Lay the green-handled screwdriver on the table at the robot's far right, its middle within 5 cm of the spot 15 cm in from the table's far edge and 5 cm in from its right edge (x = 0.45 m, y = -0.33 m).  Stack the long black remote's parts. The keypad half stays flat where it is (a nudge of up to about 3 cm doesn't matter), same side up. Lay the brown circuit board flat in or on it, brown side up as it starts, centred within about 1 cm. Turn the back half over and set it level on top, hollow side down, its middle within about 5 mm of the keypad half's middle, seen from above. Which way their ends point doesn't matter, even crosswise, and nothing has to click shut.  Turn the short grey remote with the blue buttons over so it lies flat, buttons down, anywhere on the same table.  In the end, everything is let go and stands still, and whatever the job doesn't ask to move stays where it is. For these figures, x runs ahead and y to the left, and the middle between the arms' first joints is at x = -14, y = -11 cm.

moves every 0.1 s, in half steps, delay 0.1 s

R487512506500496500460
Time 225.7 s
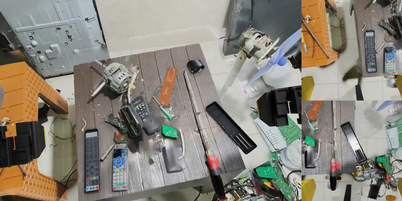C559 R565599309494589545599499515094 L431600290495588547599498513094

R474522512500494500460
R458538521500490500460
R445544527502488500481
R441546535504488501489
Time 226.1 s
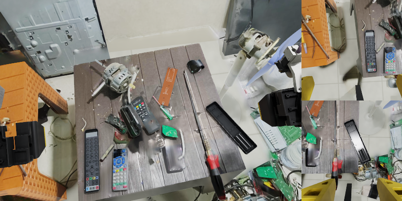C559 R561604310492590542598499520042 L431600290495588547599498513094

R441544538504488501500
R440542542506490501500
R438546544506490501500
R436550544504490501500
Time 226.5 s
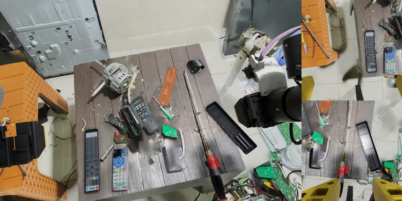C559 R551613314489591540596499529036 L431600290495588547599498513094

R436548544504490501500
R435546546504490501500
R436548544504488501500
R436550544504488501500
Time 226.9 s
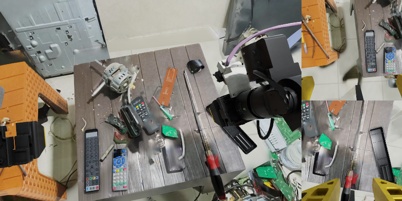C559 R540622319485591538593500537036 L431600290495588547599498513094

R436552542504488501500
R436552542504488501500
R438554540504486503500
R440556540504486503500
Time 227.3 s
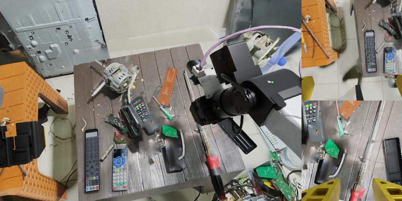C559 R529632324483592536589500545036 L431600290495588547599498513094

R443558539504486503500
R447556538504484501500
R451552534504484501500
R467534525504488503500
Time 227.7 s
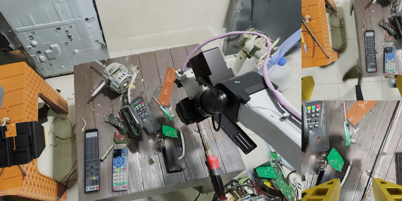C559 R523641329481592534587499549036 L431600290495588547599498513094

R472530520504488503500
R475528516504488503500
R478524512502488502500
R478528508500488502500
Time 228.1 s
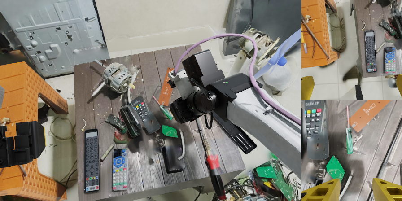C559 R520645332480592535585499552036 L431600290495588547599498513094

R480526509500490502500
R483520505500490502500
R483522503498492502500
R483520503498490500500
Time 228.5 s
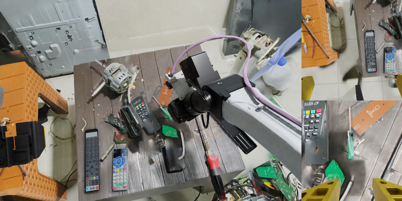C559 R519648334478591534584499555036 L431600290495588547599498513094

R486518502498492500500
R486518502498492502500
R485516504500494502500
R485520506500494502500
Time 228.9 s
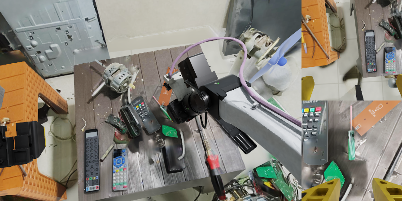C559 R518650334478592533583499556036 L431600290495588547599498513094

R485524506
R486522502
R488516498
R489510496
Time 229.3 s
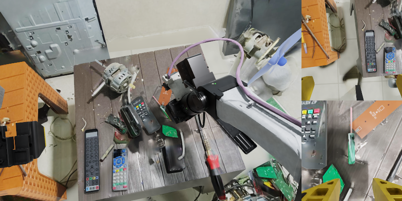C559 R517652335478592534583499556036 L431600290495588547599498513094

R490508496
R490508496
R490508496
R492508497
R494508497
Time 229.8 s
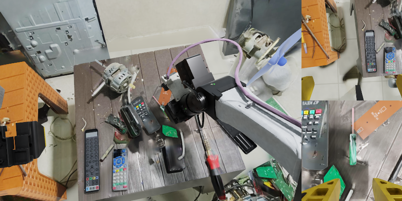C559 R516653335477592533582500557036 L431600290495588547599498513094

R498504498
hold
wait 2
R497512504500502500500
R493524507500506500500
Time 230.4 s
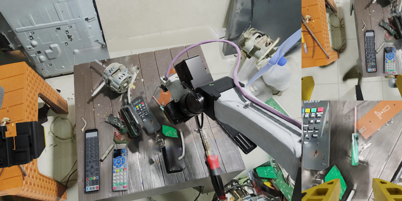C559 R516653335477592533581500558036 L431600290495588547599498513094

R487544514
R486554520500506500500
R489552527502508500500
R491542527504508501500
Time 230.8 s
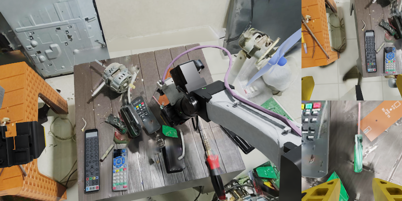C559 R514662336477592530581501558036 L431600290495588547599498513094

R494520523506508501500
R494514521506506501500
R495514519504506501500
R497512516504506501500
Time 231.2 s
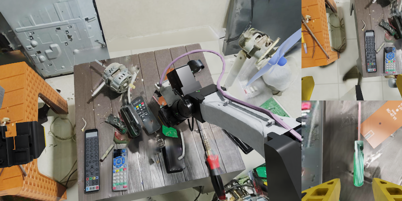C559 R512666338477592532581501558036 L431600290495588547599498513094

R500514514502506498500
R498510514502506500500
R500508512502506498500
R500510512502506498500
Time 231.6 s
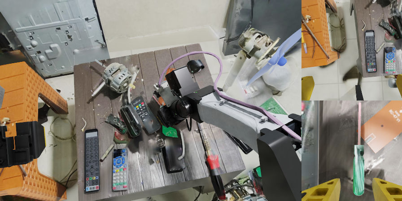C559 R512669339477592532582501558036 L431600290495588547599498513094

R500508512502506500500
R500504512502506500500
R500508512502506500500
R500510514502506500500
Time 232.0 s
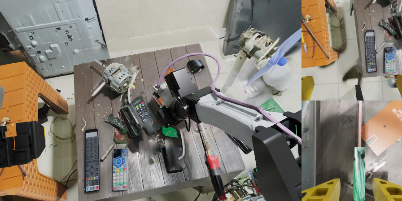C559 R511670340477592532581501558036 L431600290495588547599498513094

R500506512502506500500
R500502510
R501496508
R501496508
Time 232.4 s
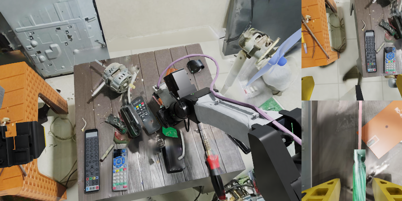C559 R511672340477592532582501558036 L431600290495588547599498513094

R503496509
R503496509
R503496509
R501496506
R501496506
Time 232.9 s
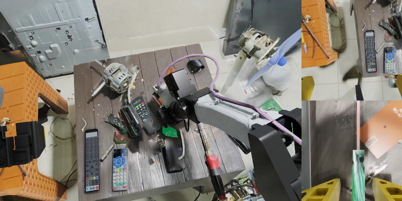C559 R511672340477592532583501556036 L431600290495588547599498513094

R499496506
R499496506
R499496504
hold
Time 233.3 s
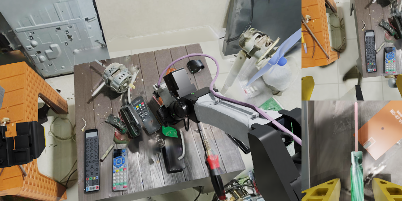C559 R511671341477592533583500556036 L431600290495588547599498513094

hold
hold
R500500500500500500464
R500500500500500500464
R500500500500500500485
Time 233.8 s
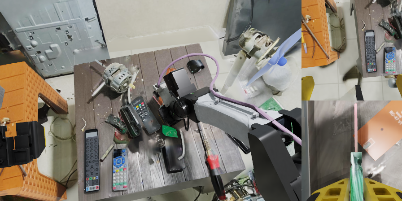C559 R511671341477592533583500556014 L431600290495588547599498513094

R500500500500500500489
R500500500500500500488
R500500500500500500488
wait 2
R497488506504500501490
R496476510506500501490
R493452515508502503490
R493432517509506506490
R500424514507518505490
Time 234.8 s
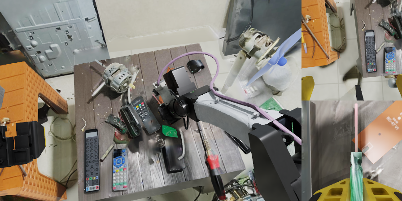C559 R511669343477591535583500555012 L431600290495588547599498513094

R510424510505530505490
R522432512502540502490
R531440518498548502490
R544448528498552502490
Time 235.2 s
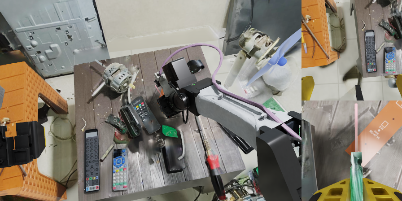C559 R511662346480590539590500544012 L431600290495588547599498513094

R555456534496556501490
R564464539494558499490
R573474545494558499490
R577488546492558497490
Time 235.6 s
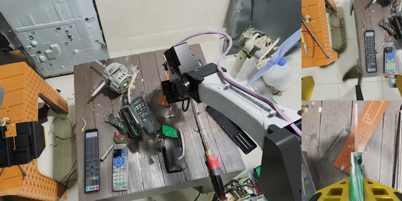C559 R518653355490589545598502517012 L431600290495588547599498513094

R578496542490556496490
R576500543490556498490
R576502543492556499490
R576510540492558499490
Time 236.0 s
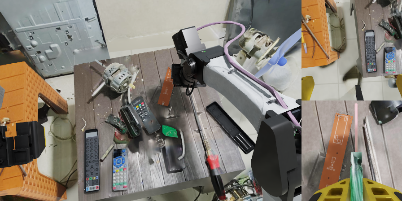C559 R526651363500589545600503494012 L431600290495588547599498513094

R573518537492558499490
R568530532492558499490
R562538527492556497490
R554544517492554497490
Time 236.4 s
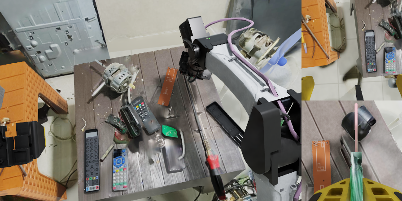C559 R535653372511590543594504467012 L431600290495588547599498513094

R547546510492552497490
R538546501492546497490
R533544496492540497490
R528542489493532495490
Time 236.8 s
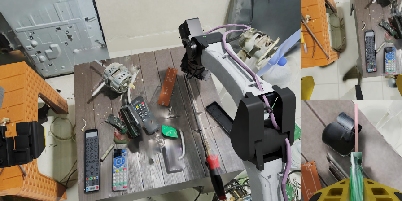C559 R539661376520591537584504445012 L431600290495588547599498513094

R525538486493526495490
R522526488495518495490
R520522487495512495490
R518520487495510493490
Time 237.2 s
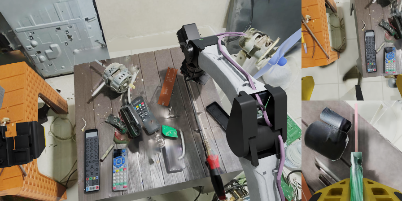C559 R541665375522591534579503438012 L431600290495588547599498513094

R518524487493508493490
R518530487493506493490
R518534487493504493490
R517534487493504493490
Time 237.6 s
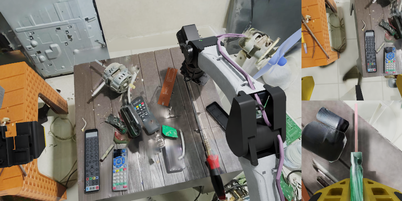C559 R541666375523591533577503437012 L431600290495588547599498513094

R516534489495504493490
R516528491495504493490
R516524491495504493490
R516518491495502493490
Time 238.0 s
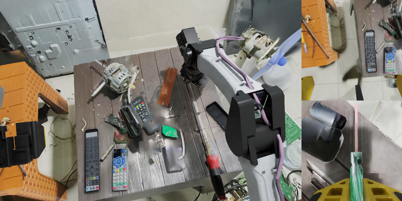C559 R541669375524592532577503437012 L431600290495588547599498513094

R516516491497502493490
R516514491497502493490
R516514489495502493490
R513504494497502495490
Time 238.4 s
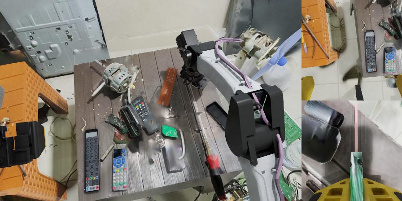C559 R541671374524592532577502436012 L431600290495588547599498513094

R511502496
R509502495
R505502495
R501502494
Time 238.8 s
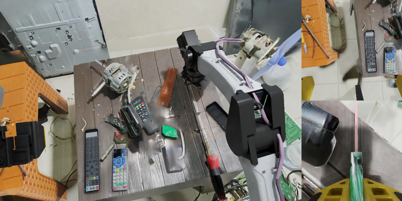C559 R543671374526591532576500436012 L431600290495588547599498513094

R499502494
R499502496
hold
hold
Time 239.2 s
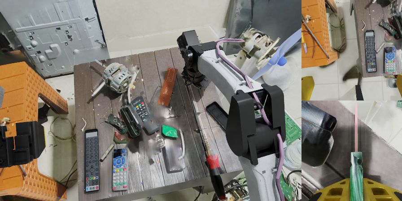C559 R543671374526591531576500436012 L431600290495588547599498513094

hold
hold
hold
R498500500500500500523 L512508510500502500466
R498500500500500500523 L525516521502504500466
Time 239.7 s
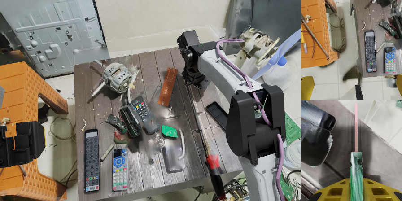C559 R543671374526592530576499436014 L431600290495588547599499513087

R500500500500500500518 L540526537502506500482
L548532549504506501500
R496474501504500501500 L549530557508504501500
R492448501508500501500 L548532563508502501500
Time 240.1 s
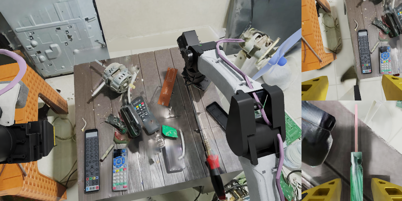C559 R543671374526592530576499436034 L439605294499589546600498506061

R489424492510498502500 L547534567508500501500
R486402485511498504500 L549532569510498500500
R490384476513492504500 L549532567510498500500
R493378468515486505500 L549532567510498500500
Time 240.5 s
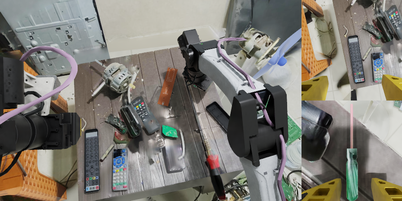C559 R543667372527592530577499436034 L448611303501588547600498502061

R501394462514478502500 L549530569510500502500
R506412465512472502500 L551532570510500502500
R507426469511468504500 L551530570510500500500
R509434471511464504500 L553528568510500500500
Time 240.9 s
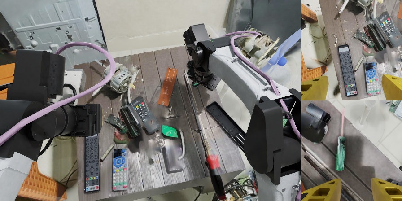C559 R545656364525591533582499443034 L457617311502587548600498499061

R511436469511462504500 L553522570512500500500
R513432470513460504500 L557518573512502500500
R514432468515456505500 L556516575514502500500
R514434466515454505500 L558510577514502498500
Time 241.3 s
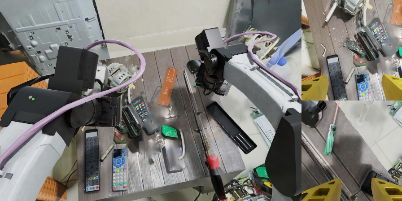C559 R549651355519591535590498456034 L466623320504587549600498496061

R514436464513450504500 L558508577516502499500
R514438464514448502500 L558510577514502498500
R515442460514446502500 L558514575514502498500
R516446456512444502500 L560516573513504498500
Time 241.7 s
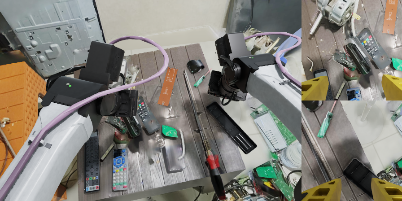C559 R554646347512591539597498475034 L476628329505586551600498492061

R516448456512444502500 L561518571513504498500
R514450456512442502500 L561516571514504498500
R512456453512442502500 L561518571514504498500
R512458451510440502500 L561520571513504498500
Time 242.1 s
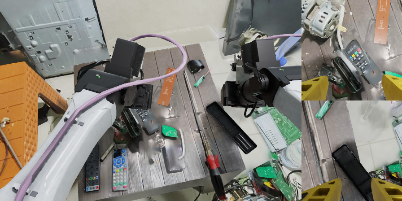C559 R560642338503591541600497497034 L485634337508585552599498488061

R511464449508440503500 L561522571513506498500
R511470445506440503500 L561524571513506498500
R507476446504444503500 L560526567512506500500
R503480448504446503500 L560524565512508500500
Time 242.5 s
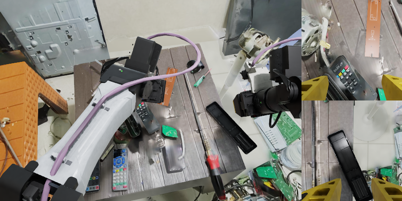C559 R565639330495591540598497520034 L494640346510584553599498484061

R498484455504450503500 L553522558512508500500
R497486457505454505500 L548522553512508500500
R494494464503460507500 L539520545510508500500
R493500470503464507500 L533518542510508500500
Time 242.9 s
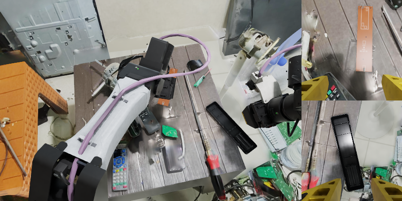C559 R569639324488592536592497538034 L502646353512583555598498481061

R488504478503468507500 L527520533508508501500
R487506483503474509500 L524520526506510501500
R485500491505480509500 L521512520506508501500
R485500495505486509500 L521512518506508499500
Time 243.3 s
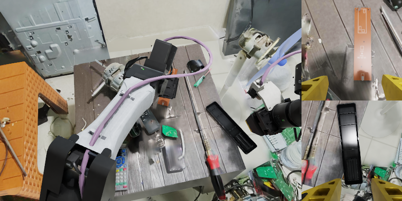C559 R570641321484593533587498549034 L504650356513583555598499478061

R482502497505488509500 L520510516506508499500
R484504499505490509500 L520512516506506499500
R483504503505492509500 L518518513504506499500
R485504506507492507500 L518524513502506500500
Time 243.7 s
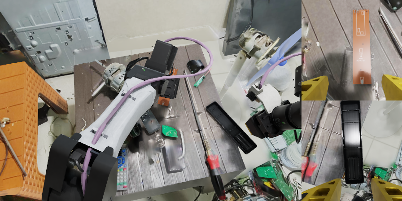C559 R569642319482593532586499552034 L505651357514582556597500477061

R484506509507494507500 L518528511
R482508509507494507500 L518528511
R484502511507494507500 L516518511
R486498512507494507500 L516508511
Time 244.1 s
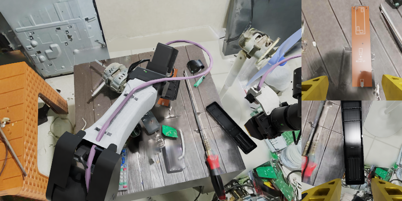C559 R569644319482593531585499552034 L505654358514582555597500476061

R486494510507496507500 L514504511504504499500
R486494510507496507500 L512504510
R486492508507496507500 L512504510
R486492508507496507500 L513504508
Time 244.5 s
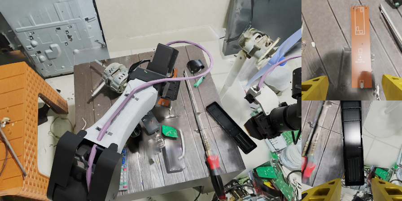C559 R569645320482593531585499552034 L506655358514582556597500476061

R487494506507496507500 L513504508
R489494504505496505500 L509500506
R493494503 L505496505
R498494502 L501492504
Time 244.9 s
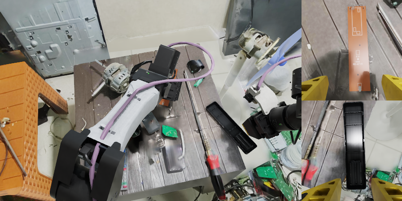C559 R568645320479592533585501553034 L507656359515582556597500474061

R500494502 L499494504
R500494500 L500496502
R500496500
R500496500
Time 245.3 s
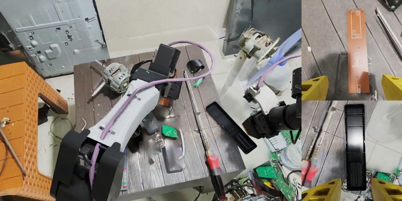C559 R568644321478592533584501554034 L508655359515581557596500474061

R500496500
hold
hold
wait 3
R504516499500500500533 L501506492
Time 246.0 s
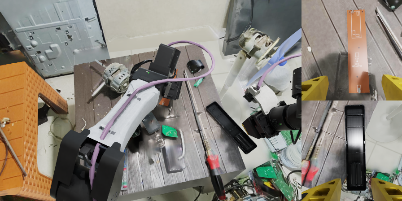C559 R567644321478592534584501554034 L508655359515581557596500474061

R506532499500500500533 L504512487500498498500
R504556501500500500519 L510524490502498498500
R503572505 L515532494
R497576516 L516524511507498497500
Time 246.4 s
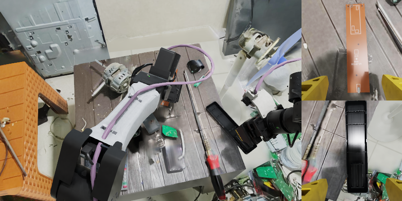C559 R567649320478592533584501554067 L508658358515582556596500473061

R496576526 L514526525507498497500
R493568531 L506538525
R491562531 L502540525
R493552527 L500528522
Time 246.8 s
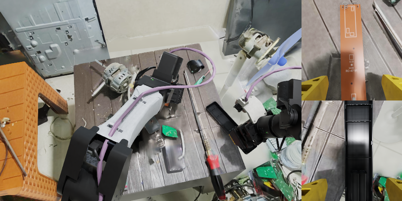C559 R566659322477591533583500556067 L511663360516581557596500473061

R496548522 L502516523
R499544516 L503512519
R500542512496504499500 L501514516502496500500
R501538508496504499500 L500518512
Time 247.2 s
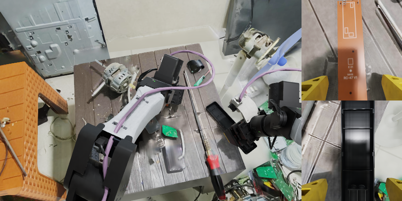C559 R564664325477591535583499556067 L511667362517580557596499473061

R501536506494504499500 L498520510
R502530502494506499500 L493516507
R502532502494506499500 L493516507500496502500
R502532500494506499500 L495518507
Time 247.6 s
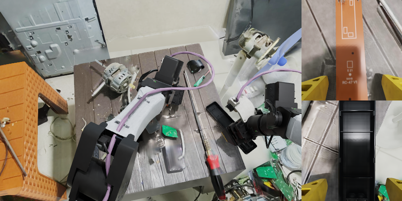C559 R564666327477591536583499556067 L512669363516581557596500473061

R502532498494506499500 L495516507
R503534496492504501500 L496514510
R502534498492504501500 L496512511
R502532498492504501500 L498506512
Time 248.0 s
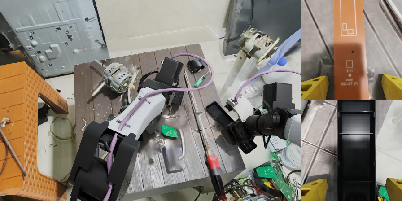C559 R563668327477590536583499556067 L512672363516581556596500473061

R502526498494504499500 L496504510
R502520498494504499500 L495504507
R503520496494504499500 L495504507
R503520494494506501500 L495504507
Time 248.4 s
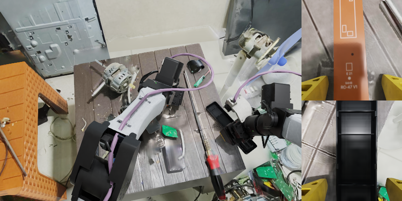C559 R563669328477591536583499556067 L512672364516581556596500473061

R505520495494506501500 L495504505
R503520494494504499500 L493504503
R503514494 L494504501
R503508496 L494504499
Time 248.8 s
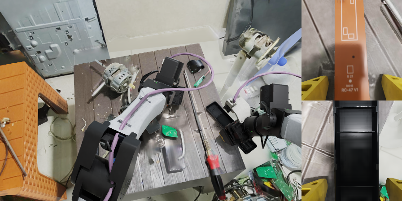C559 R564671327478591534584500555067 L512672364516580557596500474061

L496504499
L496504499
L496504499
L496504499
L496504499
L496504499
L496504499
L498504498
L498504498
L498504498
L498504498
R500500500500500500460 L498504498498500500460
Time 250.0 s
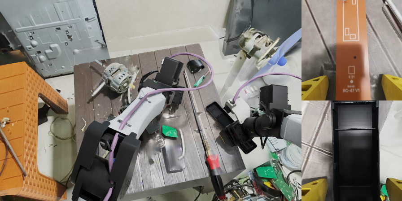C559 R564671327478592534584500554067 L512672365515580558597500474061

R500500500500500500460 L498504498498500500460
R500498500500500500460 L498504498498500500460
R500498500500500500460 L499502496498500502463
R500500500500500500460 L499504496496500501463
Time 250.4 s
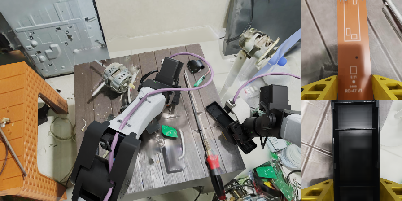C559 R564671327478592534584500554045 L512672365515580558597500474038

R500498500500500500460 L499502496498500500463
L499502496
L499502496
R501488508504500501490 L500482498500502498490
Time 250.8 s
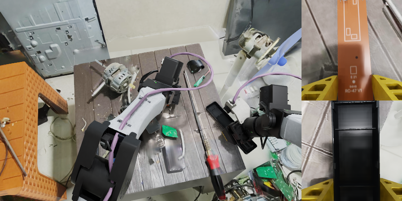C559 R564671327478592534584500554045 L512672365515580558597500474038

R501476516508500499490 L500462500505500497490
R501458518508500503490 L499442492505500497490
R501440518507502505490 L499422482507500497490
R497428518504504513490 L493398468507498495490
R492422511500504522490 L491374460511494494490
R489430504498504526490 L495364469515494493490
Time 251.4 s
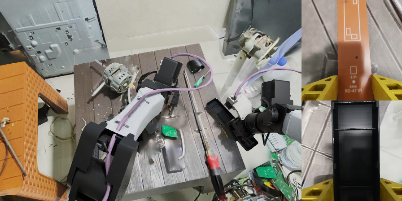C559 R563667329477591534584501554045 L510670361514582555597500475038

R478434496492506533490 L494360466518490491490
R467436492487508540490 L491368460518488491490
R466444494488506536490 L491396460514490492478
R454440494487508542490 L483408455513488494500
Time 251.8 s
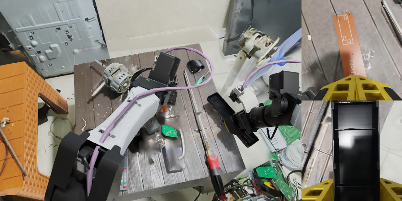C559 R561660329466589531584515552045 L505657355512581557598499481000

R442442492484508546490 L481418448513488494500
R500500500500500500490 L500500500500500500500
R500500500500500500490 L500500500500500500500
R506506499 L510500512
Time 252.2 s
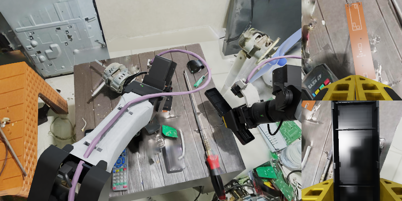C559 R558655329457586529584526548045 L501654349508582557599500485000

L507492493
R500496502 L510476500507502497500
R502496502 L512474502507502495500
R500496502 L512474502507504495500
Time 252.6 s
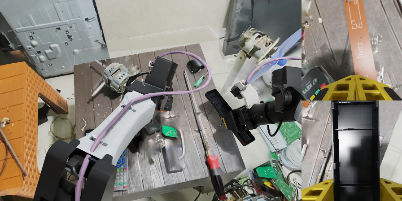C559 R558656329458586528584525548045 L501657349507583555599501485000

R500496502 L525462521507498495540
R500496502 L538450539507492493540
R502496502 L547460559505484493540
R500496502 L544488562499478494518
R500496502 L529534544492482499511
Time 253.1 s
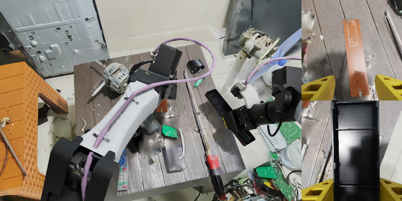C559 R558656329458586528584525548045 L505650357508581559599497490050

R500496502 L515562529487486502500
R500496502 L503564517489490504500
R500496502 L503548521495494503500
L503532521
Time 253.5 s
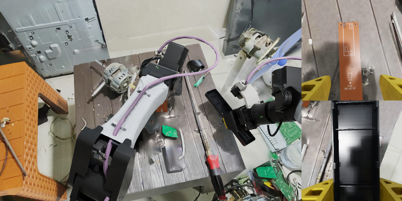C559 R558656329458586529584525548045 L508660362504584554600497496056

L504520521
L505508519
L504508521506498499500
L504506523506498499500
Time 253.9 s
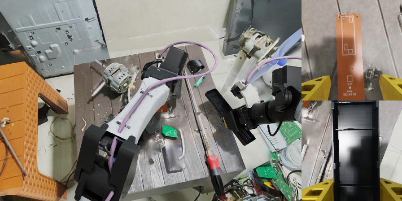C559 R558656329458586529584525548045 L508665362503585552600499497056

L504504523506498499500
L502506523506498499500
L501506520
L501506520
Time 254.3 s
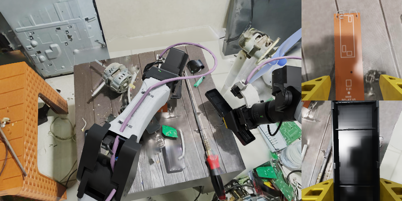C559 R558656329458586529584525548045 L508667363503586551600499497056

L500506524506498499500
L502508527506498499500
L502502525506498499500
L501500518
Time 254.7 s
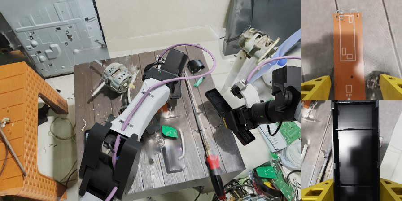C559 R558656329458586529584525548045 L508669365503586552600499497056

L502494514
L502492513
L500492512
L500494512
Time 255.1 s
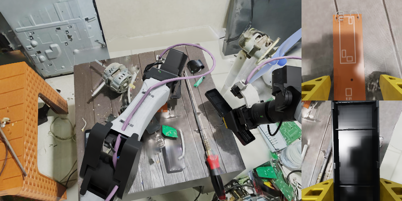C559 R558656329458586529584525548045 L508670365503585552600499497056

L500494512
L500496510
L499498506
hold
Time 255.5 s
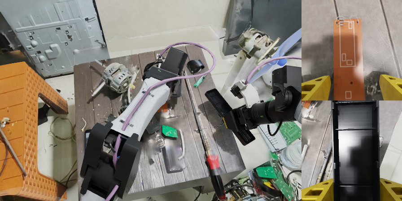C559 R558656329458586529584525548045 L508669366503585553600499498056

hold
hold
hold
hold
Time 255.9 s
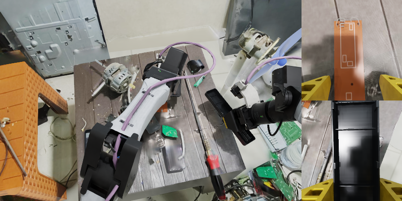C559 R558656329458586529584525548045 L508669367502584554600499498056

L500500502
L499498504
L495504503
L492508499496500501500
L493510495493500503500
L493516493493500503500
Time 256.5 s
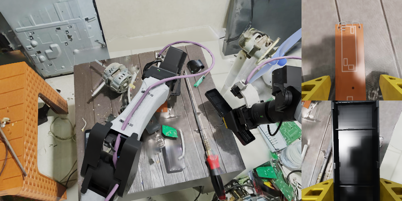C559 R558656329458586529584525548045 L508669368502584554600498498056

L493518491491502503500
L494516489493502503500
L494518489493502503500
L496518489493502503500
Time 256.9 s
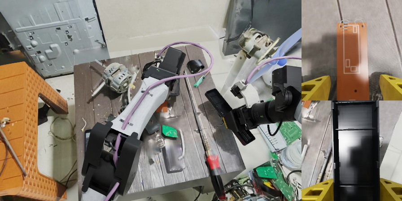C559 R558656329458586529584525548045 L507670368502584553600499499056

L498518489493502503500
L498518489494502501500
L498514489
L498508489
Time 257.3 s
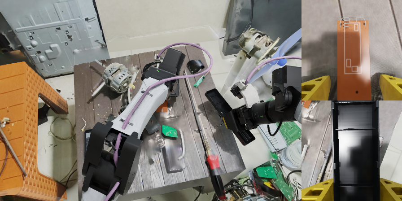C559 R558656329458586529584525548045 L507671368501585553600499499056

L500508490
L500508490
L500508490
L502506490
L501504492
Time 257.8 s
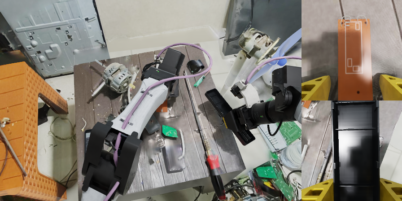C559 R558656329458586529584525548045 L507672368501585553600499499056

L500504490
L500504490
L499504492
L499504492
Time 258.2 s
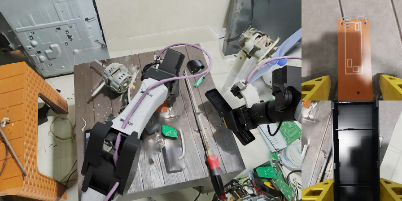C559 R558656329458586529584525548045 L507672368501585553600499498056

L499504492
L499504492
L499504492
L499504492
L499504492496500501495
L499504494498500502495
L501502494498500502490
L503502494498500500490
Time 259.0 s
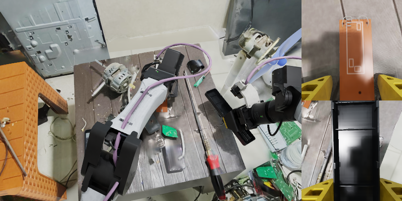C559 R558656329458586529584525548045 L506672368501585553600500499049

L505502497498500500490
L502502498500500500490
L504502501500500500490
L502502502502500500490
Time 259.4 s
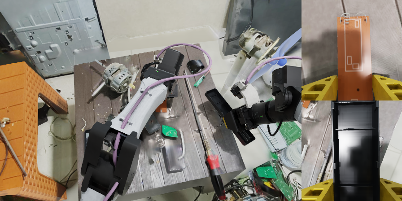C559 R558656329458586529584525548045 L506672367501586551600500498038

L502502502502500500495
L500502502502500500495
L500504502500500500495
L500504502500500500505
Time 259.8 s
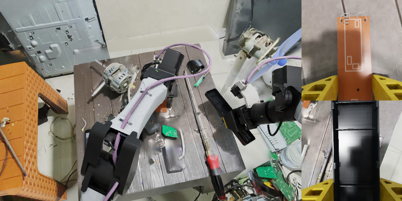C559 R558656329458586529584525548045 L506672367501586551600500498038

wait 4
L503482507504500499500
L504460513509500497500
L506432511511500496500
R498500500 L504404511513498494500
R487492504499502508490 L502380500513498494500
R475484506498502514490 L499358492515496494500
R457478505492504525490 L496342479519494493500
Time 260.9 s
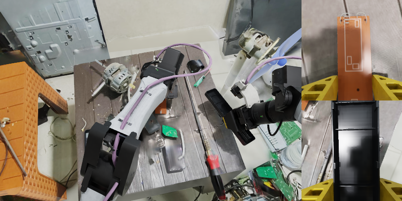C559 R558655329457585529584526548045 L505671364501588547600500498038

R460484499492504521490 L497356491524494492500
R448488493487504528490 L497364483524492492500
R441492488482506533490 L496382479526492492500
R429490486477508539490 L488396463523492494500
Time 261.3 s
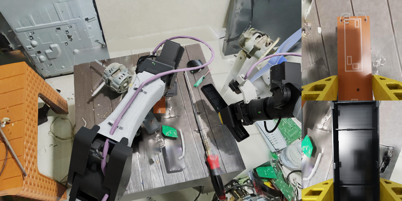C559 R553652331449581529581535547045 L503659358501588547600499500038

R423486485477508541490 L485396459525492494500
R421484486476508543490 L485390469532492493500
R423478489478510543490 L483396471534490492500
R424476491480510543490 L481408470534490494500
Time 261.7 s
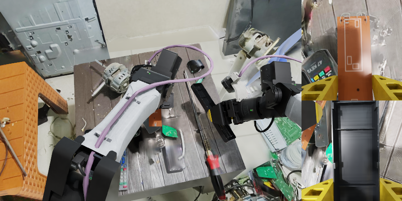C559 R542648329436573524575552541045 L499656344499590543600500502038

R424476491480510543490 L477420468532490493500
R424472491483508542490 L477426468532490493500
R424468493485508542490 L475430469532490493500
R424462493487508542490 L473432471532490493500
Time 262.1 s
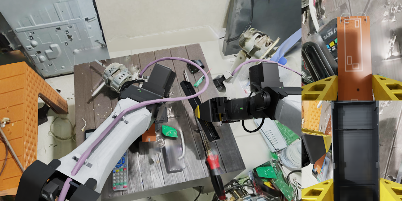C559 R531646329424562521565569532045 L493654332497590543600501505038

R428462496486510544490 L472436473532490493500
R431458498486510544490 L468440474532490493500
R439460502489510543490 L464446475529490495500
R442464504489508539490 L459452477529490495500
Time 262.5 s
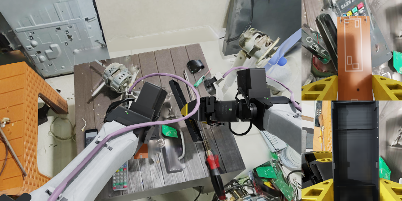C559 R520643327414546520550584521045 L487655318496590543600500508038

R449466503492508535490 L456456484529490495500
R454466506494506534490 L454462486529490495500
R462468506495506532490 L453464500529490497500
R466470506495506530490 L454468506527490497500
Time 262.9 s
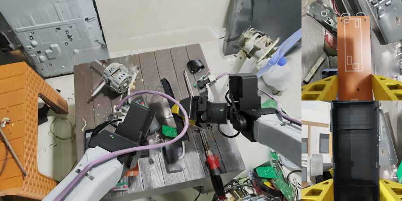C559 R514642327409536520539591514045 L480657309495590543600500510038

R471476505496506526490 L462470518527492498500
R473480503496506524490 L466472523525494498500
R477486502496504522490 L473472528525496498500
R481490503497504520490 L476470532525496498500
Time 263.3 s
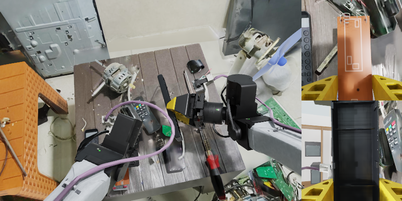C559 R510638328406525522528596509045 L473660304493590542599501514038

R486494502500504514490 L488464536525498498500
R486494502499504516490 L490462537525500498500
R486494500499504516490 L492462537523500498500
R488496500498504514490 L490464535523498498500
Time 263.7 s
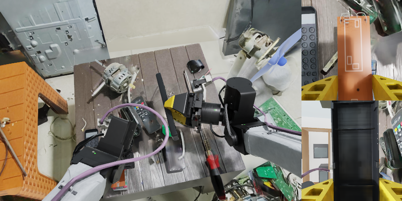C559 R508637328405519523521598506045 L471662304492590542599502515038

R488494500497504516490 L490464535523498498500
R488492500499506520490 L490466535523500498500
R490496500499506518490 L492464535523500498500
R490496498496508522490 L490462537523500496500
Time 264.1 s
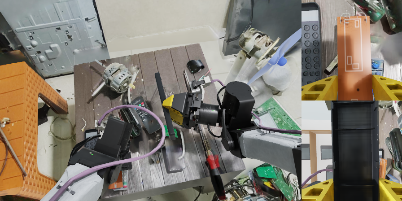C559 R506637328404513524514599503045 L469664303491591541599503515038

R491486503495510528490 L490460537525500496500
R493486503498510524490 L492460537525500496500
R497486504501508516490 L498456538525500498500
R500480502506508511490 L501454541525500498500
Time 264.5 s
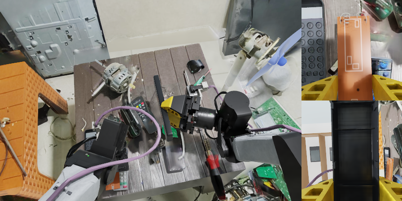C559 R505638327403505524504600496045 L467665302492591540599502515038

R500484502507506507490 L501454541525500498500
R500492502506506503490 L501454541525500498500
R500498502504506503490 L501454541525500498500
R500502500504506501490 L501456539523498498500
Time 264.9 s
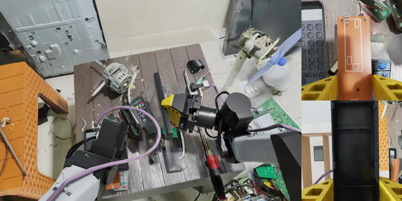C559 R504636328403501525501600498045 L467664303492590542599502515038

L499468530518498499500
L498478522512498500500
L498486514506498501500
L499492508
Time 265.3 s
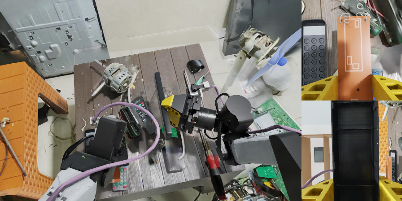C559 R505636328404500527500600500045 L467660307493587549599499515038

L499496504
hold
L499504496
L501504496
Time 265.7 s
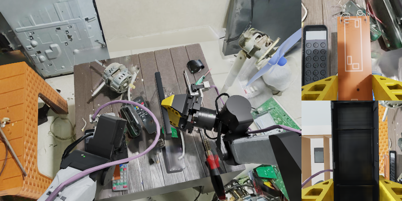C559 R505636328404500528500600500045 L467659308493586551599500515038

L501504496
L501504496
L501504496
L501504496
L500504498
L500504498
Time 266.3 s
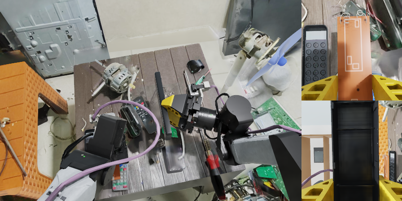C559 R505636328404500528501600501045 L467659308492586550599500515038

L500502498
L482492497502500498500
L464480496506502499500
L441480490506502499500
L432488482504504499500
L439514479500508500500
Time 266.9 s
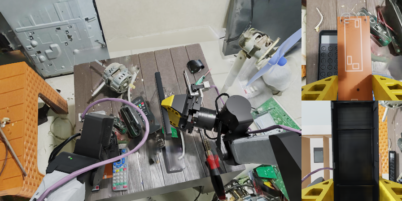C559 R505636328404501528501600500045 L460655308491584553598499519038

L451532479496510499500
L472548485494512499500
L489548492496512497500
L500542498498512498500
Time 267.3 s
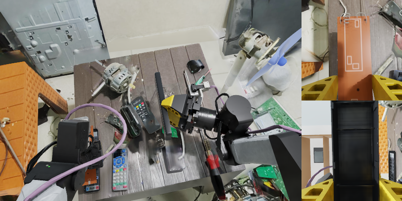C559 R505636328404501528501600500045 L450659305489586551598501519038

L504542499498510498500
L504538501498508498500
L506530501501506496500
L506528501501506496500
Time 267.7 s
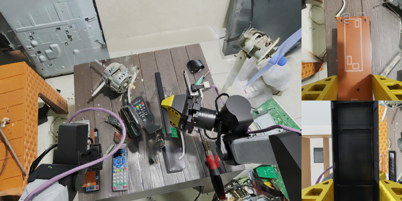C559 R505636328404501528501600500045 L450664305491586550599501516038

L506528499
L504526499
L505528497
L505528497
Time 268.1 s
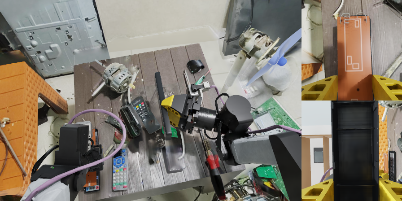C559 R505636328404501528501600500045 L450666305491586550599501516038

L507530495
L505532495
L505526495
L507520497
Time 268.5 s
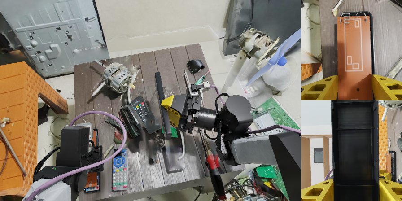C559 R505636328404501528501600500045 L450668305491586550599501516038

L507516497
L507514497
L505516495
L505516493
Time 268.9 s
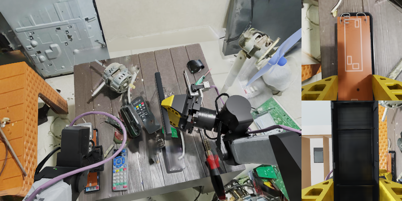C559 R505636328404501528501600500045 L450669306491586551599501515038

L505514493
L503508496
L502504498
L500504498
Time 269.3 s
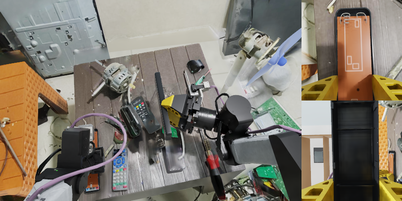C559 R505636328404501528501600500045 L450670305493586551599500514038

L501504496
L499504496
L499504496
L499504496
L499504496
L499504496
L499504496
L501504496
L501502496498498500514
L501504496498498500513
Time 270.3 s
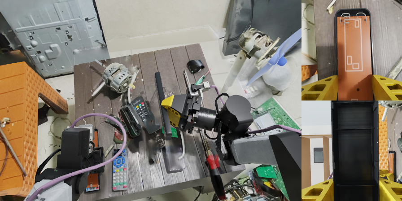C559 R505636328404501528501600500045 L450670305493586551599499514040

L501504496498498500509
hold
L501490506
L501488508
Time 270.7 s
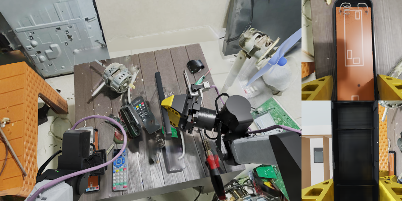C559 R505636328404501528501600500045 L450672304493587549599500514050

L501488508
L501488508
L501456520510500500500
L500426533518500499500
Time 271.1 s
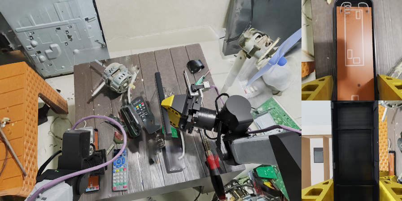C559 R505636328404501528501600500045 L450672303493587548599499515050

L501406531519502493500
L502404523517502487500
L507420507507504473500
L513436498501508462500
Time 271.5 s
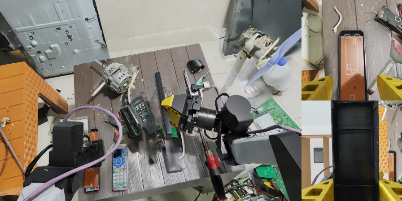C559 R505636328404501528501600500045 L450659308496582557599495515050

L521446497498510453500
L531452499499512447500
L542456503500514443500
L547458508500514441500
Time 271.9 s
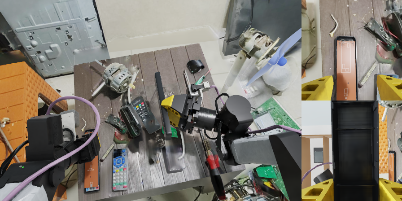C559 R505636328404501528501600500045 L450651308512581557596475514050

L553456513502514440500
L554458517502512440500
L556464516502512440500
L554466515502510440500
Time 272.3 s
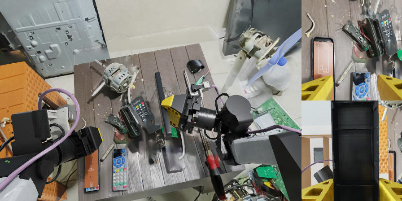C559 R505636328404501528501600500045 L456646310535575556586451512050

L554466517505510438500
L553464523509508439500
L552462527511508439500
L552464525511508439500
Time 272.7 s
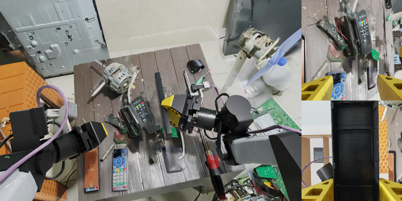C559 R505636328404501528501600500045 L463642312557561555568427510050

L551470523511510439500
L549470521511510439500
L547470522512510439500
L545466522514510440500
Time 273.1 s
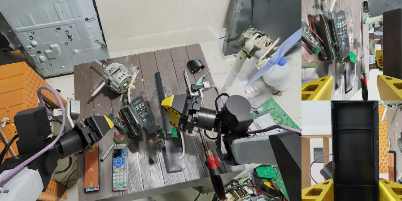C559 R505636328404501528501600500045 L468641315570545556548413510050

L539464521516510442500
L537462519518510444500
L534458514521510449500
L531456509523510451500
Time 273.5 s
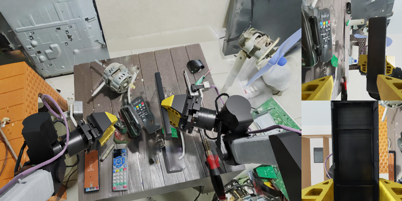C559 R505636328404501528501600500045 L473641319578524558522403510050

L527454507523510461500
L526454502521510471500
L526454500521508483500
L525464498518508491500
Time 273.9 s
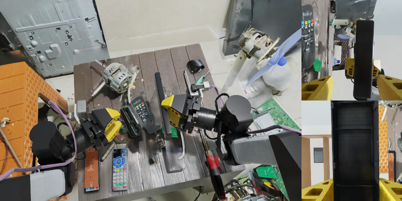C559 R505636328404501528501600500045 L476639322581506558502400507050

L519478495513506496500
L511490498508504499500
L507496497508504501500
L507498497508504501500
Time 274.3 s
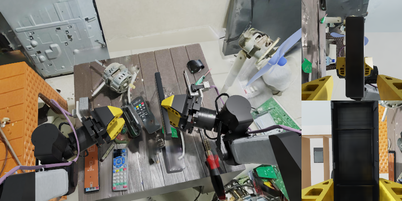C559 R505636328404501528501600500045 L478636321583501556499400503050

L507498497508504501500
L507498497506504501500
L505498497506502501500
L504498499
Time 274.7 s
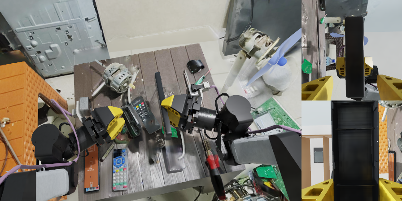C559 R505636328404501528501600500045 L478636322583500556500400501050

hold
hold
hold
hold
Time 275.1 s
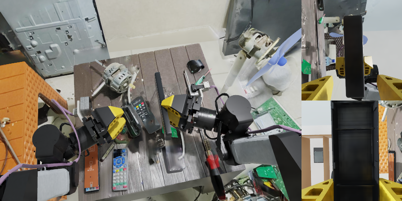C559 R505636328404501528501600500045 L478636321583500556500400499050

hold
L514494513502500500539
L528486525504502501539
L548484539504500499521
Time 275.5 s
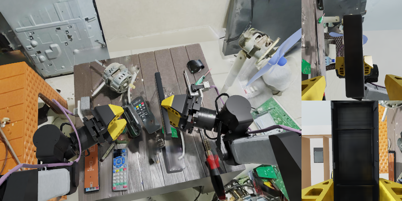C559 R505636328404501528501600500045 L480635322584499555500400499078

L557488548
L556498550498494498500
L554504552496492497500
L542504550494490499500
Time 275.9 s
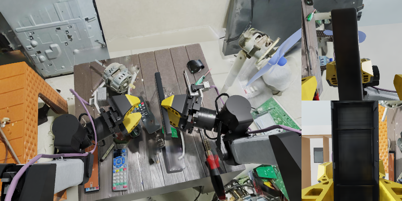C559 R505636328404501528501600500045 L491633327586497551499400495088

L537502547494490499500
L527502541494490499500
L522506536494490499500
L517512529492492501500
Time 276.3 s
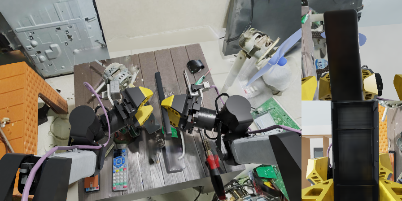C559 R505636328404501528501600500045 L498632332585496552499400494088

L514514525492492501500
L512512522494494501500
L511512520494494501500
L509512518494494501500
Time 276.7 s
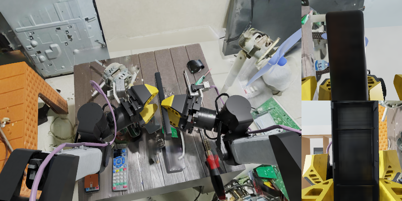C559 R505636328404501528501600500045 L501634334585497553499400497088

L507512517494494501500
L509508518496494501500
L509506520496494501500
L505504517498494500500
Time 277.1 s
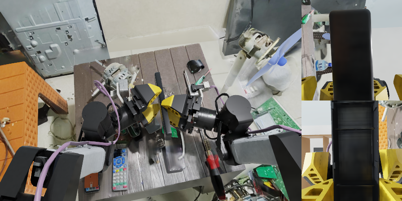C559 R505636328404501528501600500045 L503635335585498553499400498088

L502504514
L498504514
L496502511
L496498511
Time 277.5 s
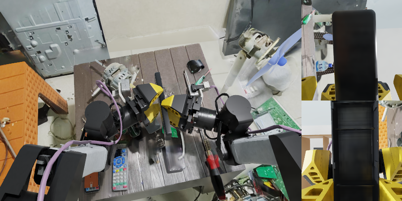C559 R505636328404501528501600500045 L504636336584499554499400499088

L496498510
L499498508
L499500506
hold
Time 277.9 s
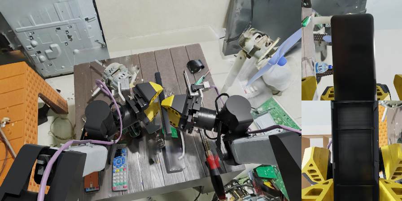C559 R505636328404501528501600500045 L504635337583498555499400498088

hold
hold
hold
hold
L500502498498502502460
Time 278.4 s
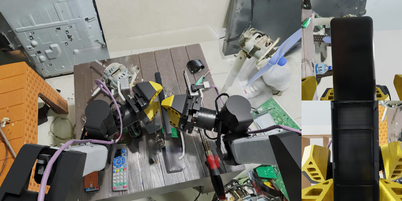C559 R505636328404501528501600500045 L504635337583498555499400498088

L500502498498502502460
L500500498498502500460
L500496498500502500460
L498496498500500500460
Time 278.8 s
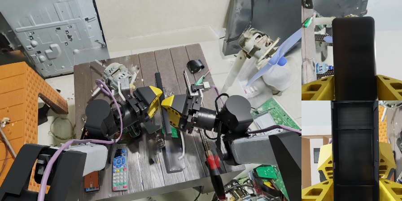C559 R505636328404501528501600499045 L504636337583499555499400500045

L498498498500500500460
L498498500500500500460
hold
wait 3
R500498502500500500540
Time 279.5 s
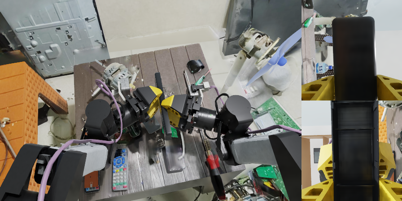C559 R505636328404501528501600499045 L504636337583499555499400500045

R500498502500500500540
R500498502500500500539
R500498500500500500507 L500494498
L500492498
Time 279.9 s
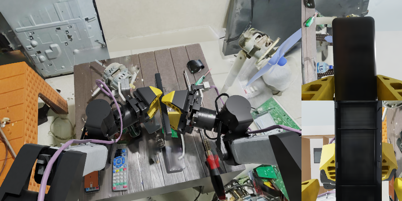C559 R505636328404501528501600500088 L504636337583500555500400501045

L500492498
L500492498
L500492498
L500492500
L500492500
R508492499502500500500 L492478497508500499490
R515486496504500501500 L487464496510500500490
R530482491 L469460493511500506490
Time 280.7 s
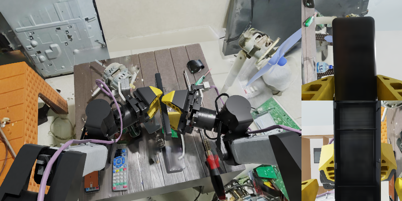C559 R505636328404501528501600500088 L504634337584499555499400500045

R539480484506500501500 L451466490510498514490
R550486482 L435484489503496529490
R548494480 L433502487499496540490
R542500483 L441524480492498549490
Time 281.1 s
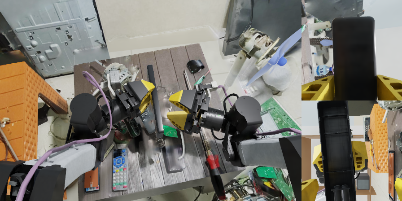C559 R510634327404500529501600501088 L497626336583500556506401491045

R537504484500496500500 L445544476487498555490
R530500491 L448564471482498558490
R525500496 L449574467480496559490
R514500502 L450582459478496559490
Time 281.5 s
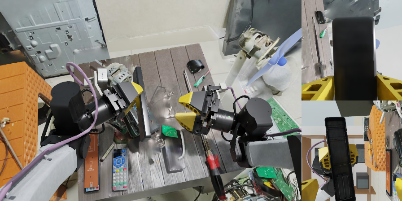C559 R516635326404500529500600502088 L489626332579520558530405492045

R505498509 L451586455477494561490
R496498511 L452586449477494561490
R494502513 L455582446477494561490
R493512507494498499500 L457576444479494561490
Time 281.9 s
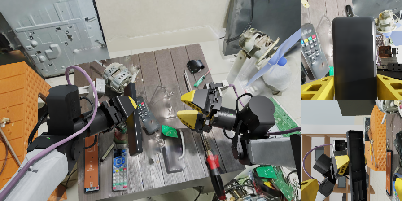C559 R517633327404499528500600504088 L483635326569545557555416500045

R491520505492500501500 L459574442481496562490
R489520502490498500500 L461572443481496562490
R487520504490500500500 L465576441479496561490
R489514504492500499500 L465576443477494561490
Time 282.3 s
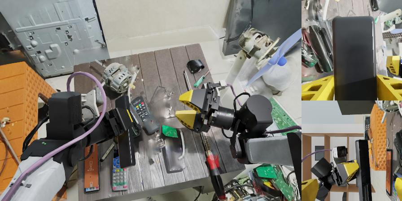C559 R515634327404500527500600503088 L477641319552564557575434504045

R489514506494502499500 L463574445477494561490
R490514509494502499500 L462572451479492561490
R490512510 L461570455479492561490
R492512511 L462562461479492561490
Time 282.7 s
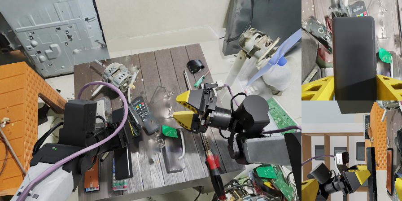C559 R513634327403500526500600502088 L475648314532578553590457509045

R494514509494502499500 L461556465479492561490
R497516508494502499500 L458550471480492559490
R499516508494502499500 L457546476480492555490
R499516508494502499500 L462534483485492542490
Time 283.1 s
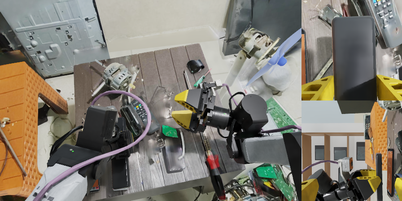C559 R513634327403500526500600502088 L473653309511586549598481511045

R501514508494502499500 L464526488486494532490
R501512506 L465524490488494524490
R499508504 L471524491488496520490
L471524493489496516490
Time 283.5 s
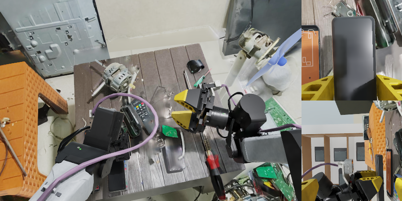C559 R513636328404501527500600499088 L470656308499588547599494514045

L471522493490498512490
L475520494490498510490
L477522492490498510490
L481522491490498509490
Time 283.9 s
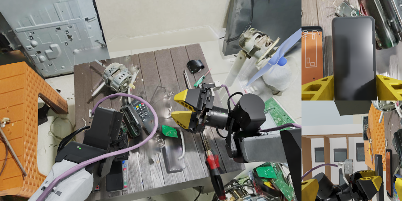C559 R513636329404501527501600499088 L469656309498588547599495513045

L483522491490496509490
L483522491490496509490
L483522491490496509490
L485520491490496509490
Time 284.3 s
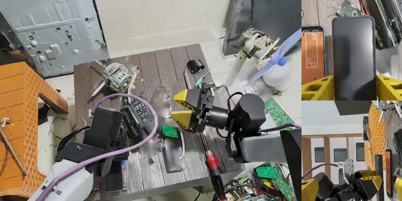C559 R512636329404501527501600499088 L468656309497589546599496513045

L487512492493498507490
L493506493495498503490
L496500497
hold
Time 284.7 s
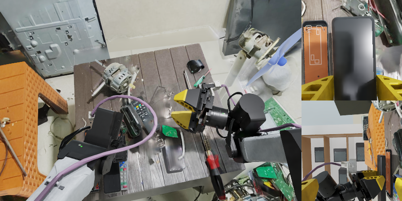C559 R512636329404501527501600499088 L466659307494590543599500514045

hold
hold
hold
L483492505
L466486508504500499490
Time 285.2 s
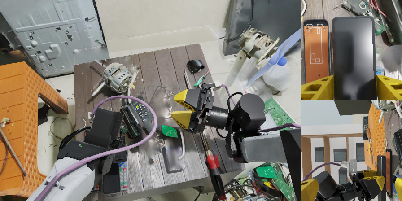C559 R512636329404501527501600499088 L466659307493590542599500515045

L443486511
L437486510504504499490
L446496509505508497490
L456506509503510496490
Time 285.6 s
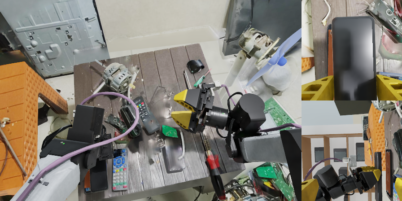C559 R512636329404501527501600499088 L455659308490591541598502519045

L477520506503512496490
L491534503503512496490
L504534499501512496490
L508534499501510496490
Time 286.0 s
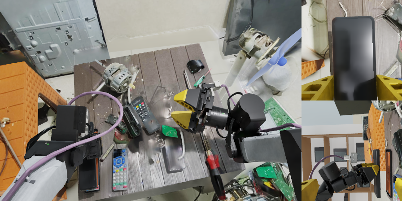C559 R512636329404501527501600499088 L449661309491590542599502517045

L508528503503506494490
L508522503503504494490
L508524501503504496490
L508524501503504496490
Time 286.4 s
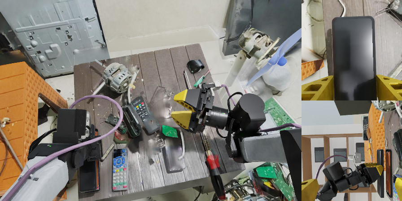C559 R512636329404501527501600499088 L448663309492590542599502516045

L508522499503504496490
L508524499
L508524499
L508526499
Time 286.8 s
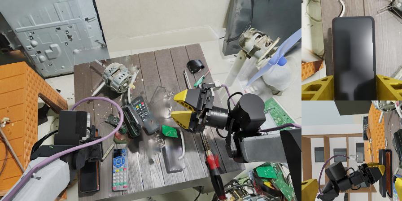C559 R512636329404501527501600499088 L448666310492590543599502516045

L509528497
L509522497
L510514500
L510510500
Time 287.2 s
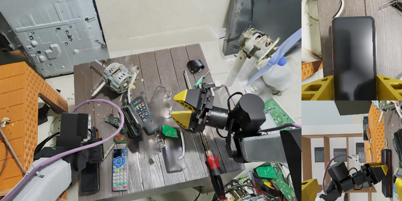C559 R512636329404501527501600499088 L448668310492590543599502516045

L508508499
L509510497
L509510497
L509510497
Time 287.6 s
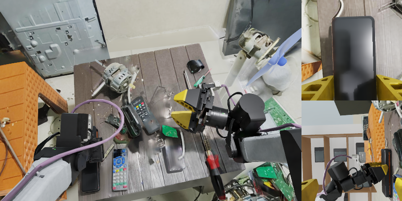C559 R512636329404501527501600499088 L449668310492590543599501515045

L507506497
L504502499
hold
hold
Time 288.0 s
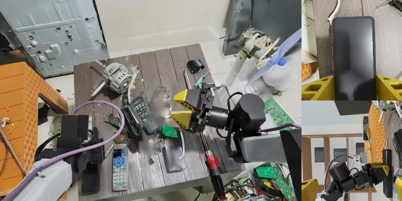C559 R512636329404501527501600499088 L449669310493590543599500514045

hold
L502500500500500500521
L500500498500500500521
L500500498498500500519
hold
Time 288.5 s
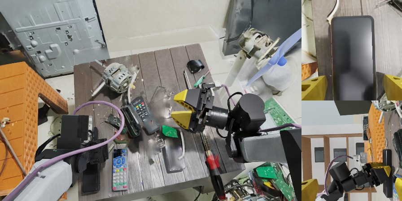C559 R512636329404501527501600499088 L449670309494590543599500514064

hold
hold
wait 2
L501470504506500499500
L503442509514500500500
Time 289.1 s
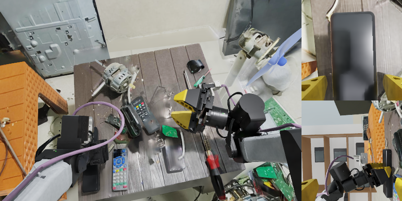C559 R512636329404501527501600499088 L450670309494591542599500514064

L510410500516502499500
L516388491518502499500
L531390473513502498500
L545406453506504499500
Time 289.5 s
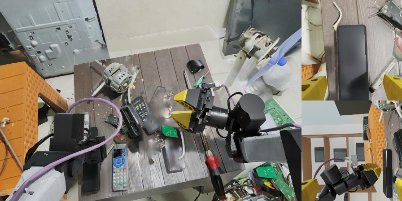C559 R512636329404501527501600499088 L451658308495587549599498513064

L553434440498502500500
L552452436494500501500
L551466440492496501500
L550472446492494501500
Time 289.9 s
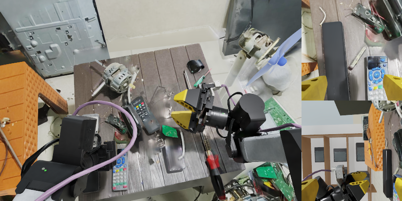C559 R512636329404501527501600499088 L461647301499586550600497507064

L545480453494494501500
L540486458496492501500
L530502467495492503500
L522510475495492505500
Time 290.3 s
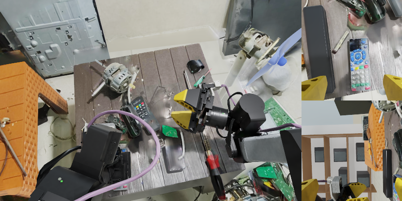C559 R512636329404501527501600499088 L471646293501589545600497504064

L508510487497492506500
L503516492497492506500
L503520496499494506500
L500516498499494504500
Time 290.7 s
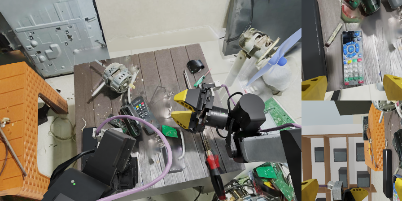C559 R512636329404501527501600499088 L474647290500590543600498505064

L500518502
L497520506501496504500
L495518505
L495520505
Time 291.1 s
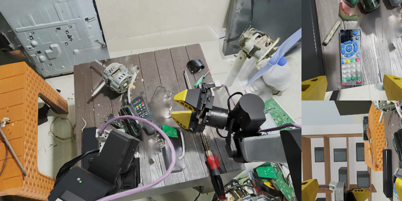C559 R512636329404501527501600499088 L475649290499591542600498506064

L495518507
L494522509
L492522509
L493518507
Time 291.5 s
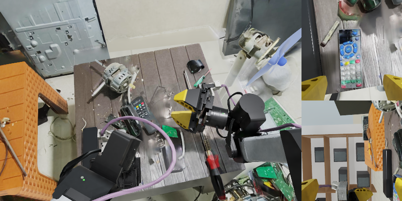C559 R512636329404501527501600499088 L475652291499591542600499506064

L493512507
L493508505
L491506503
L492506501
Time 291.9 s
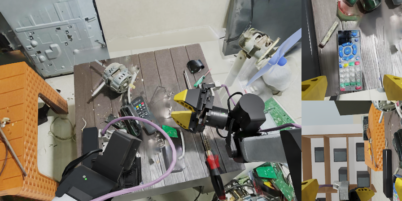C559 R512636329404501527501600499088 L475652292499591542600498506064

L492508501
L494506501
L496502501
hold
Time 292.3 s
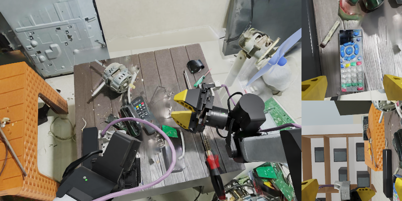C559 R512636329404501527501600499088 L475653291498591542600500506064

hold
hold
hold
hold
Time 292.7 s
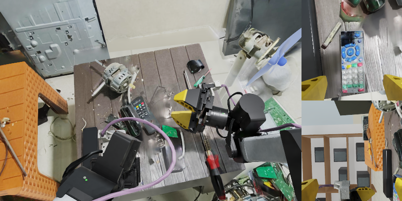C559 R512636329404501527501600499088 L474653292497590543600500507064

L497514504
L494526509
L495544517
L495554528
L501550531
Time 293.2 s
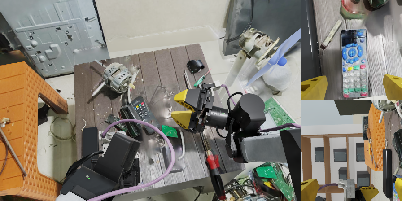C559 R512636329404501527501600499088 L473659293495591541600502507064

L504542533505502495500
L507520528507502493500
L508516526505502493500
L508514522503502494500
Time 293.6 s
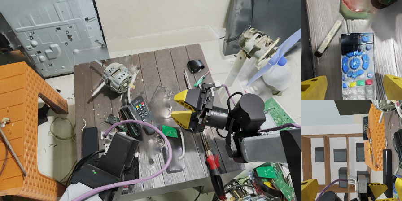C559 R512636329404501527501600499088 L473665296495591542600503507064

L507514515
L506516511
L504514511
L505512509
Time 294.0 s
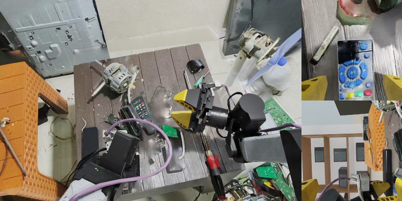C559 R512636329404501527501600499088 L473667298495590543600502506064

L503514507
L505516507
L503518509
L503520509
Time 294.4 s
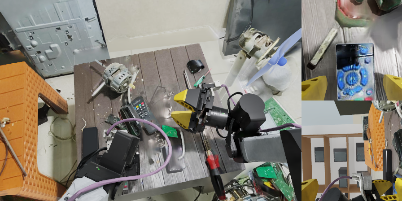C559 R512636329404501527501600499088 L473669299495590543600502506064

L503514507
L505508505
L506504503
L504502503
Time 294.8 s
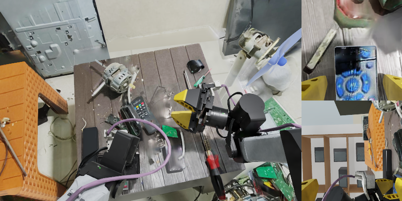C559 R512636329404501527501600499088 L473671300495590543600502506064

L504504501
L504504501
L504504501
hold
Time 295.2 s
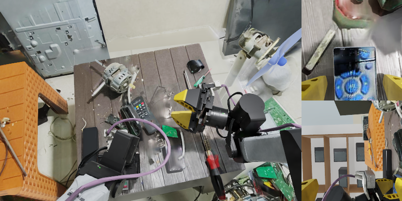C559 R512636329404501527501600499088 L473671300496590543600501506064

hold
hold
hold
hold
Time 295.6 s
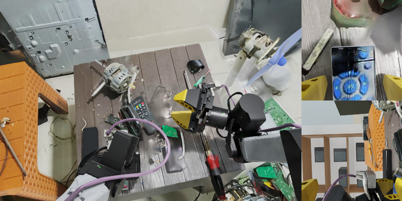C559 R512636329404501527501600499088 L474671300497591542600500506064

L500498502502500500460
L500498502502500500460
L500498502502500500460
L498498500502498500464
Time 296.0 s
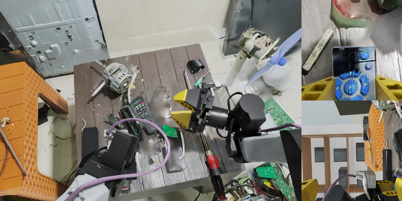C559 R512636329404501527501600499088 L474671300498590543600500506037

L498498500502498500463
L498498500502500500463
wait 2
L501484508506500499490
L506470515509500495490
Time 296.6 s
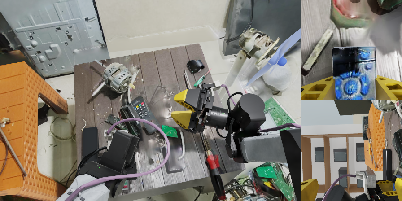C559 R512636329404501527501600499088 L474671300498590543600500506037

L507448519512500492490
L508428522514500488490
L510412522512500476490
L513404520510502465490
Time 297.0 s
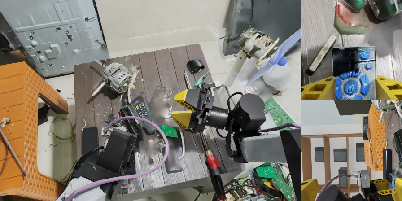C559 R512636329404501527501600499088 L474665302501588548600495507037

L516408523505504456490
L525414522503506450490
L535426530499510447490
L543432536497510445490
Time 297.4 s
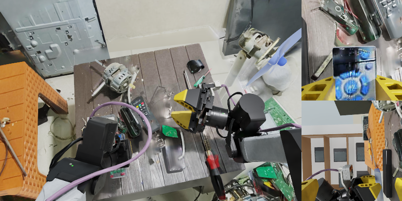C559 R512636329404501527501600499088 L473653306518584552596475509037

L549432547500510441490
L552436554498510439490
L553436558501510437490
L556428566505508436490
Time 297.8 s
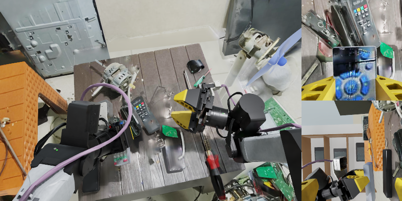C559 R512636329404501527501600499088 L477647313536578551588454508037

L558422573509508435490
L557420579511508435490
L555422581513508435490
L553426580513508435490
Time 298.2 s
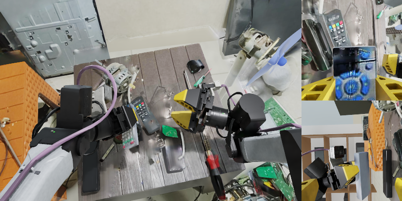C559 R512636329404501527501600499088 L482641323556565551573432508037

L551436572513506435490
L545442567511506437490
L541450558512506439490
L536456551512506443490
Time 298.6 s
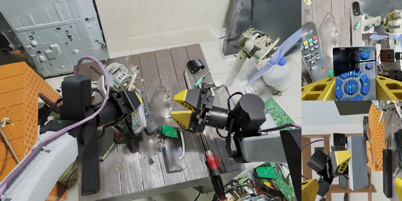C559 R512636329404501527501600499088 L488637334572545554548413508037

L529460542513508447490
L527466533512508453490
L519466521510508465490
L518470515511508469490
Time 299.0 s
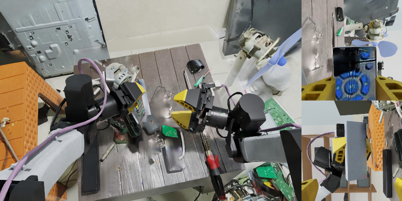C559 R512636329404501527501600499088 L491637340578529555531405506037

L516472513511506469490
L512480510510506475490
L511490508506506475490
L511488506509506471490
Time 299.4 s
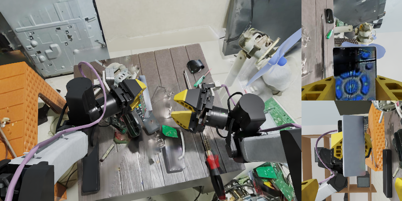C559 R512636329404501527501600499088 L492635342581518556519402504037

L511490506509506469490
L510496504510506467490
L508488499510506475490
L509478497511508484490
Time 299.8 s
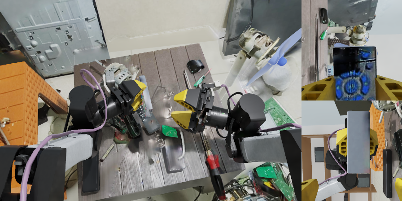C559 R512636329404501527501600499088 L493638344582507557506400505037

L507472495512508490490
L507476495511508494490
L507484497509506497490
L507492497506506499490
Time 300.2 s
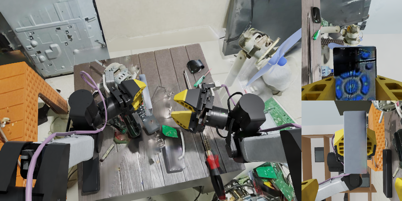C559 R512636329404501527501600499088 L493635343583501556500400501037

L504496499
L504498501
L504498503
L501494504
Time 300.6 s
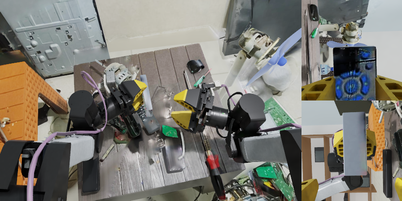C559 R512636329404501527501600499088 L493636343584500555500400500037

L501492504
L500494502
L500498502
hold
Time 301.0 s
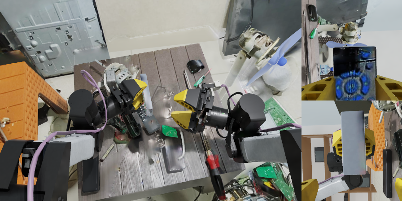C559 R512636329404501527501600499088 L494635343584500555500400499037

hold
R483490507504500501500
R465482516508502501500
R448482521508502501500
R443490527506504501500
R462500522
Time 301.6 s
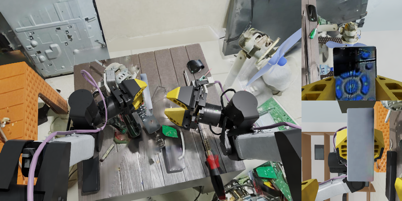C559 R506633330403499525500600503088 L494635343584500555500400499037

R470506521498506500500
R474508520496506499500
R479508519496506499500
R479510515496506499500
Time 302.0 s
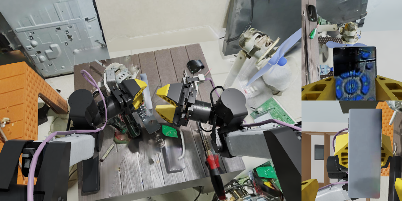C559 R500633332403498525499600505088 L494635343584499555500400499037

R480512513494506499500
R486510512496504499500
R486512512494504499500
R488512512494504499500
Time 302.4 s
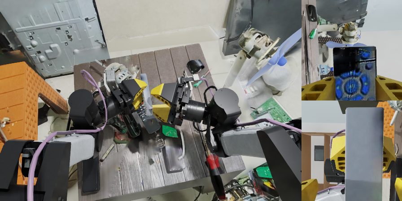C559 R497633332403498526499600504088 L494635343584500555500400499037

R490510510494504499500
R488512508494502497500
R488512508494502497500
R484512509494502497500
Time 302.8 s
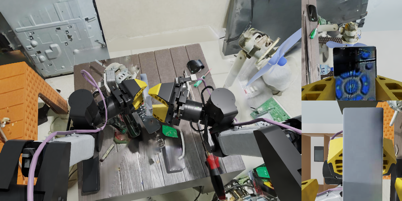C559 R496634333404499527500600503088 L494635343584500555500400499037

R482512511
R488512510
R494510509
R499510508
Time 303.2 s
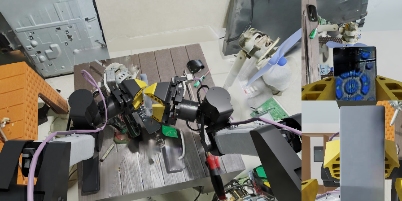C559 R493634333404499526500600502088 L494635343584500555500400499037

R499508508
R499508506
R499508506
R499508504
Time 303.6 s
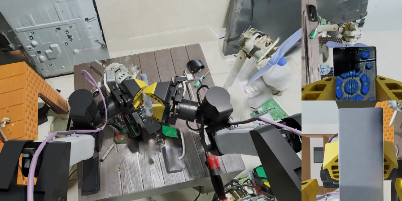C559 R493635334404500527500600502088 L494635343584500555500400499037

R499506504
hold
hold
hold
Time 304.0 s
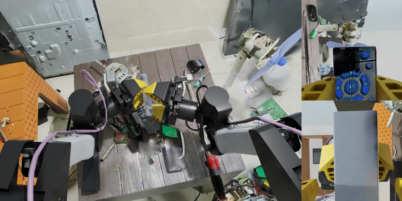C559 R493636334404501528501600501088 L494635343584500555500400499037

hold
R500498498500500502460
R500498498500500502460
R500498498500500502460
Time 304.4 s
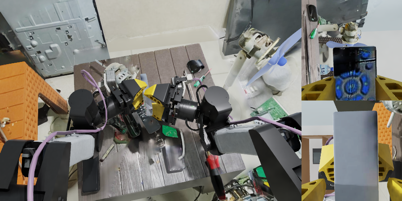C559 R493636334404501528501600501060 L494635343584500555500400499037

R500498498500500502460
R500498500500500502460
R500498498500500500464
R500498498500500500464
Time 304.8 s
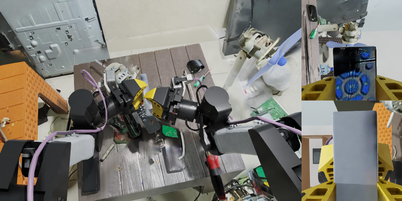C559 R493636334404501528501600501037 L494635343584500555500400499037

R500498498500500500464
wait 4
L500500500498500500540
L500500500498500500540
L500500500498500500540
L500500498498500500514
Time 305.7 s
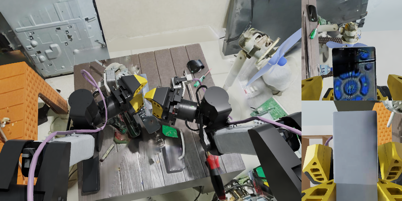C559 R493636334404501527501600501037 L494635343584500555500400499076

L500500498498500500509
R502496500
R502496500
hold
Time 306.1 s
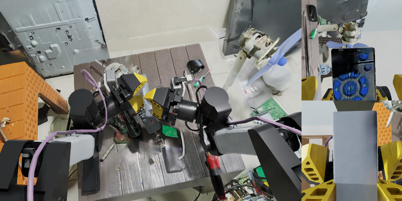C559 R493636334404501527501600500037 L494635343584500555500400499087

hold
R502496500
R502496502
R508482501506500501490 L495488493504500499500
R514468500508500503490 L488478488506500499500
R531456507513500496490 L475476479506500499500
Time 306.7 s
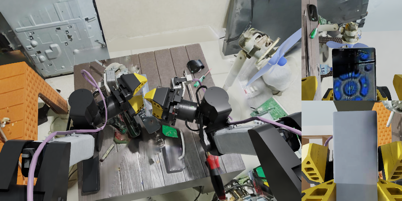C559 R493635334404500528501600501037 L493634343584500555500400500087

R546454514516502489490 L462478473508500501500
R558470518517502474490 L454490470
R558490518515500462490 L456498470
R548514516508498451490 L465506470
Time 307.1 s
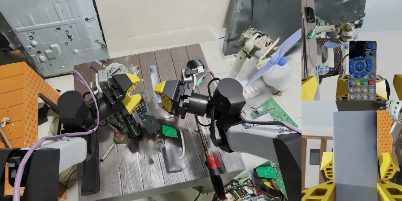C559 R501628336405504531507599508037 L488631340583499556500400498087

R544536514504496444490 L468506472
R539560511498496441490 L472508475502502500500
R539576509494498438490 L473506477
R535586508492500438490 L477506478
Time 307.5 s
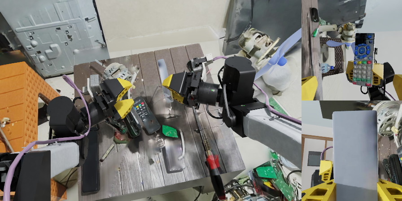C559 R507629340409525533531594514037 L483633337583499556500400499087

R533588510492500438490 L481508481502502500500
R528584513494500438490 L483506481
R524584514496500438490 L485506483
R522584514496500438490 L485506483500502500500
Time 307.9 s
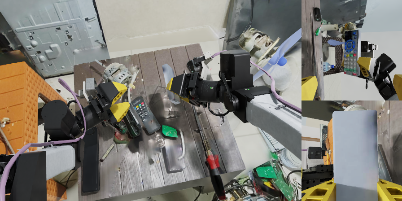C559 R512637343420550535556582513037 L480634335583499556500400499087

R514580513498500439490 L484506485
R511574516500500439490 L486506485
R513572518500502439490 L486506485
R513570518502502441490 L488506486
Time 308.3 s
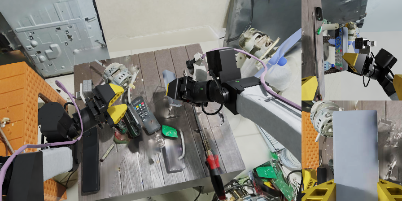C559 R514646345438570536577562514037 L478634334583500555500400500087

R513570518502504441490 L486506485
R513568517502504441490 L486504487
R513566518502504440490 L486504487
R514564515502504440490 L490502488
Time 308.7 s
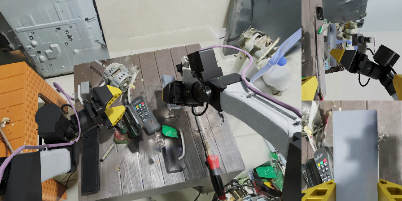C559 R514653347459583539591538514037 L477635333583500555499400500087

R514564513502506441490 L492504488
R517562505501506447490 L496502489
R520558503500506453490 L495502491
R520542503498504465490 L495502493
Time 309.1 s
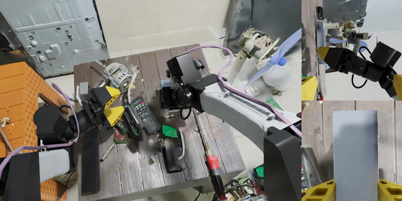C559 R514661347483590541598511515037 L476635333584500555499400500087

R518536503498504475490 L495502493
R514534502497502483490 L497502495
R511536498494500487490 L499502496
R505542495493500491490
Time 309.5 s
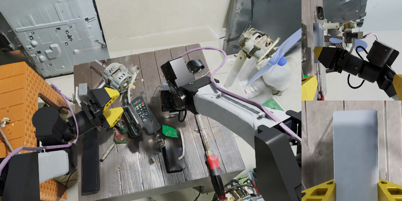C559 R516663348492590542599503513037 L476635332584499555500400499087

R503544494493500493490
R501542494493500493490
R501544494493500493490
R501546496495500495490
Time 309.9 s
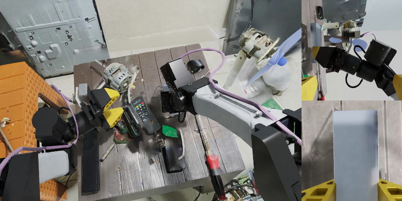C559 R516665348493591542599502513037 L476635332584499555500400499087

R501542496495500495490
R503538496495500495490
R501532496495500495490
R501532496495500495490
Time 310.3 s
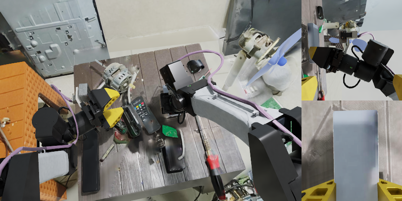C559 R516667348493591542599502513037 L476635332584499555500400499087

R501532494495500495490
R503532494495500495490
R503528494495500495490
R503516496
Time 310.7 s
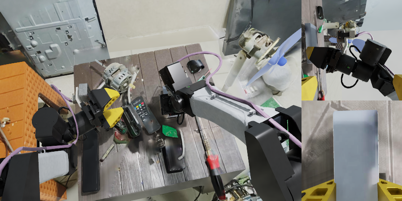C559 R516669347494591541599501513037 L476635332584499555500400499087

R500506498
hold
hold
hold
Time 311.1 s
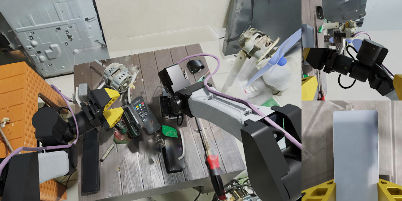C559 R516671347495592540599500513037 L476635332584499555500400499087

hold
R500498500500500500527
R500498500500500500527
R500498500500500500525
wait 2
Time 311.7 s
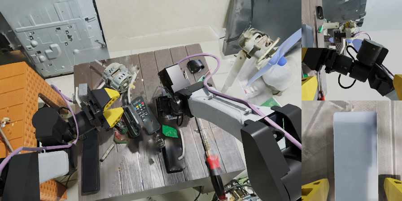C559 R516671347495592540599500513063 L476635332584499555500400499087

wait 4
R497476506502500502500
R494454511505500505500
R497434508
R498416502504500503500
R504402490500500502500
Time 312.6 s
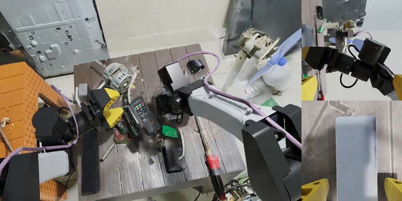C559 R516668347495592540599500513063 L476635332584499555500400499087

R505396485498500500500
R506404477
R507418473
R506444475
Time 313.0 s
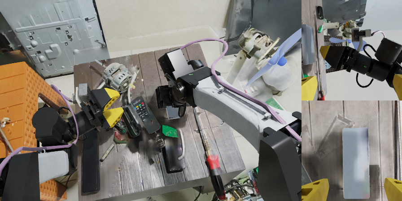C559 R516656347495591540599500513063 L476635332584499555500400499087

R505462483
R504474490
R503474494
R500472498
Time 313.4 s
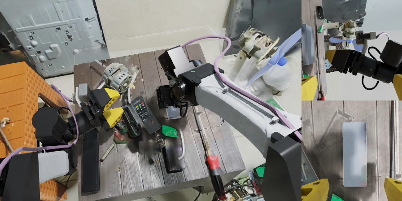C559 R517654344496593538599499514063 L476635332584499555500400499087

R500472500
R500472502506500503500
R500476502506500503500
R500488502
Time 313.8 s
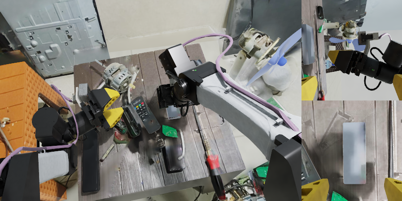C559 R517651344495592539599499514063 L476635332584499555500400499087

hold
R500506502
R500506502
R500506502
R500506502
R500506502
R500506502
R500506502
R500506502
R500506502
R500506502
R500506500
R500504502
R500504500
R500506500
R500506500
R500504500
hold
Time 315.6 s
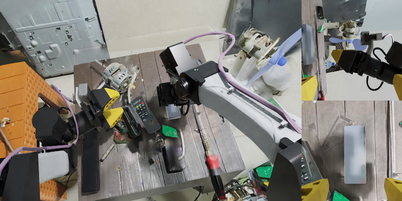C559 R517650345495592540599500514063 L476635332584499555500400499087

hold
hold
hold
hold
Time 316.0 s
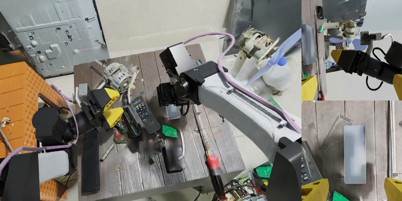C559 R517650345495592540599500514063 L476635332584499555500400499087

done
